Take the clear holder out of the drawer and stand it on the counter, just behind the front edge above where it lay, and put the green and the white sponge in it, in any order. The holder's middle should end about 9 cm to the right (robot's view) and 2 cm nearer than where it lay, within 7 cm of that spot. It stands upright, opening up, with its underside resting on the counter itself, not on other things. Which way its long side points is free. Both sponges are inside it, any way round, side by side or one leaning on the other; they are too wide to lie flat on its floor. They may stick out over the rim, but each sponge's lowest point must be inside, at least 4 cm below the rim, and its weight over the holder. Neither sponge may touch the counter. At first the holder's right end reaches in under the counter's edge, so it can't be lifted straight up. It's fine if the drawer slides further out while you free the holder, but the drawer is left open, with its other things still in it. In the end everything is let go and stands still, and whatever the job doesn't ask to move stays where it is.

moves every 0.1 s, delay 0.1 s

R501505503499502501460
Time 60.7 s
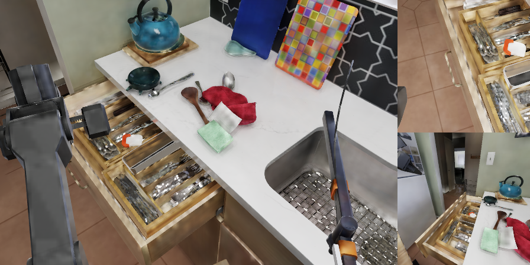C545 R426617371469564570592502539087

R502510506498504501460
R502508505498503501463
R501507505499503501485
R502510507499504501506
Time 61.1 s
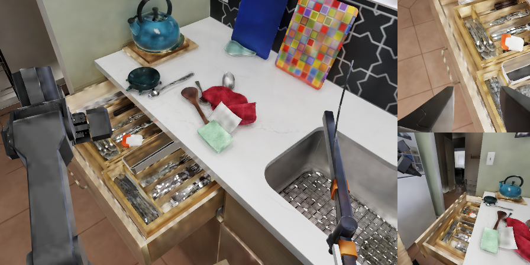C545 R427620372471565570594504535032

R502513508498505501500
R503512508497505502500
R503512508498505502500
R503512508498505501500
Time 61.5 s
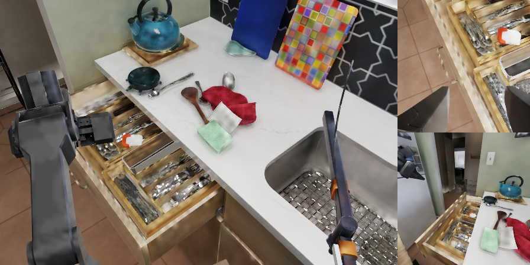C545 R428625375474567570596507529034

R502512508498505501500
R502511508498505501500
R502513508498505501500
R502512508498505502500
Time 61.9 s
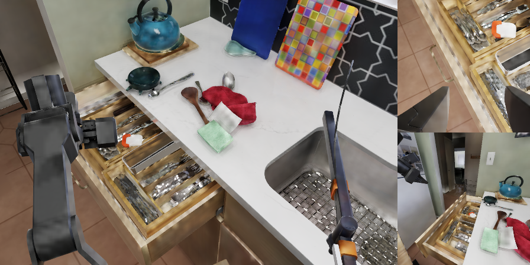C545 R429630378478569569597508522034

R503512508498505502500
R502512508498504501500
R502511507498504501500
R502511507498505501500
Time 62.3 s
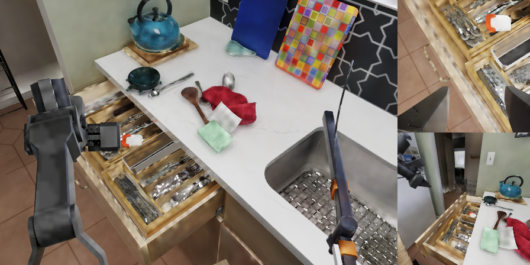C545 R430635382482570569598511515034

R502511507499505501500
R502512508499505501500
R502512508499505502500
R503512508498505502500
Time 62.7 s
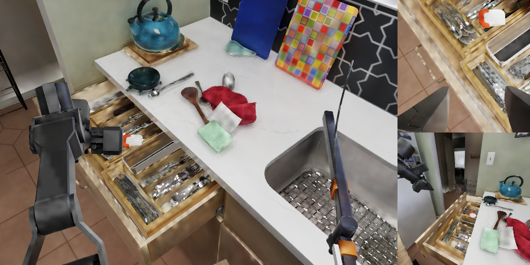C545 R431640384485572568599512508034

R503513508498505501500
R502511507499504501500
R502510508499504501500
R502511508498504501500
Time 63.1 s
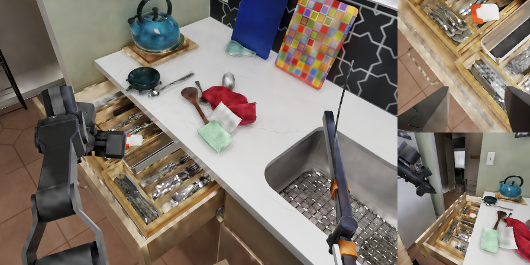C545 R432645387489573567599514502034

R503511508499505501500
R503511508499505501500
R502512508499505502500
R502512508498505502500
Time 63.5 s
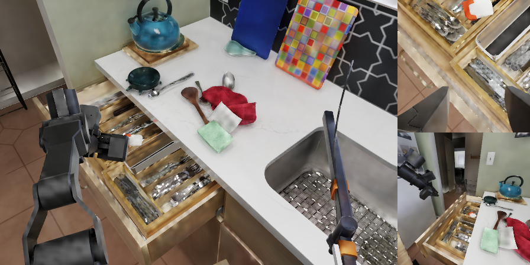C545 R433650390492575566599515495034

R502511507499505501500
R502510508499505501500
R503512508499505501500
R502512508499505501500
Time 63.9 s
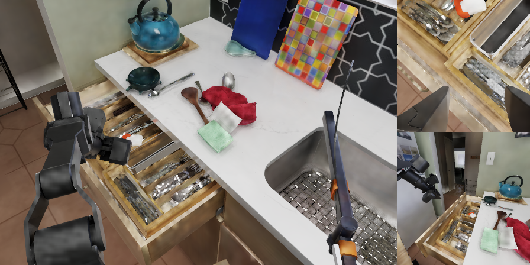C545 R434655393496576565598516488034

R503512508499505501500
R502512508499505501500
R502511509499505501500
R502510508499504501500
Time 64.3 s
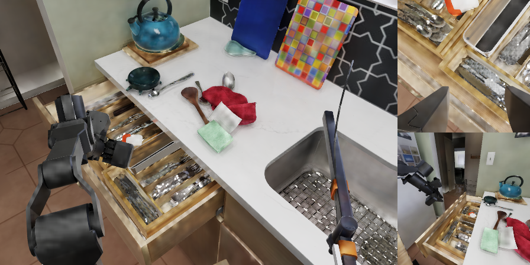C545 R435661396499577564597517480034

R502511508499504501500
R503511508499505501500
R503511508499505501500
R503512508499505501500
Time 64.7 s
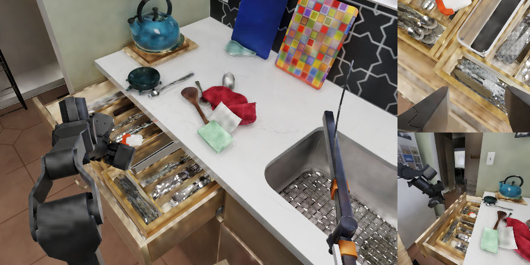C545 R436665399502578562595518474034

R502512508499505501500
R502511509499505501500
R502510508500504501500
R502510508500504501500
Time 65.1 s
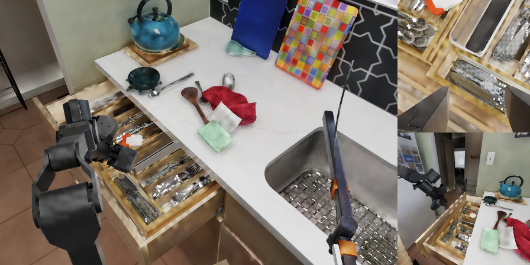C545 R438671402506579561593518467034

R502511508499505500500
R502511508499505501500
R502511508500505501500
R502512508500505501500
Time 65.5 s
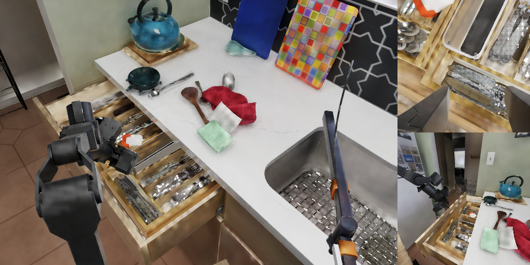C545 R439675405509580559590518461034

R502512509499505501500
R502510508500504501500
R502510508500504500500
R503511508499505500500
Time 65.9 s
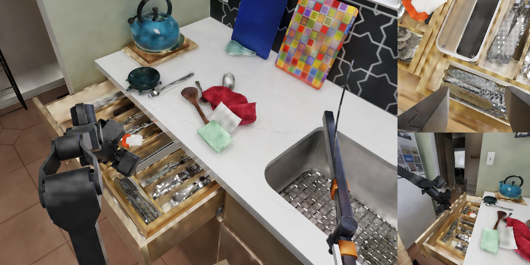C545 R440680407512581558587519455034

R502512508499505501500
R502511508500505501500
R502512508500505500500
R503512509500505500500
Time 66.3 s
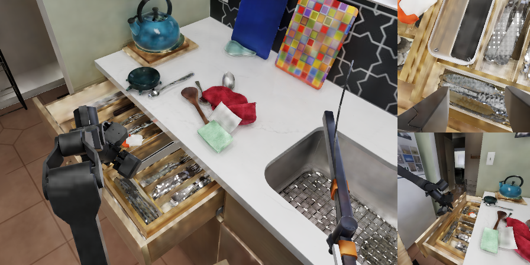C545 R441685410515581556585519450034

R502510508500504501500
R502510508500504501500
R502511508500505501500
R503512508500505500500
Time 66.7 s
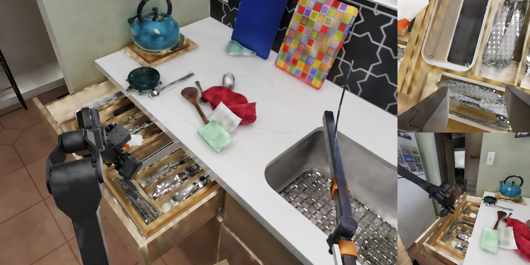C545 R442690413519582554581519444034

R502511509500505500500
R502511509500505500500
R502511508500505501500
R501510508500504501500
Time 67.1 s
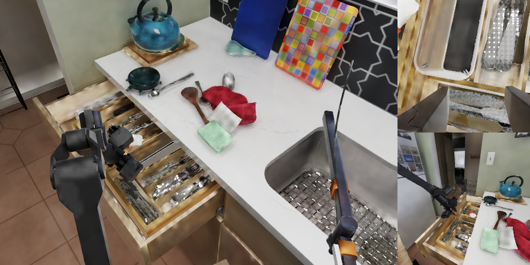C545 R443696416523582553577518438034

R502510508500504500500
R502510508500504500500
R503511507500504500500
R502509507500504501500
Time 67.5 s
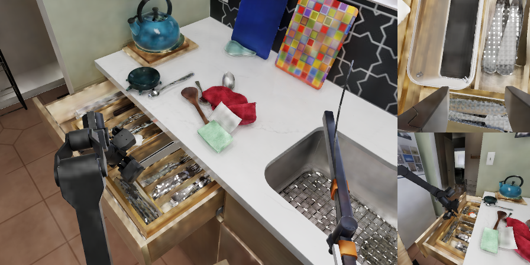C545 R444700419525582551573518434034

R501507507500504501500
R502507506500503500500
R501506505500502500500
R501506504500502500500
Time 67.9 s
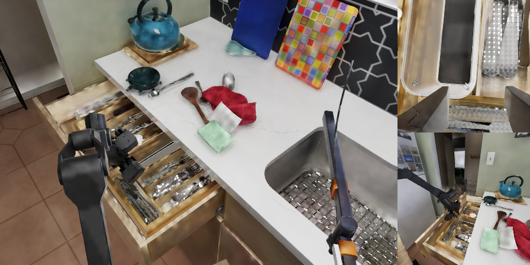C545 R445703420527583549570518431034

R501505504
R501505504501502500500
R501504504500502500500
R500502504500502500500
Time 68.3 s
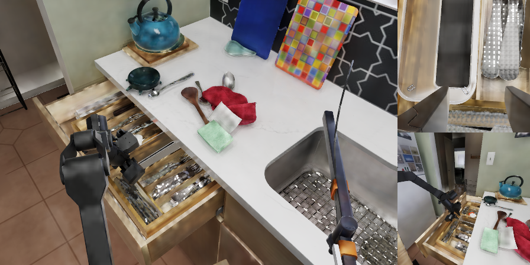C545 R445706422529583549568518429034

R501502503500502500500
R500503502
R501504503500502500500
R501503504
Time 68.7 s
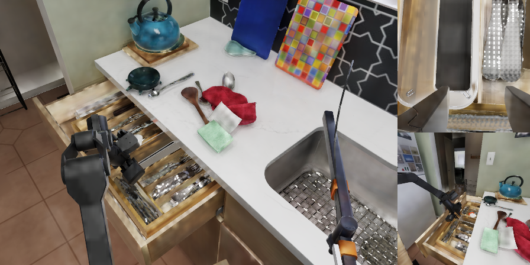C545 R445708423530583548566518427034

R500502503501501501500
R501503503501501500500
R500503503500502500500
R500503503
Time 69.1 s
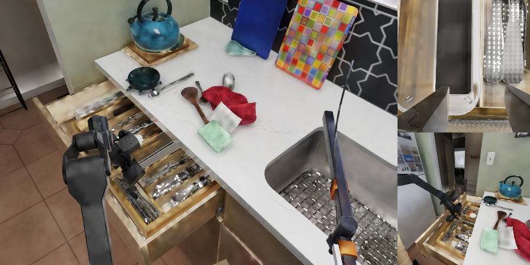C545 R446710424531582547565518426034

R501503503500502500500
R501502502
hold
hold
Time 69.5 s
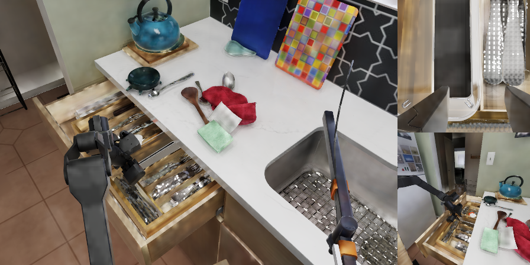C545 R446711424532583546563518425034

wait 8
R501503502500500500489
R503508504500500500489
R504510505
R504509504
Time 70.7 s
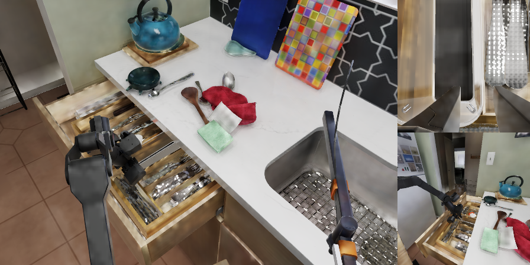C545 R447712425532582547563518424022

R504509504
R503507504
R502507504
R502507503
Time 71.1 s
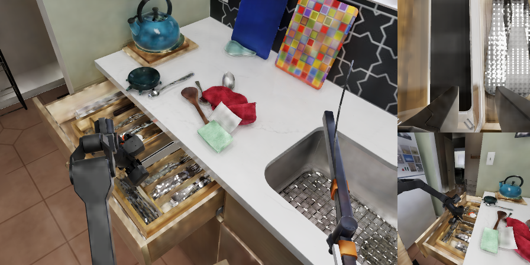C545 R449715427532582547563518424022

R502506503
R501504501
R502503502
R501504502
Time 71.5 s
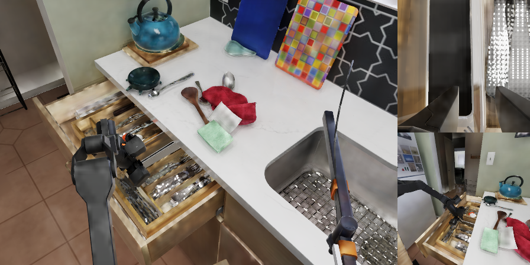C545 R449717428532582547563518424022

R501505502
R501506501
R502505501
R502504502
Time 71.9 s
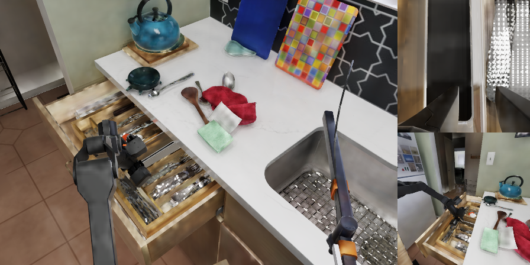C545 R450719428532582547563518424022

R502504502
R501504502
R501505501
R501505502
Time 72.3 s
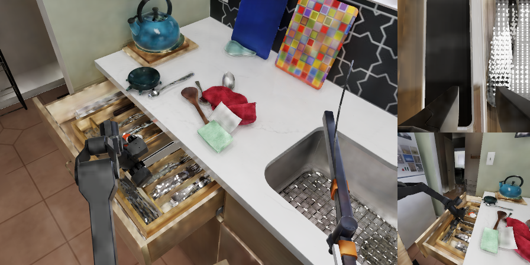C545 R450720429532582547563518424022

R501504502
R502503502
R500503500
hold
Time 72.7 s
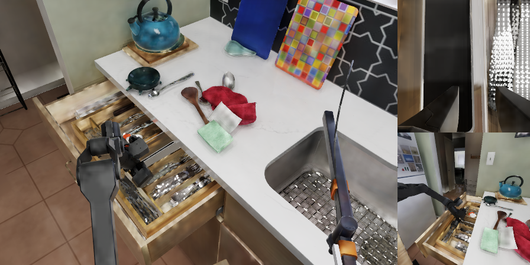C545 R451722430532582547563518424022

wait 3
R500501500500500500495
R500501500500500500495
R500500500500500500495
R500501500500500500495
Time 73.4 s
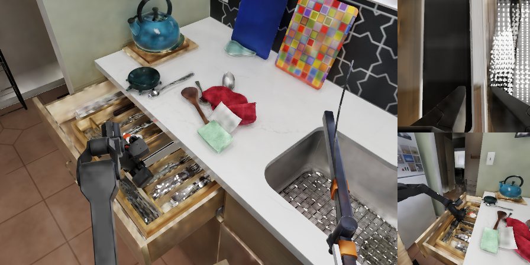C545 R451722430532582547563518424016

R501500500500500500495
R500500500500500501495
R500500500500500500495
R499499501500500500496
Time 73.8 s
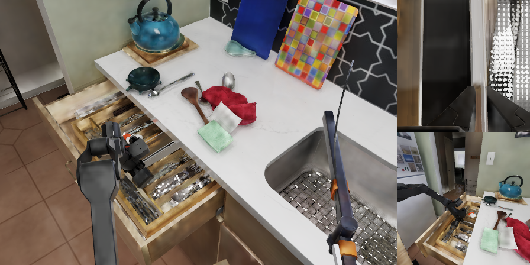C545 R451722430532583547563518425003

hold
R500497500
R500495500500500500509
R499488499
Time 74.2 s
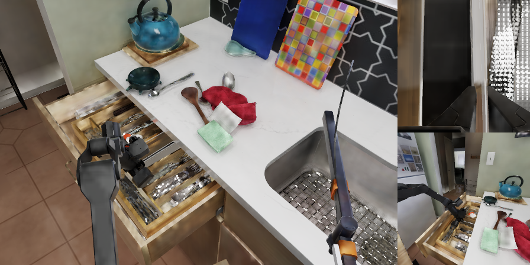C545 R451722430532583546563518424002

R499482499
R499478499
R499476499
R498476498
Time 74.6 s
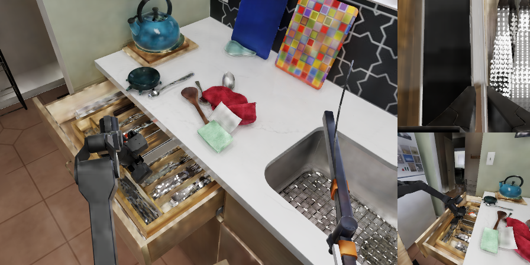C545 R450715430532583546563518425003

R498476498
R499481499
R499486500
R499492501
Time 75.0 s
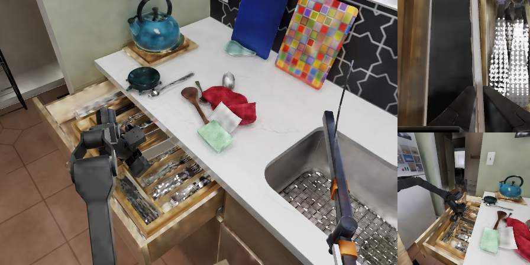C545 R450708429532583546563517424003

R499496501
R499497501
R499498501
hold
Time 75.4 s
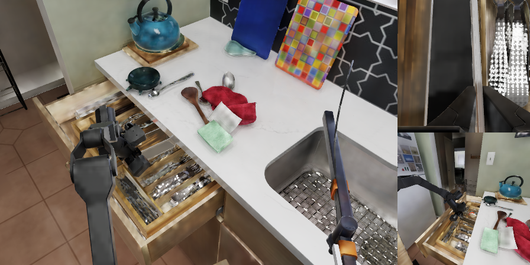C545 R450707429532583546563517424003

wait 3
R497497498500499500490
R493497495
R490496492501498500498
R488497491
R487497491500497500498
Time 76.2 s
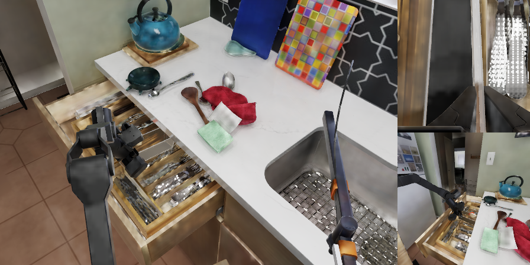C545 R447705427531583547564518425002

R487496492
R492498493
R493498493500498500498
R491496492500497500498
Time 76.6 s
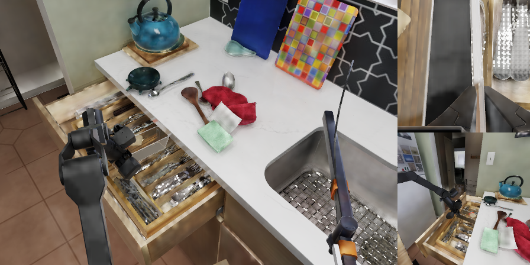C545 R443704424530583548566518428002

R489496491500497500498
R488495491500497500498
R490498491
R488487489499493500498
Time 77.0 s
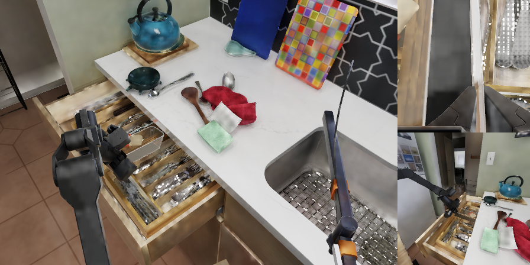C545 R438701421528582549569519430002

R484477486499487500498
R488470489498482500498
R495470492497481499498
R503471496496481499498
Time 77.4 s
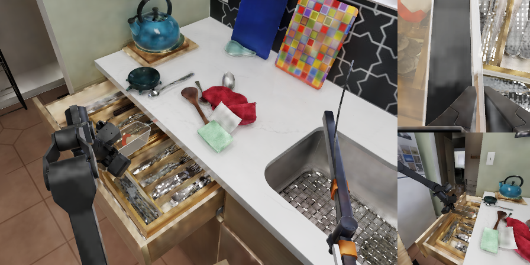C545 R433692418518583552581518444002

R507472497496482498498
R507472499497481499498
R507471499498481499498
R507472499499481499498
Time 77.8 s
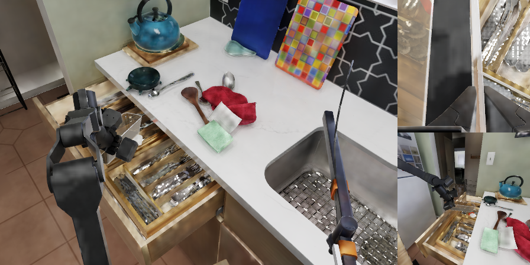C545 R435680417505586551593515466002

R507472500499481499498
R515477503500483498498
R521480507502484498498
R519490507502489499498
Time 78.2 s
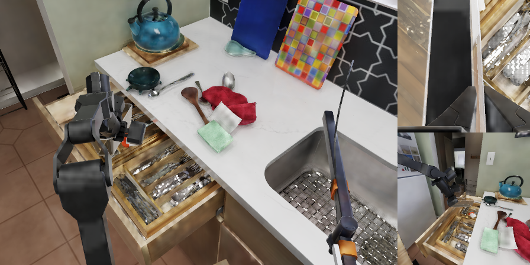C545 R439670419493586551598514489002

R515496507501494500498
R513500506500497500498
R513500506501496499498
R513500506501496499498
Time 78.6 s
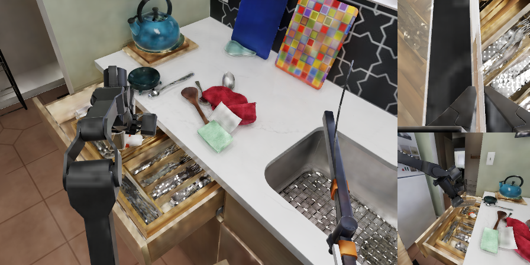C545 R445667422489585552599514498002

R512500505500496500498
R512500506501497500498
R513502506501497499498
R513503507501497499498
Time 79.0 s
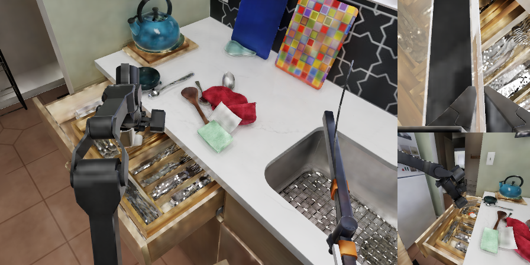C545 R450667424487584553599513503002

R513502507
R513502506501498500498
R513502506502497500498
R513503506501497499498
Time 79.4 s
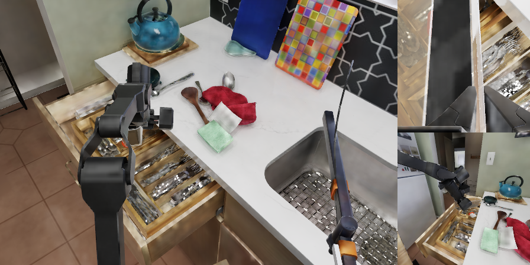C545 R455667427486583554599512507002

R511502506
R511501506501498499498
R512502506501497499498
R513503506501497499498
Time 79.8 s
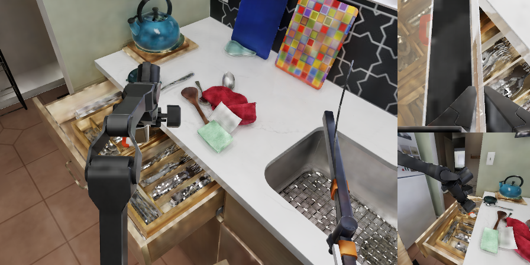C545 R459667429486582555599511509002

R514502507502497500498
R513502506502497500498
R512503507501497499498
R512502507501497499498
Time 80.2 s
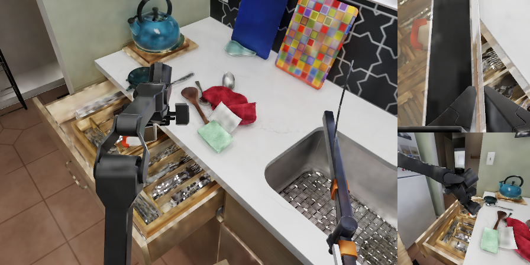C545 R465668432483581556598510514002

R511502506
R511502505502498500498
R512502506502497499498
R513502507502497499498
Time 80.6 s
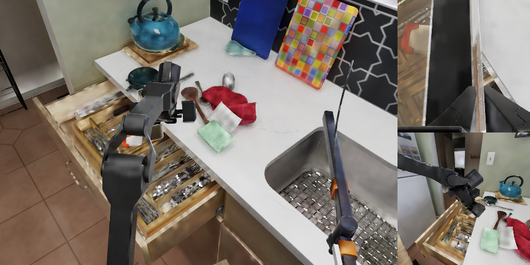C545 R469668435483580557598510516002

R512502507502497499498
R512503506501497499498
R512502506501497499498
R513501507502497499498
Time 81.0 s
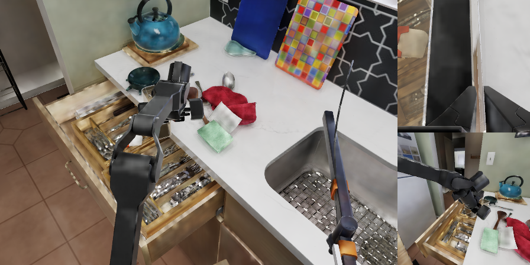C545 R475669438481579559597507521002

R511502506502497499498
R511502506502497499498
R511503505501497499498
R510503505501498499498
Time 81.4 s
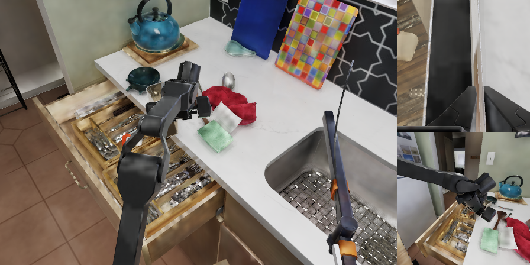C545 R480669440480577560597505525002

R509503505502498499498
R509503504
R509503504501498500498
R507502504
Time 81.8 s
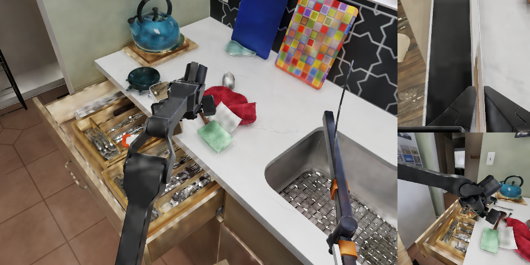C545 R483670442479576562596504528002

R506501503501498499498
R506502503
R505503502501499500498
R504503502
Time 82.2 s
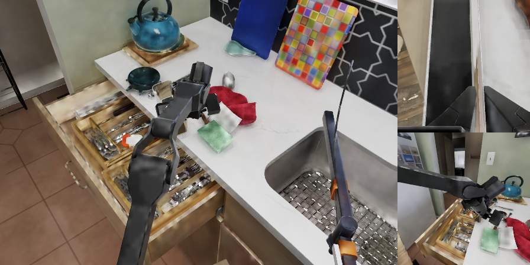C545 R486670444479575562595502530002

R502505501
R502504501500499500498
R502505501
R502505501500499500498
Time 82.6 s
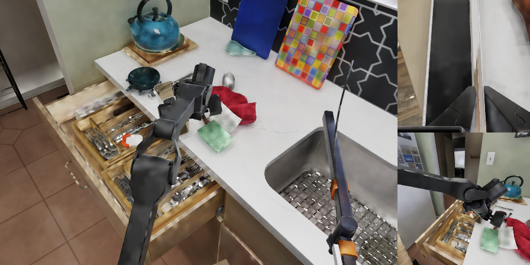C545 R487672444479575563595502530002

R502505501
R502505501500499500498
R502505500
R501506500
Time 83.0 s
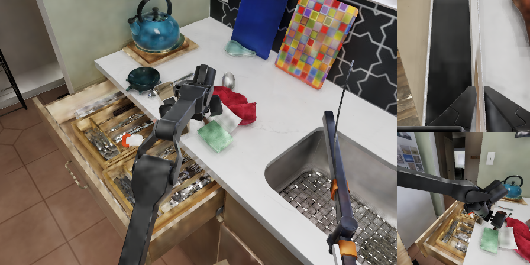C545 R488673445478575563595501532002

R501507499
R500508499
R500506500
R499505500
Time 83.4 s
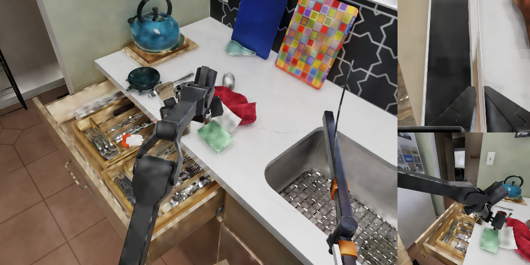C545 R488674445478574563595501532002

R500503499
R500504499
R500504499
R500503499
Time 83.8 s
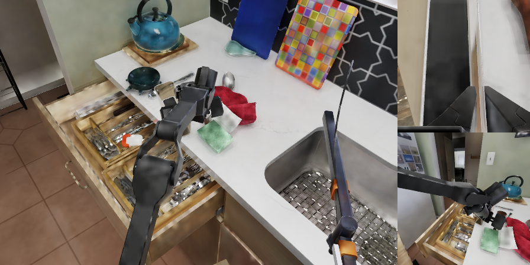C545 R489674445478574563595501532002

R499503499
R500503499
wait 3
R500502499500500500540
R500501500500500500540
R499500500500500500540
R501495501501500500518
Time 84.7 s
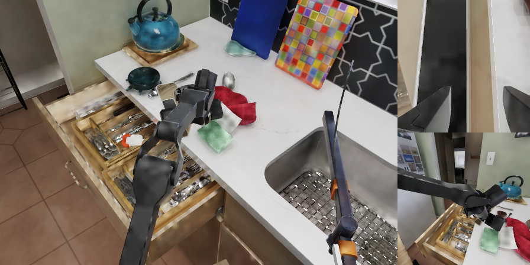C545 R488676445477575562595502532041

R501496500
R500496500
R502487494500498498500
R504478489500497496500
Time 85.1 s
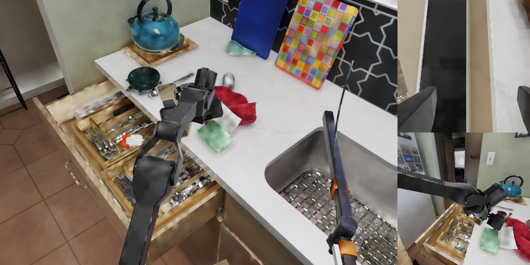C545 R488674444477575562595502532050

R505470486500496495500
R505466484500496495500
R504474487500497496500
R503481490500497497500
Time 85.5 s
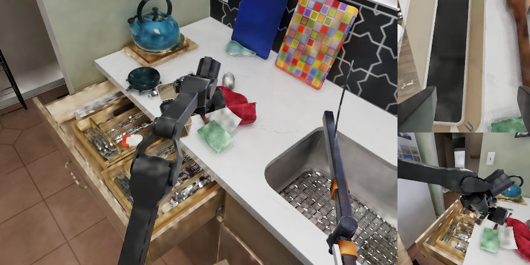C545 R490663439478576561593496538050

R502491495
R501497499
hold
hold
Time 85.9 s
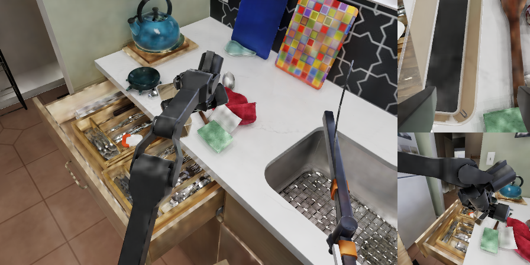C545 R491659437479577561592494540050

hold
hold
R505503496500500498536
R509505493500499497536
R511506492500498497522
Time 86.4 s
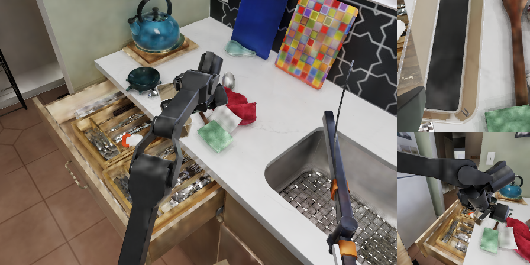C545 R491660437479577560591494540074

R511506492500498496500
R510505492499498496500
R510506492499498496500
R511506492499498496500
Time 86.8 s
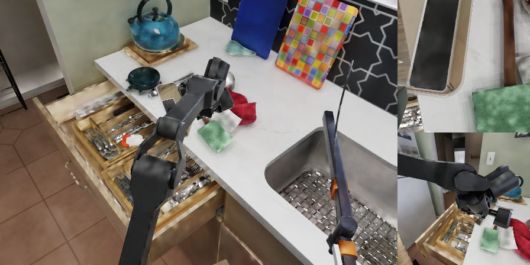C545 R496663433481578559590489543086

R511507491499498496500
R512506492500498496500
R511506492500497496500
R509504494500498497500
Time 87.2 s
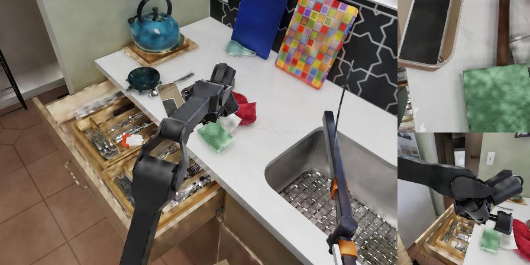C545 R500665430483580558588485546086

R508503494499499497500
R509504493499498497500
R511506492499498496500
R511506492499498496500
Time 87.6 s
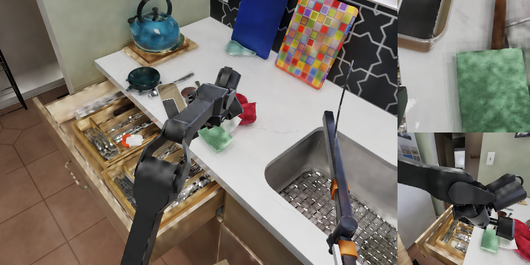C545 R503667427485581557586482548086

R509505493500498497500
R508503494500498497500
R507503495
R507503495500499498500
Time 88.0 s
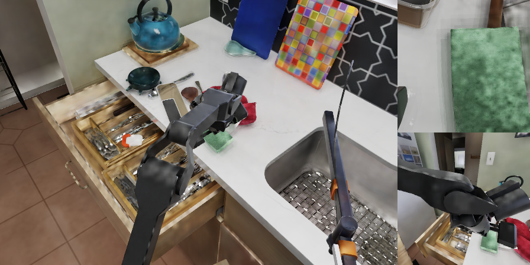C545 R507669424487582556584479551086

R506504495499499498500
R505503496499498498500
R505502497
R504502497500499498500
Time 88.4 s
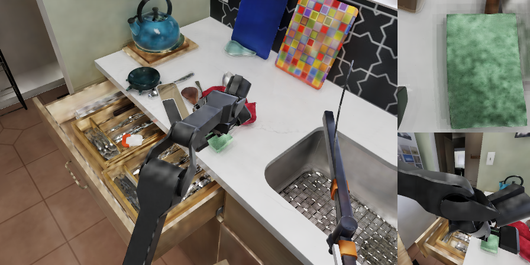C545 R509670422488583555582477552086

R505503497
R504502498
R504501498500499498500
R503501497
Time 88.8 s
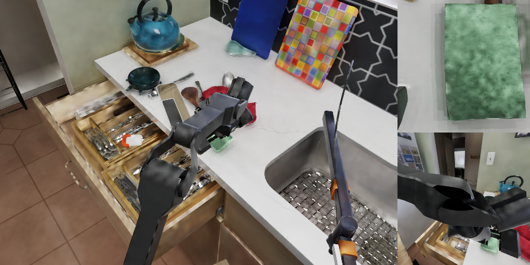C545 R511672421488583555582477553086

R503501497
R503502497500499499500
R504502498
R504501498499499499500
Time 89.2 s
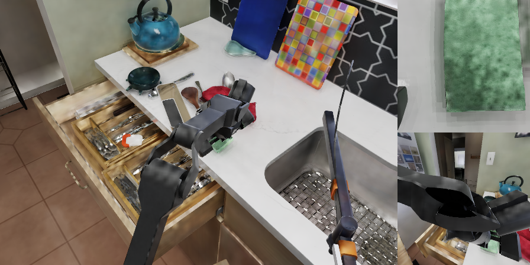C545 R512673420489583554580475554086

R504500498
R503501498500500499500
R503502498
R503501498500499499500
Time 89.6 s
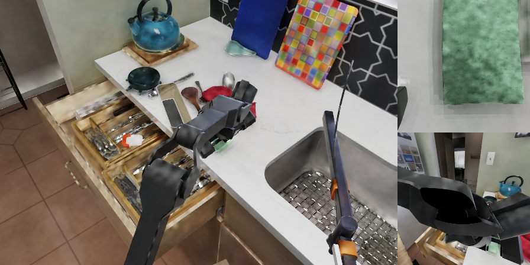C545 R513673419489584553580475555086

R501499499
hold
hold
hold
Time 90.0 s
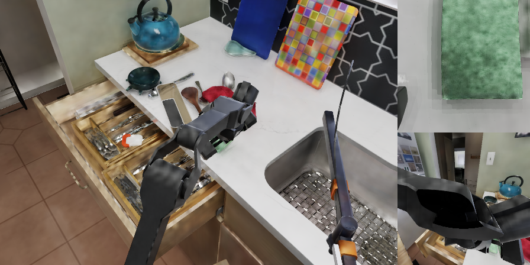C545 R514673419490584553579474556086

hold
R501504504
R501508507
R501506506
R500506505
R500506506501499499500
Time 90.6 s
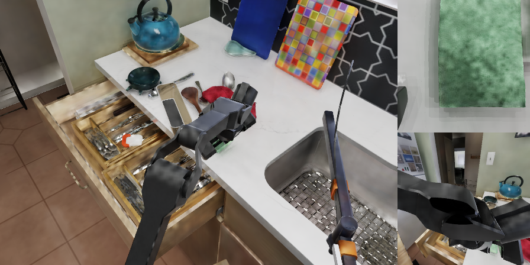C545 R514676421489584553579474556086

R500506506
R500506506
R500505505
R500505504
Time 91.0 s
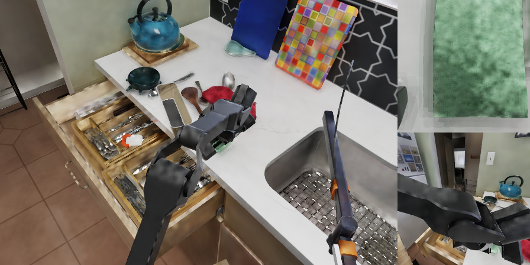C545 R514678423489584554578474556086

R500504504
R500503503
R500502503
R499503503
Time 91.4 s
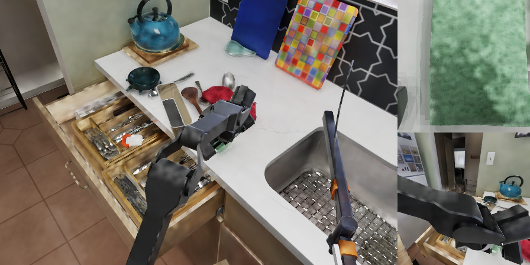C545 R514680424489584554578473556086

R499504503
R500504503
R500504503
R499503503
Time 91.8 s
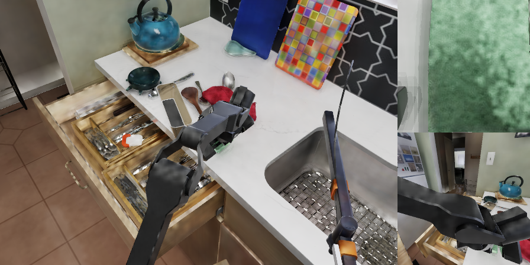C545 R514681425489584554578473556086

R499503503
R500503502
R500502503
R500503503
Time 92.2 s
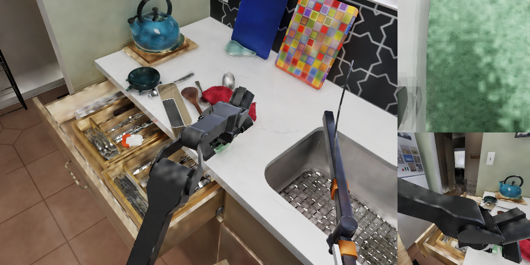C545 R514682426489584554578473556086

R500504503
R499503502
hold
hold
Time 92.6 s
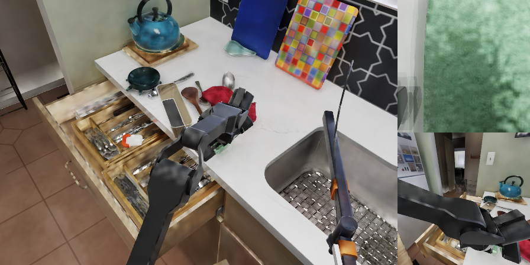C545 R514684426489584554578474556086

hold
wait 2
R500500500500500500466
R500500500500500500466
R500501500500500500481
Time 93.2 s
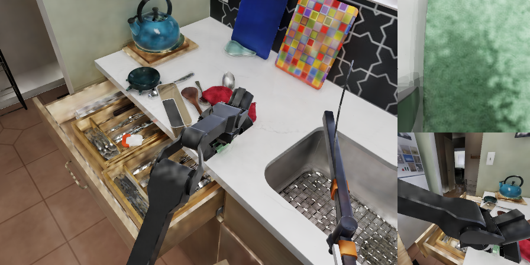C545 R514684426490584554578473556071

hold
hold
hold
R500496500500500500506
R501492498
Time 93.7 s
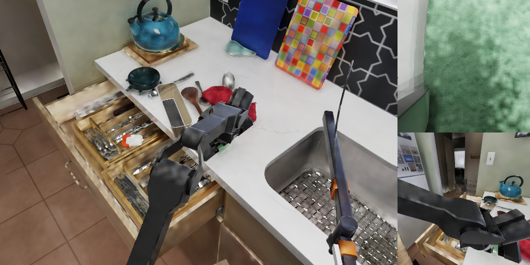C545 R514684427490583554578473556056

R503482496501499497500
R506473493502499494500
R508466490503499490500
R510463488504499488500
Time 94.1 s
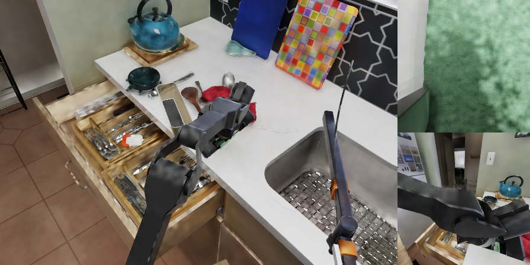C545 R515676425493583555576469557056

R508472490503499490500
R506479493503499492500
R503491496501500496500
R501497499
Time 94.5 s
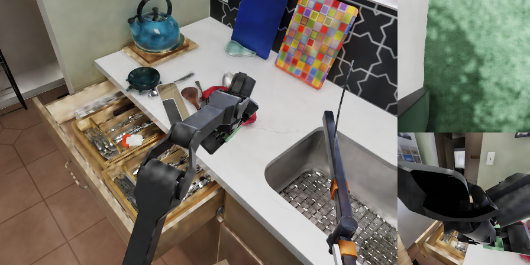C545 R518666421503581558571457556056

hold
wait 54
R499498502500498498500
R497495503500497496500
R493490506500493491500
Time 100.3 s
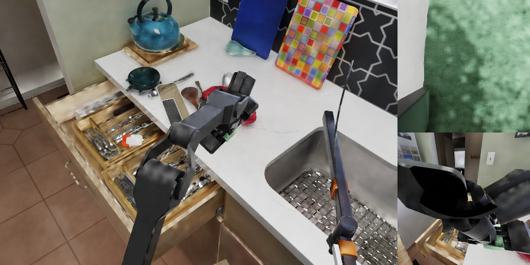C545 R518665422504581559569455557056

R490487509500490488500
R489484511500489485500
R488482511500489484500
R487484511500489484500
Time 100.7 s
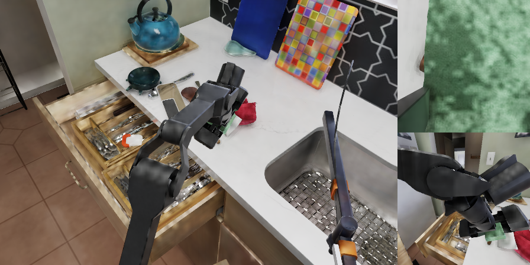C545 R514660425509580559552445566056

R488482512500488485500
R488482511500489485500
R488481511500489484500
R487485511499489484500
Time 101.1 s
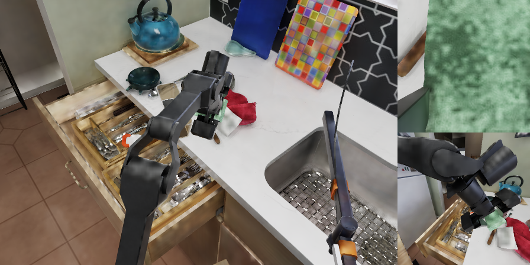C545 R509654429516577562528437572056

R486485513500490484500
R487489512500491487500
R489493511499493489500
R490494509499493490500
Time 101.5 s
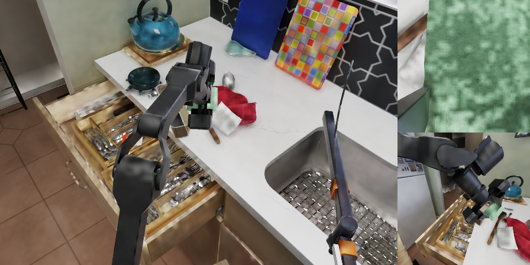C545 R504649434522574564504434575056

R494497506500496493500
R492498507500496494500
R490498509500495492500
R490498510500494491500
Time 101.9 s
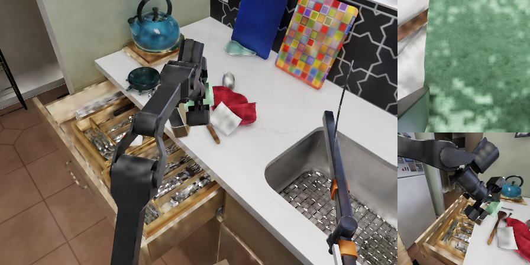C545 R501648437525572565493434575056

R491499508500495492500
R492500508499495493500
R490499509499495492500
R489499510500495491500
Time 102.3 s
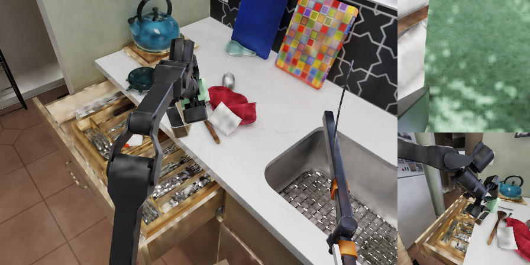C545 R497648440527569567479436574056

R490499509500495492500
R491499509500495492500
R490500509499495492500
R490499510499496491500
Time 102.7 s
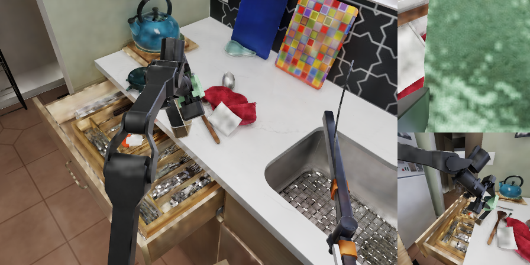C545 R493648443530566569466440572056

R489499509500496493500
R491499509500496493500
R490500509499495492500
R489499510499495491500
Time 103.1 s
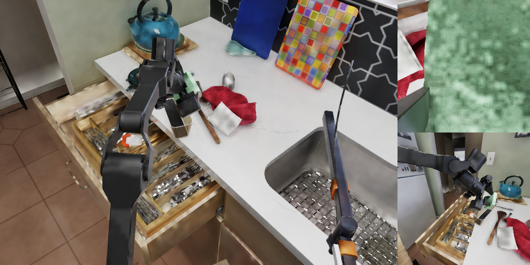C545 R489648447532563571456444570056

R489499509500496492500
R490499509500496492500
R489499509499496492500
R489499510499496491500
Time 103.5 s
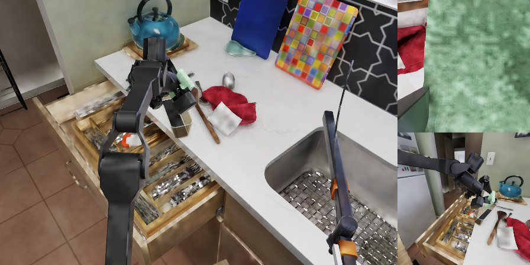C545 R485648451535560572445450567056

R490499509500497493500
R491501508500497493500
R490503509500497493500
R490503510500497492500
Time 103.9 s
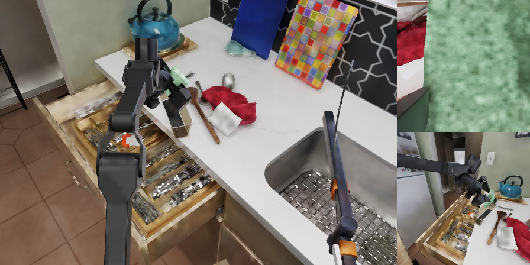C545 R482648454537557574437457565056

R493508508499497494500
R495512506500498497500
R497514505
R499509503
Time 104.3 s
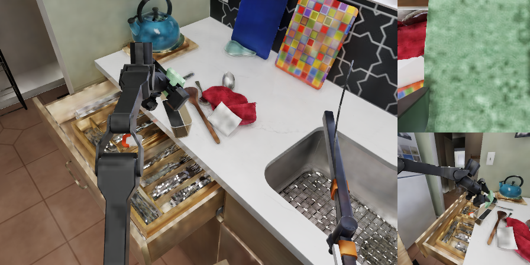C545 R479652457538554575432462562056

R499508502
R499508502
R500510502
R499511502
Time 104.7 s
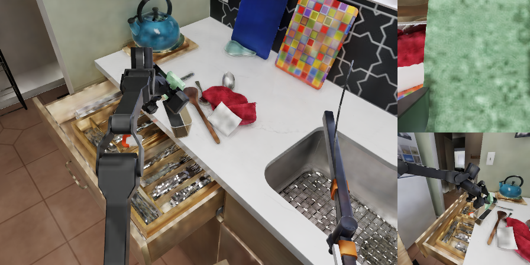C545 R479656458538554575432462562056

R499509501
R499508501
R499508502
R499507502
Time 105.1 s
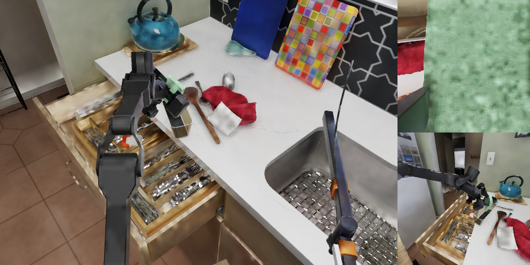C545 R479659458538554575432462562056

R499507501
R500505501
R500505501
R500505501
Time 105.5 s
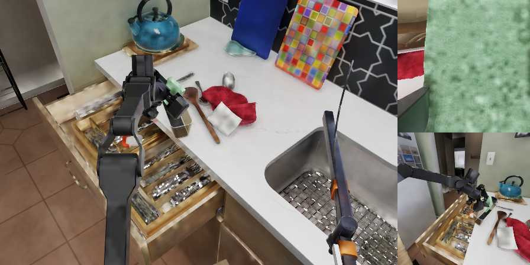C545 R479661458538554575432462562056

R500505501
R499504501
R500504501
R498504501
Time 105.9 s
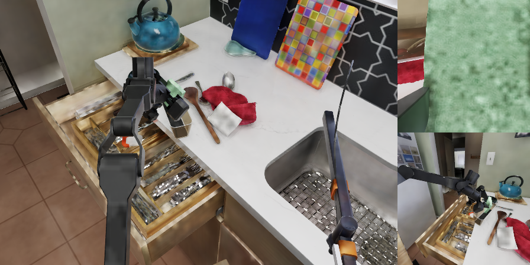C545 R479663459538554575432462562056

R498505501
R499506501
R499505501
R499505501
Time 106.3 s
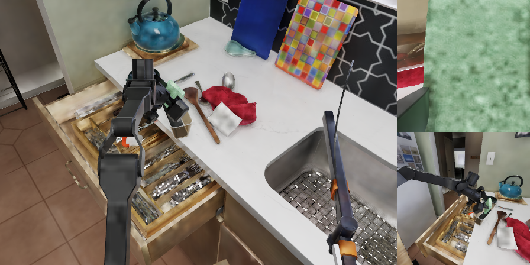C545 R478665459538554575432462562056

R499504501
R499502500
R499502500
hold
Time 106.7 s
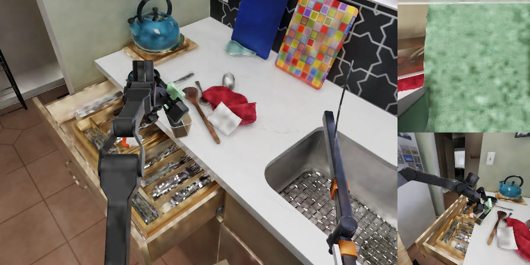C545 R478666459538554575432462562056

hold
hold
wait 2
R500500500500500499530
R500500500500500499530
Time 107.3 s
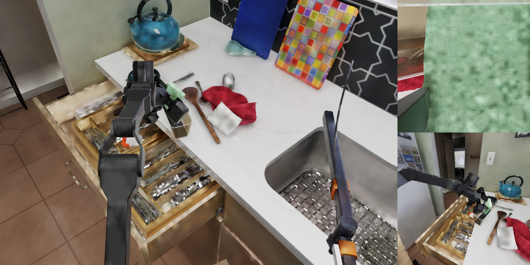C545 R478666459538554575432462562062

R500501500499500500518
hold
hold
hold
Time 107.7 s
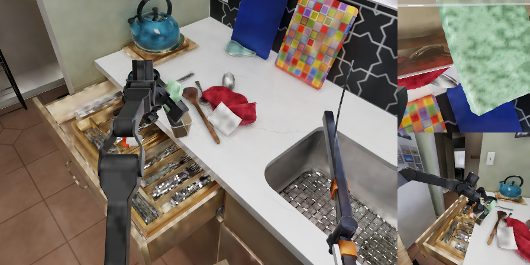C545 R478666459538554575432462563086

hold
R498497497500500501500
R497492494501500503500
R495483486502500506500
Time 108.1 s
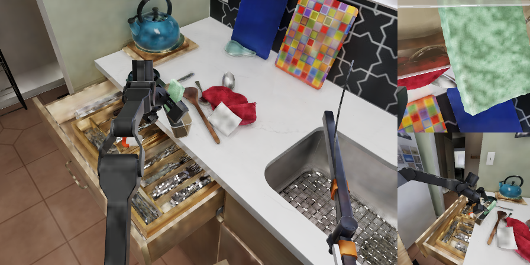C545 R478665458538555574432462563086

R493475480504500509500
R493473478504501511500
R495474479504502512500
R502484485504504514500
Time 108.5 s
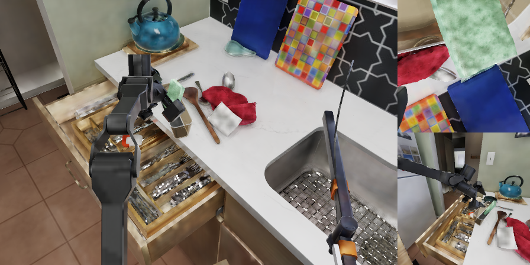C545 R475656451532555577438451561086

R506493490504506516500
R511499494504508517500
R512501496504508517500
R512502497504508517500
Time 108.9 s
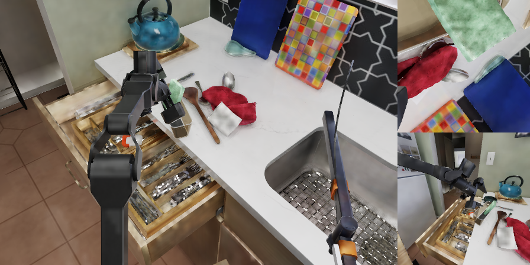C545 R478652448528558577457436563086

R511502497504508517500
R512502497504509517500
R512502496503509517500
R512502496503509517500
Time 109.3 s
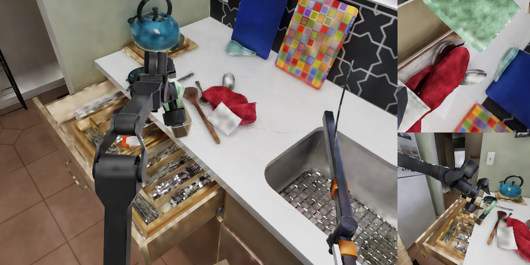C545 R482653447524560577481425564086

R512503496503509517500
R512501497504509517500
R512502497504509517500
R512501497504509517500
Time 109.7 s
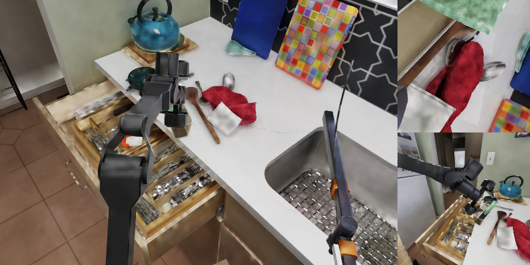C545 R487654446520561576508421561086

R513501496503509517500
R512501496503509517500
R512502496503509517500
R512502497503510517500
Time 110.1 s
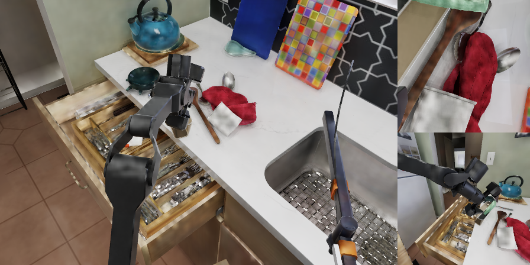C545 R492654444516562577534424555086

R513502497503510517500
R512502497503510517500
R511502497502509517500
R512504497502509517500
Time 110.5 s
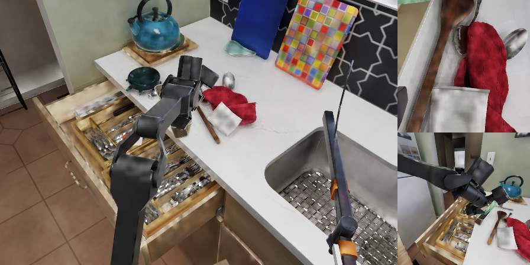C545 R497655443513562577558432545086

R512505497502510517500
R512507497502510517500
R511508497502509516500
R507507498501506510500
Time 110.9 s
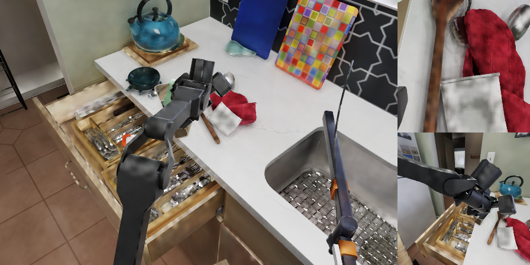C545 R502657442509563577578447534086

R508507498501506510500
R509508498501507513500
R507507498501506511500
R509507497501507511500
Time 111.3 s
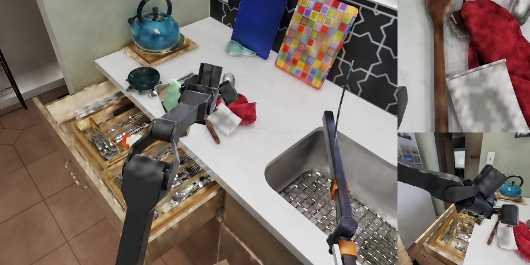C545 R506659441507563577588460525086

R509509497501507513500
R506506498501506510500
R509507498501506511500
R509508498501507513500
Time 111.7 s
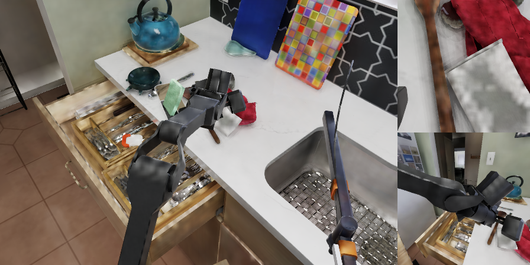C545 R509662440505563577595473516086

R507506498501506511500
R509506498501507511500
R509508498501507512500
R507506498501506511500
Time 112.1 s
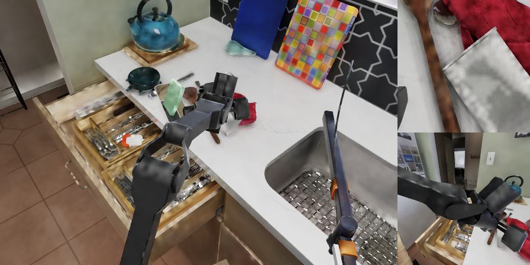C545 R512665440502563578599489506086

R507506498501506510500
R508507498501506510500
R507508498500506510500
R505505498500504507500
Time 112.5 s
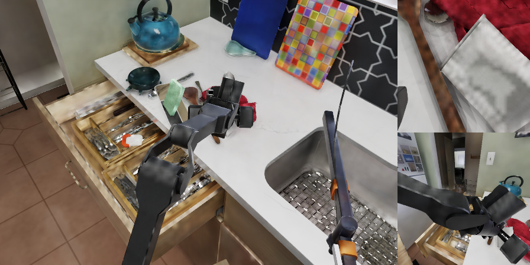C545 R515667439500562579600504497086

R504504499500503506500
R505503499501503507500
R506504499501504508500
R505504499500504507500
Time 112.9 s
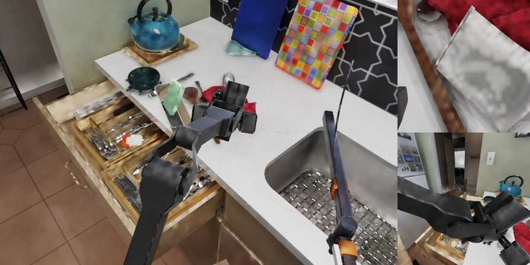C545 R517669438499561579599513492086

R504504499500504506500
R503503499500503505500
R504503499500503505500
R503503500500503505500
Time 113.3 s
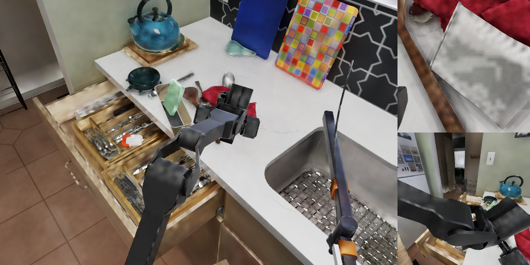C545 R519670438498561579597521487086

R504503499500503505500
R504503499500503505500
R504502500501503505500
R503503500500503505500
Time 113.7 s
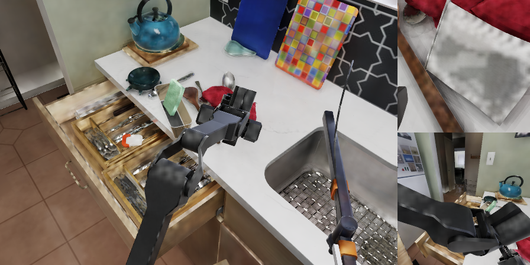C545 R520672437497561579595526483086

R502502500500502503500
R503502499500502503500
R504502499500502504500
R504503499500502505500
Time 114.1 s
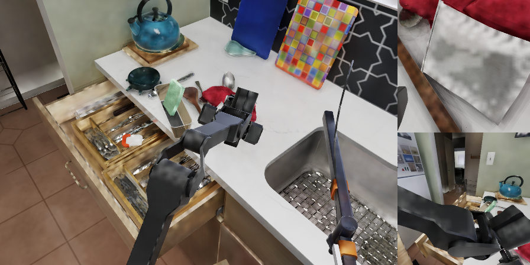C545 R522673437497561579593532480086

R503502499500502504500
hold
hold
hold
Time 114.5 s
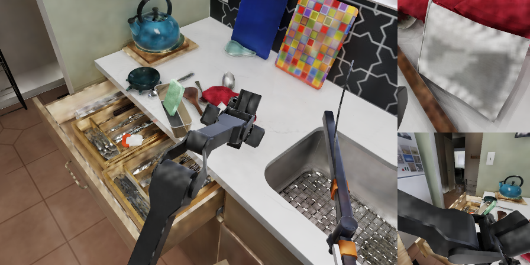C545 R523673437496561579591536477086

hold
R501500502500502502492
R501501503500503504492
R501500506500506508500
R501501508500508512500
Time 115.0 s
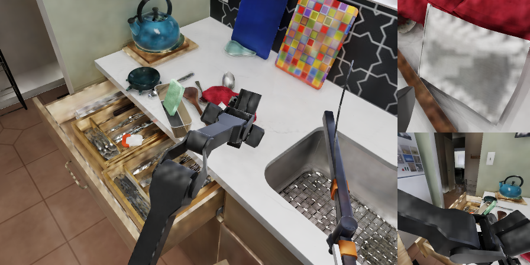C545 R523673437496560580589538475077

R501501511500509513500
R502503511500508511500
R501502508500505507500
R500503506500502503500
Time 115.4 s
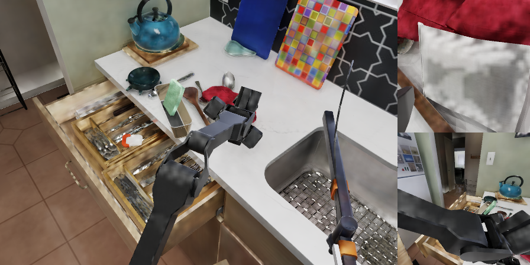C545 R524675441496560580578552465077

R500504506
R500505507
R500504507
R500503506
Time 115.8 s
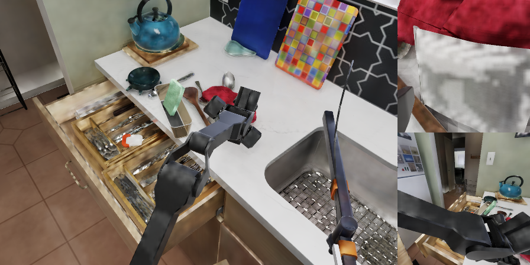C545 R524676443496560580577553464077

R500503504
R499503504
R500503504
R500502504
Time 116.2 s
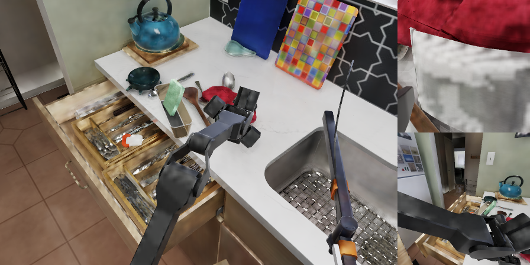C545 R524678446496560580577553464077

R500503504
R501502504
R500503504
R500502504
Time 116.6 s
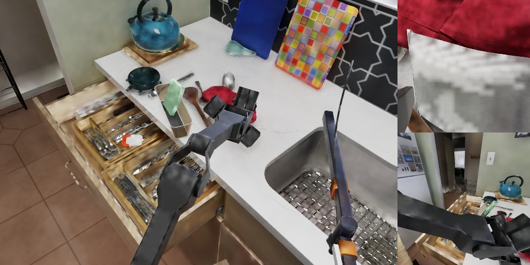C545 R524679447496560580577553464077

R500503502
R501502502
R499502503
R499502504
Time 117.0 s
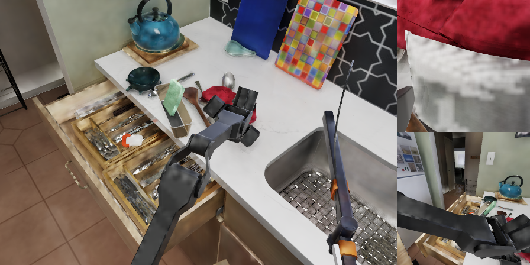C545 R524680448496560580577553464077

R500502504
R500502502
hold
hold
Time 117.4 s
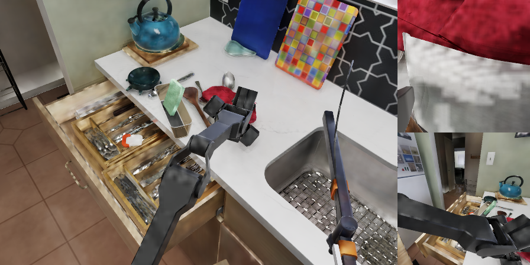C545 R524681449496560580577553464077

hold
hold
R500501500500500500466
R500502501499500500466
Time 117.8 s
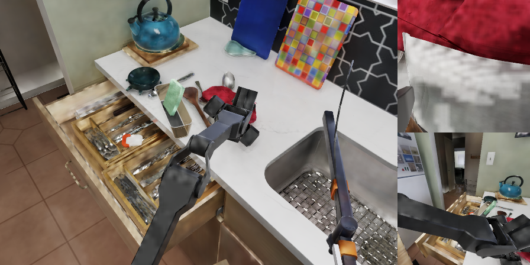C545 R524681449496560580577553464071

R500500501500500500480
hold
R500502499
hold
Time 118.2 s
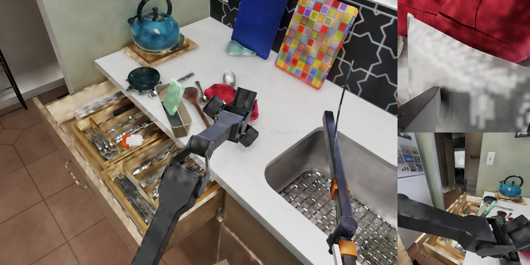C545 R523682449496561579577553464045

hold
hold
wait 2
R499499501500500500495
R498498501500500500495
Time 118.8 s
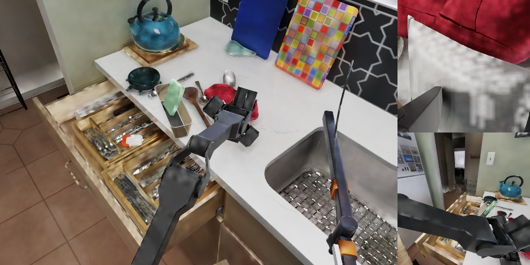C545 R524681449496561579577553464042

R496494502500500500493
R496494502500500500493
R494493503500500500493
R495492502500501500493
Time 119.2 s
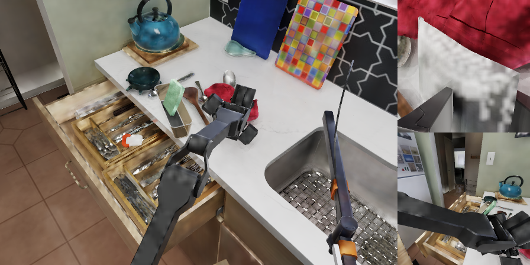C545 R522679450496560580577553464029

R495493502499501500495
R494491503500500500493
R495492502500500499493
R495492502500499499493
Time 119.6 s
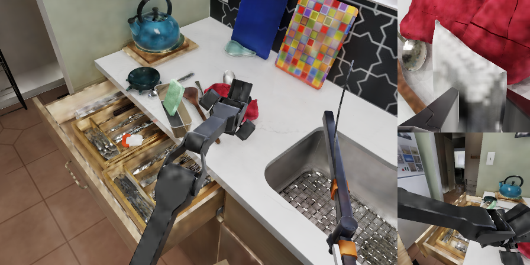C545 R520675451496560580577553464021

R497492501500499499493
R497491501500499499493
R498491501500499498493
R498490501500499498494
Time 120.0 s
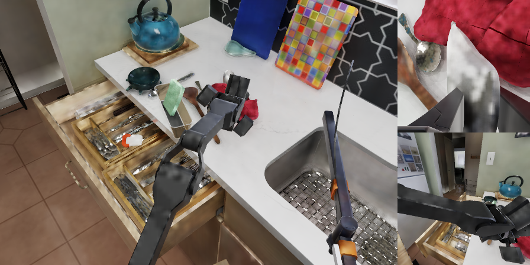C545 R518672452496560580578553465015

R500488500500500498494
R501487500500501499495
R500490500500500499495
R501491500500500499506
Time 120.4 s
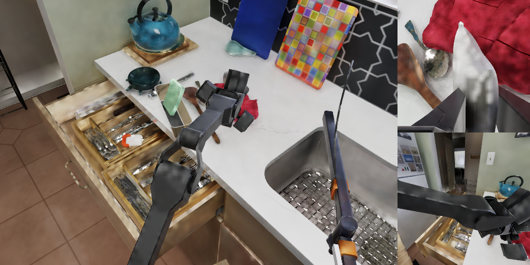C545 R518667452498559581579551465013

R501497500
hold
hold
hold
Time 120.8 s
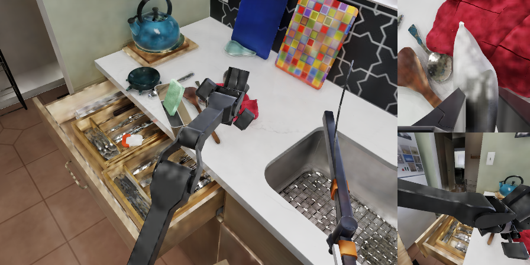C545 R519665452498558581579551465013

R497497499500498498500
R493493497500497496500
R485485495501493492500
R478479493502490488500
R474475492503488486500
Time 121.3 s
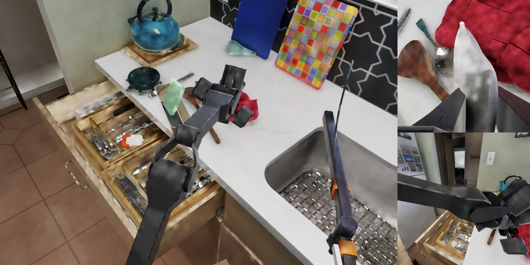C545 R515662450497558581585545471013

R472474491503488486500
R478482493502491489500
R484489495501493492500
R487493496501494493500
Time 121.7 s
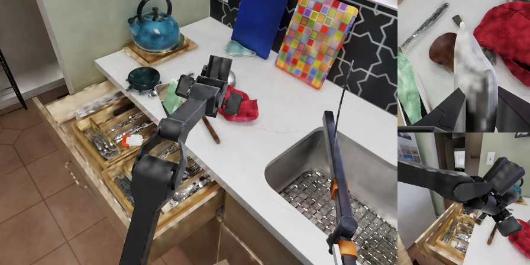C545 R504652448494556583594530487013

R488494496501495494500
R489495496501496495500
R488495496501495495500
R487497496501494493500
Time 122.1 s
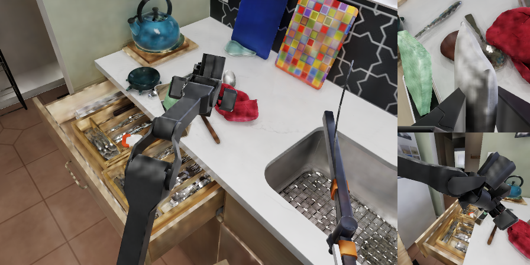C545 R499650446492555583597523494013

R487498495501494493500
R486497495502495494500
R489497497501496495500
R489497497501496495500
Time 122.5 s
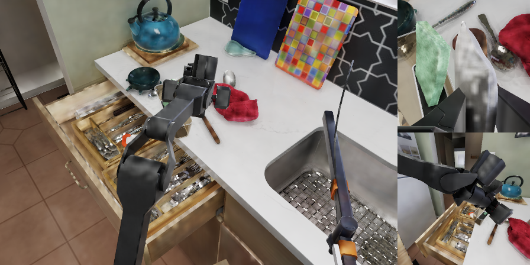C545 R494648444490554583599515502013

R487499496502495494500
R486500495502494494500
R485500496502494494500
R489499496501495495500
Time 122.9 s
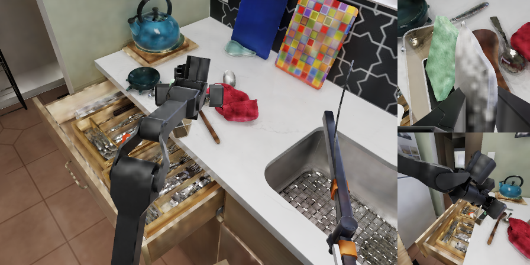C545 R489648442488553584599507510013

R488501497501495495500
R487503497501495494500
R485505497502494494500
R490503498501496496500
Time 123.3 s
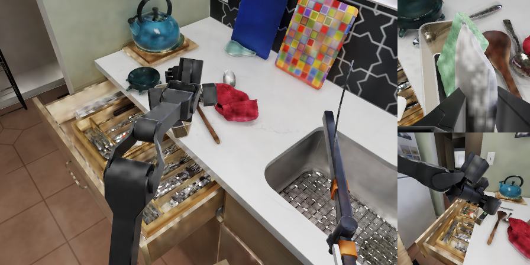C545 R484648441486553584599499517013

R495507500
R498511503
R498514504501500499500
R499511502
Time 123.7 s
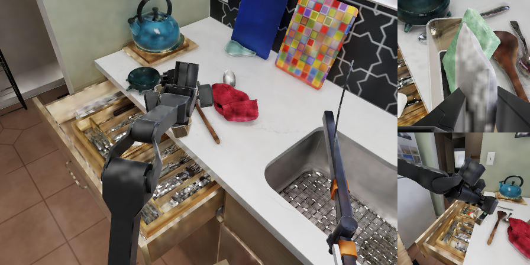C545 R482651441485552584598496520013

R499510502
R499510503
R499511503
R499511503
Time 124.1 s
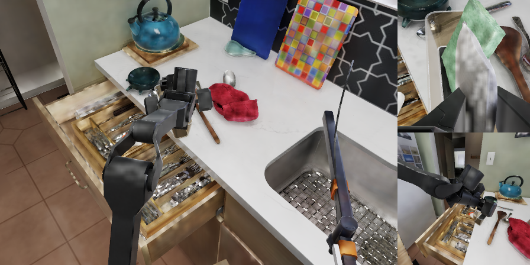C545 R481655442485552584598495520013

R499510502
R500509502
R499507502
R500507502
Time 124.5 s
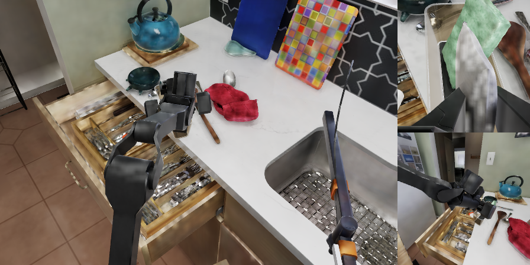C545 R481658443485552584598495520013

R499507502
R500507501
R499506501
R499505501
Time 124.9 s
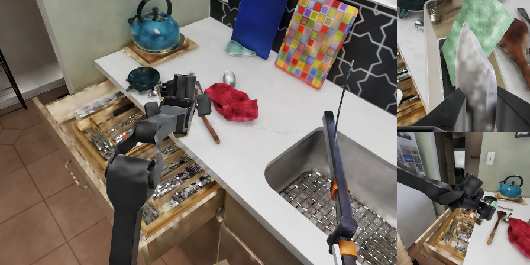C545 R481660443485552584598495520013

R499505501
R500505501
R500504501
R499503502
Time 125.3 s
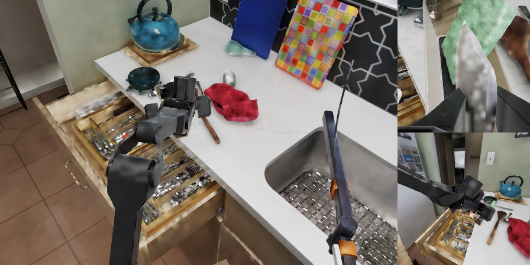C545 R480662444485552584598495520013

R499505502
R500505502
R500506501
R500504501
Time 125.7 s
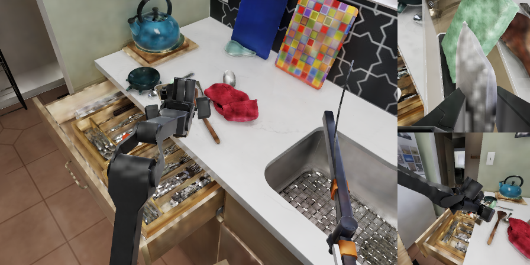C545 R480664444485552584598495520013

R500504501
R500502501
R499501500
hold
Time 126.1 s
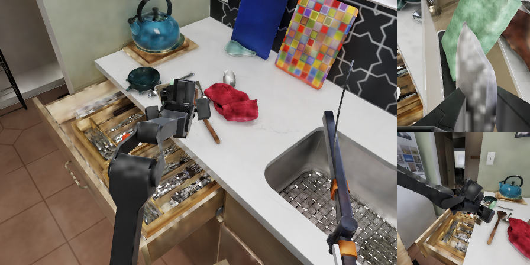C545 R480665444485552584598495520013

hold
R500501500500500500537
R500499500500500500537
R500500500500500500525
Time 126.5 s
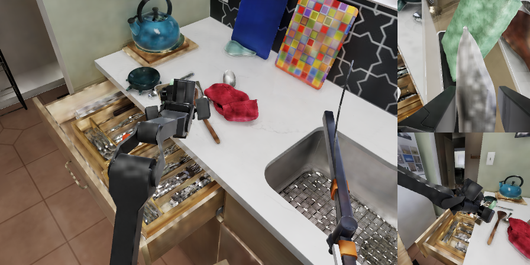C545 R480665444485552584598495520036

hold
R501498499
R500496497
R501486490
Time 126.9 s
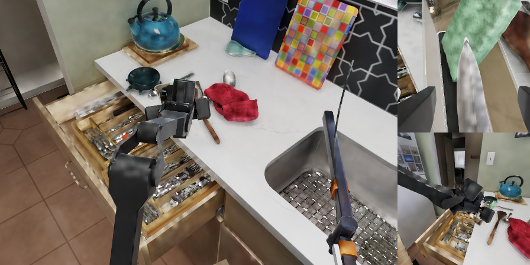C545 R480665444485552584598495520050

R502478483
R503471478
R503470476
R503477481
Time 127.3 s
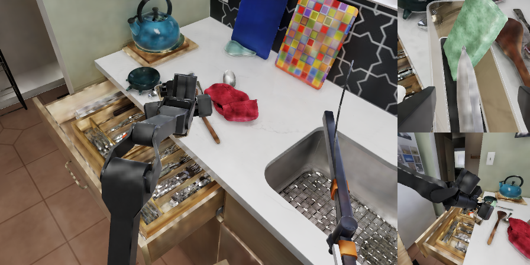C545 R481655438486552584598496519050

R502482486
R500491493
R499498497
hold
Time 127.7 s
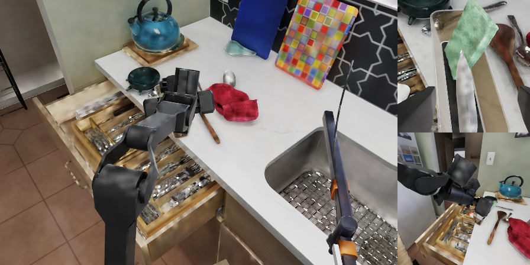C545 R482649433486551585598496519050

hold
hold
hold
hold
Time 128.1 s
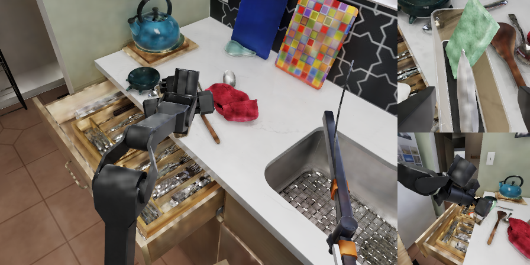C545 R482649433486552584598496519050

hold
hold
hold
hold
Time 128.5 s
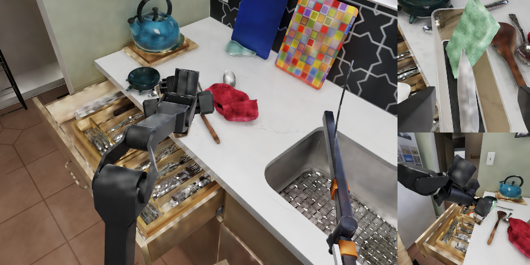C545 R482649433486552584598496519050

hold
hold
hold
hold
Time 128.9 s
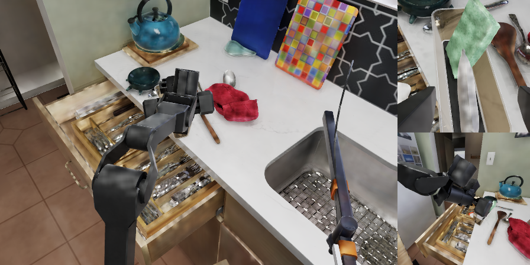C545 R482649433486552584598496519050

done
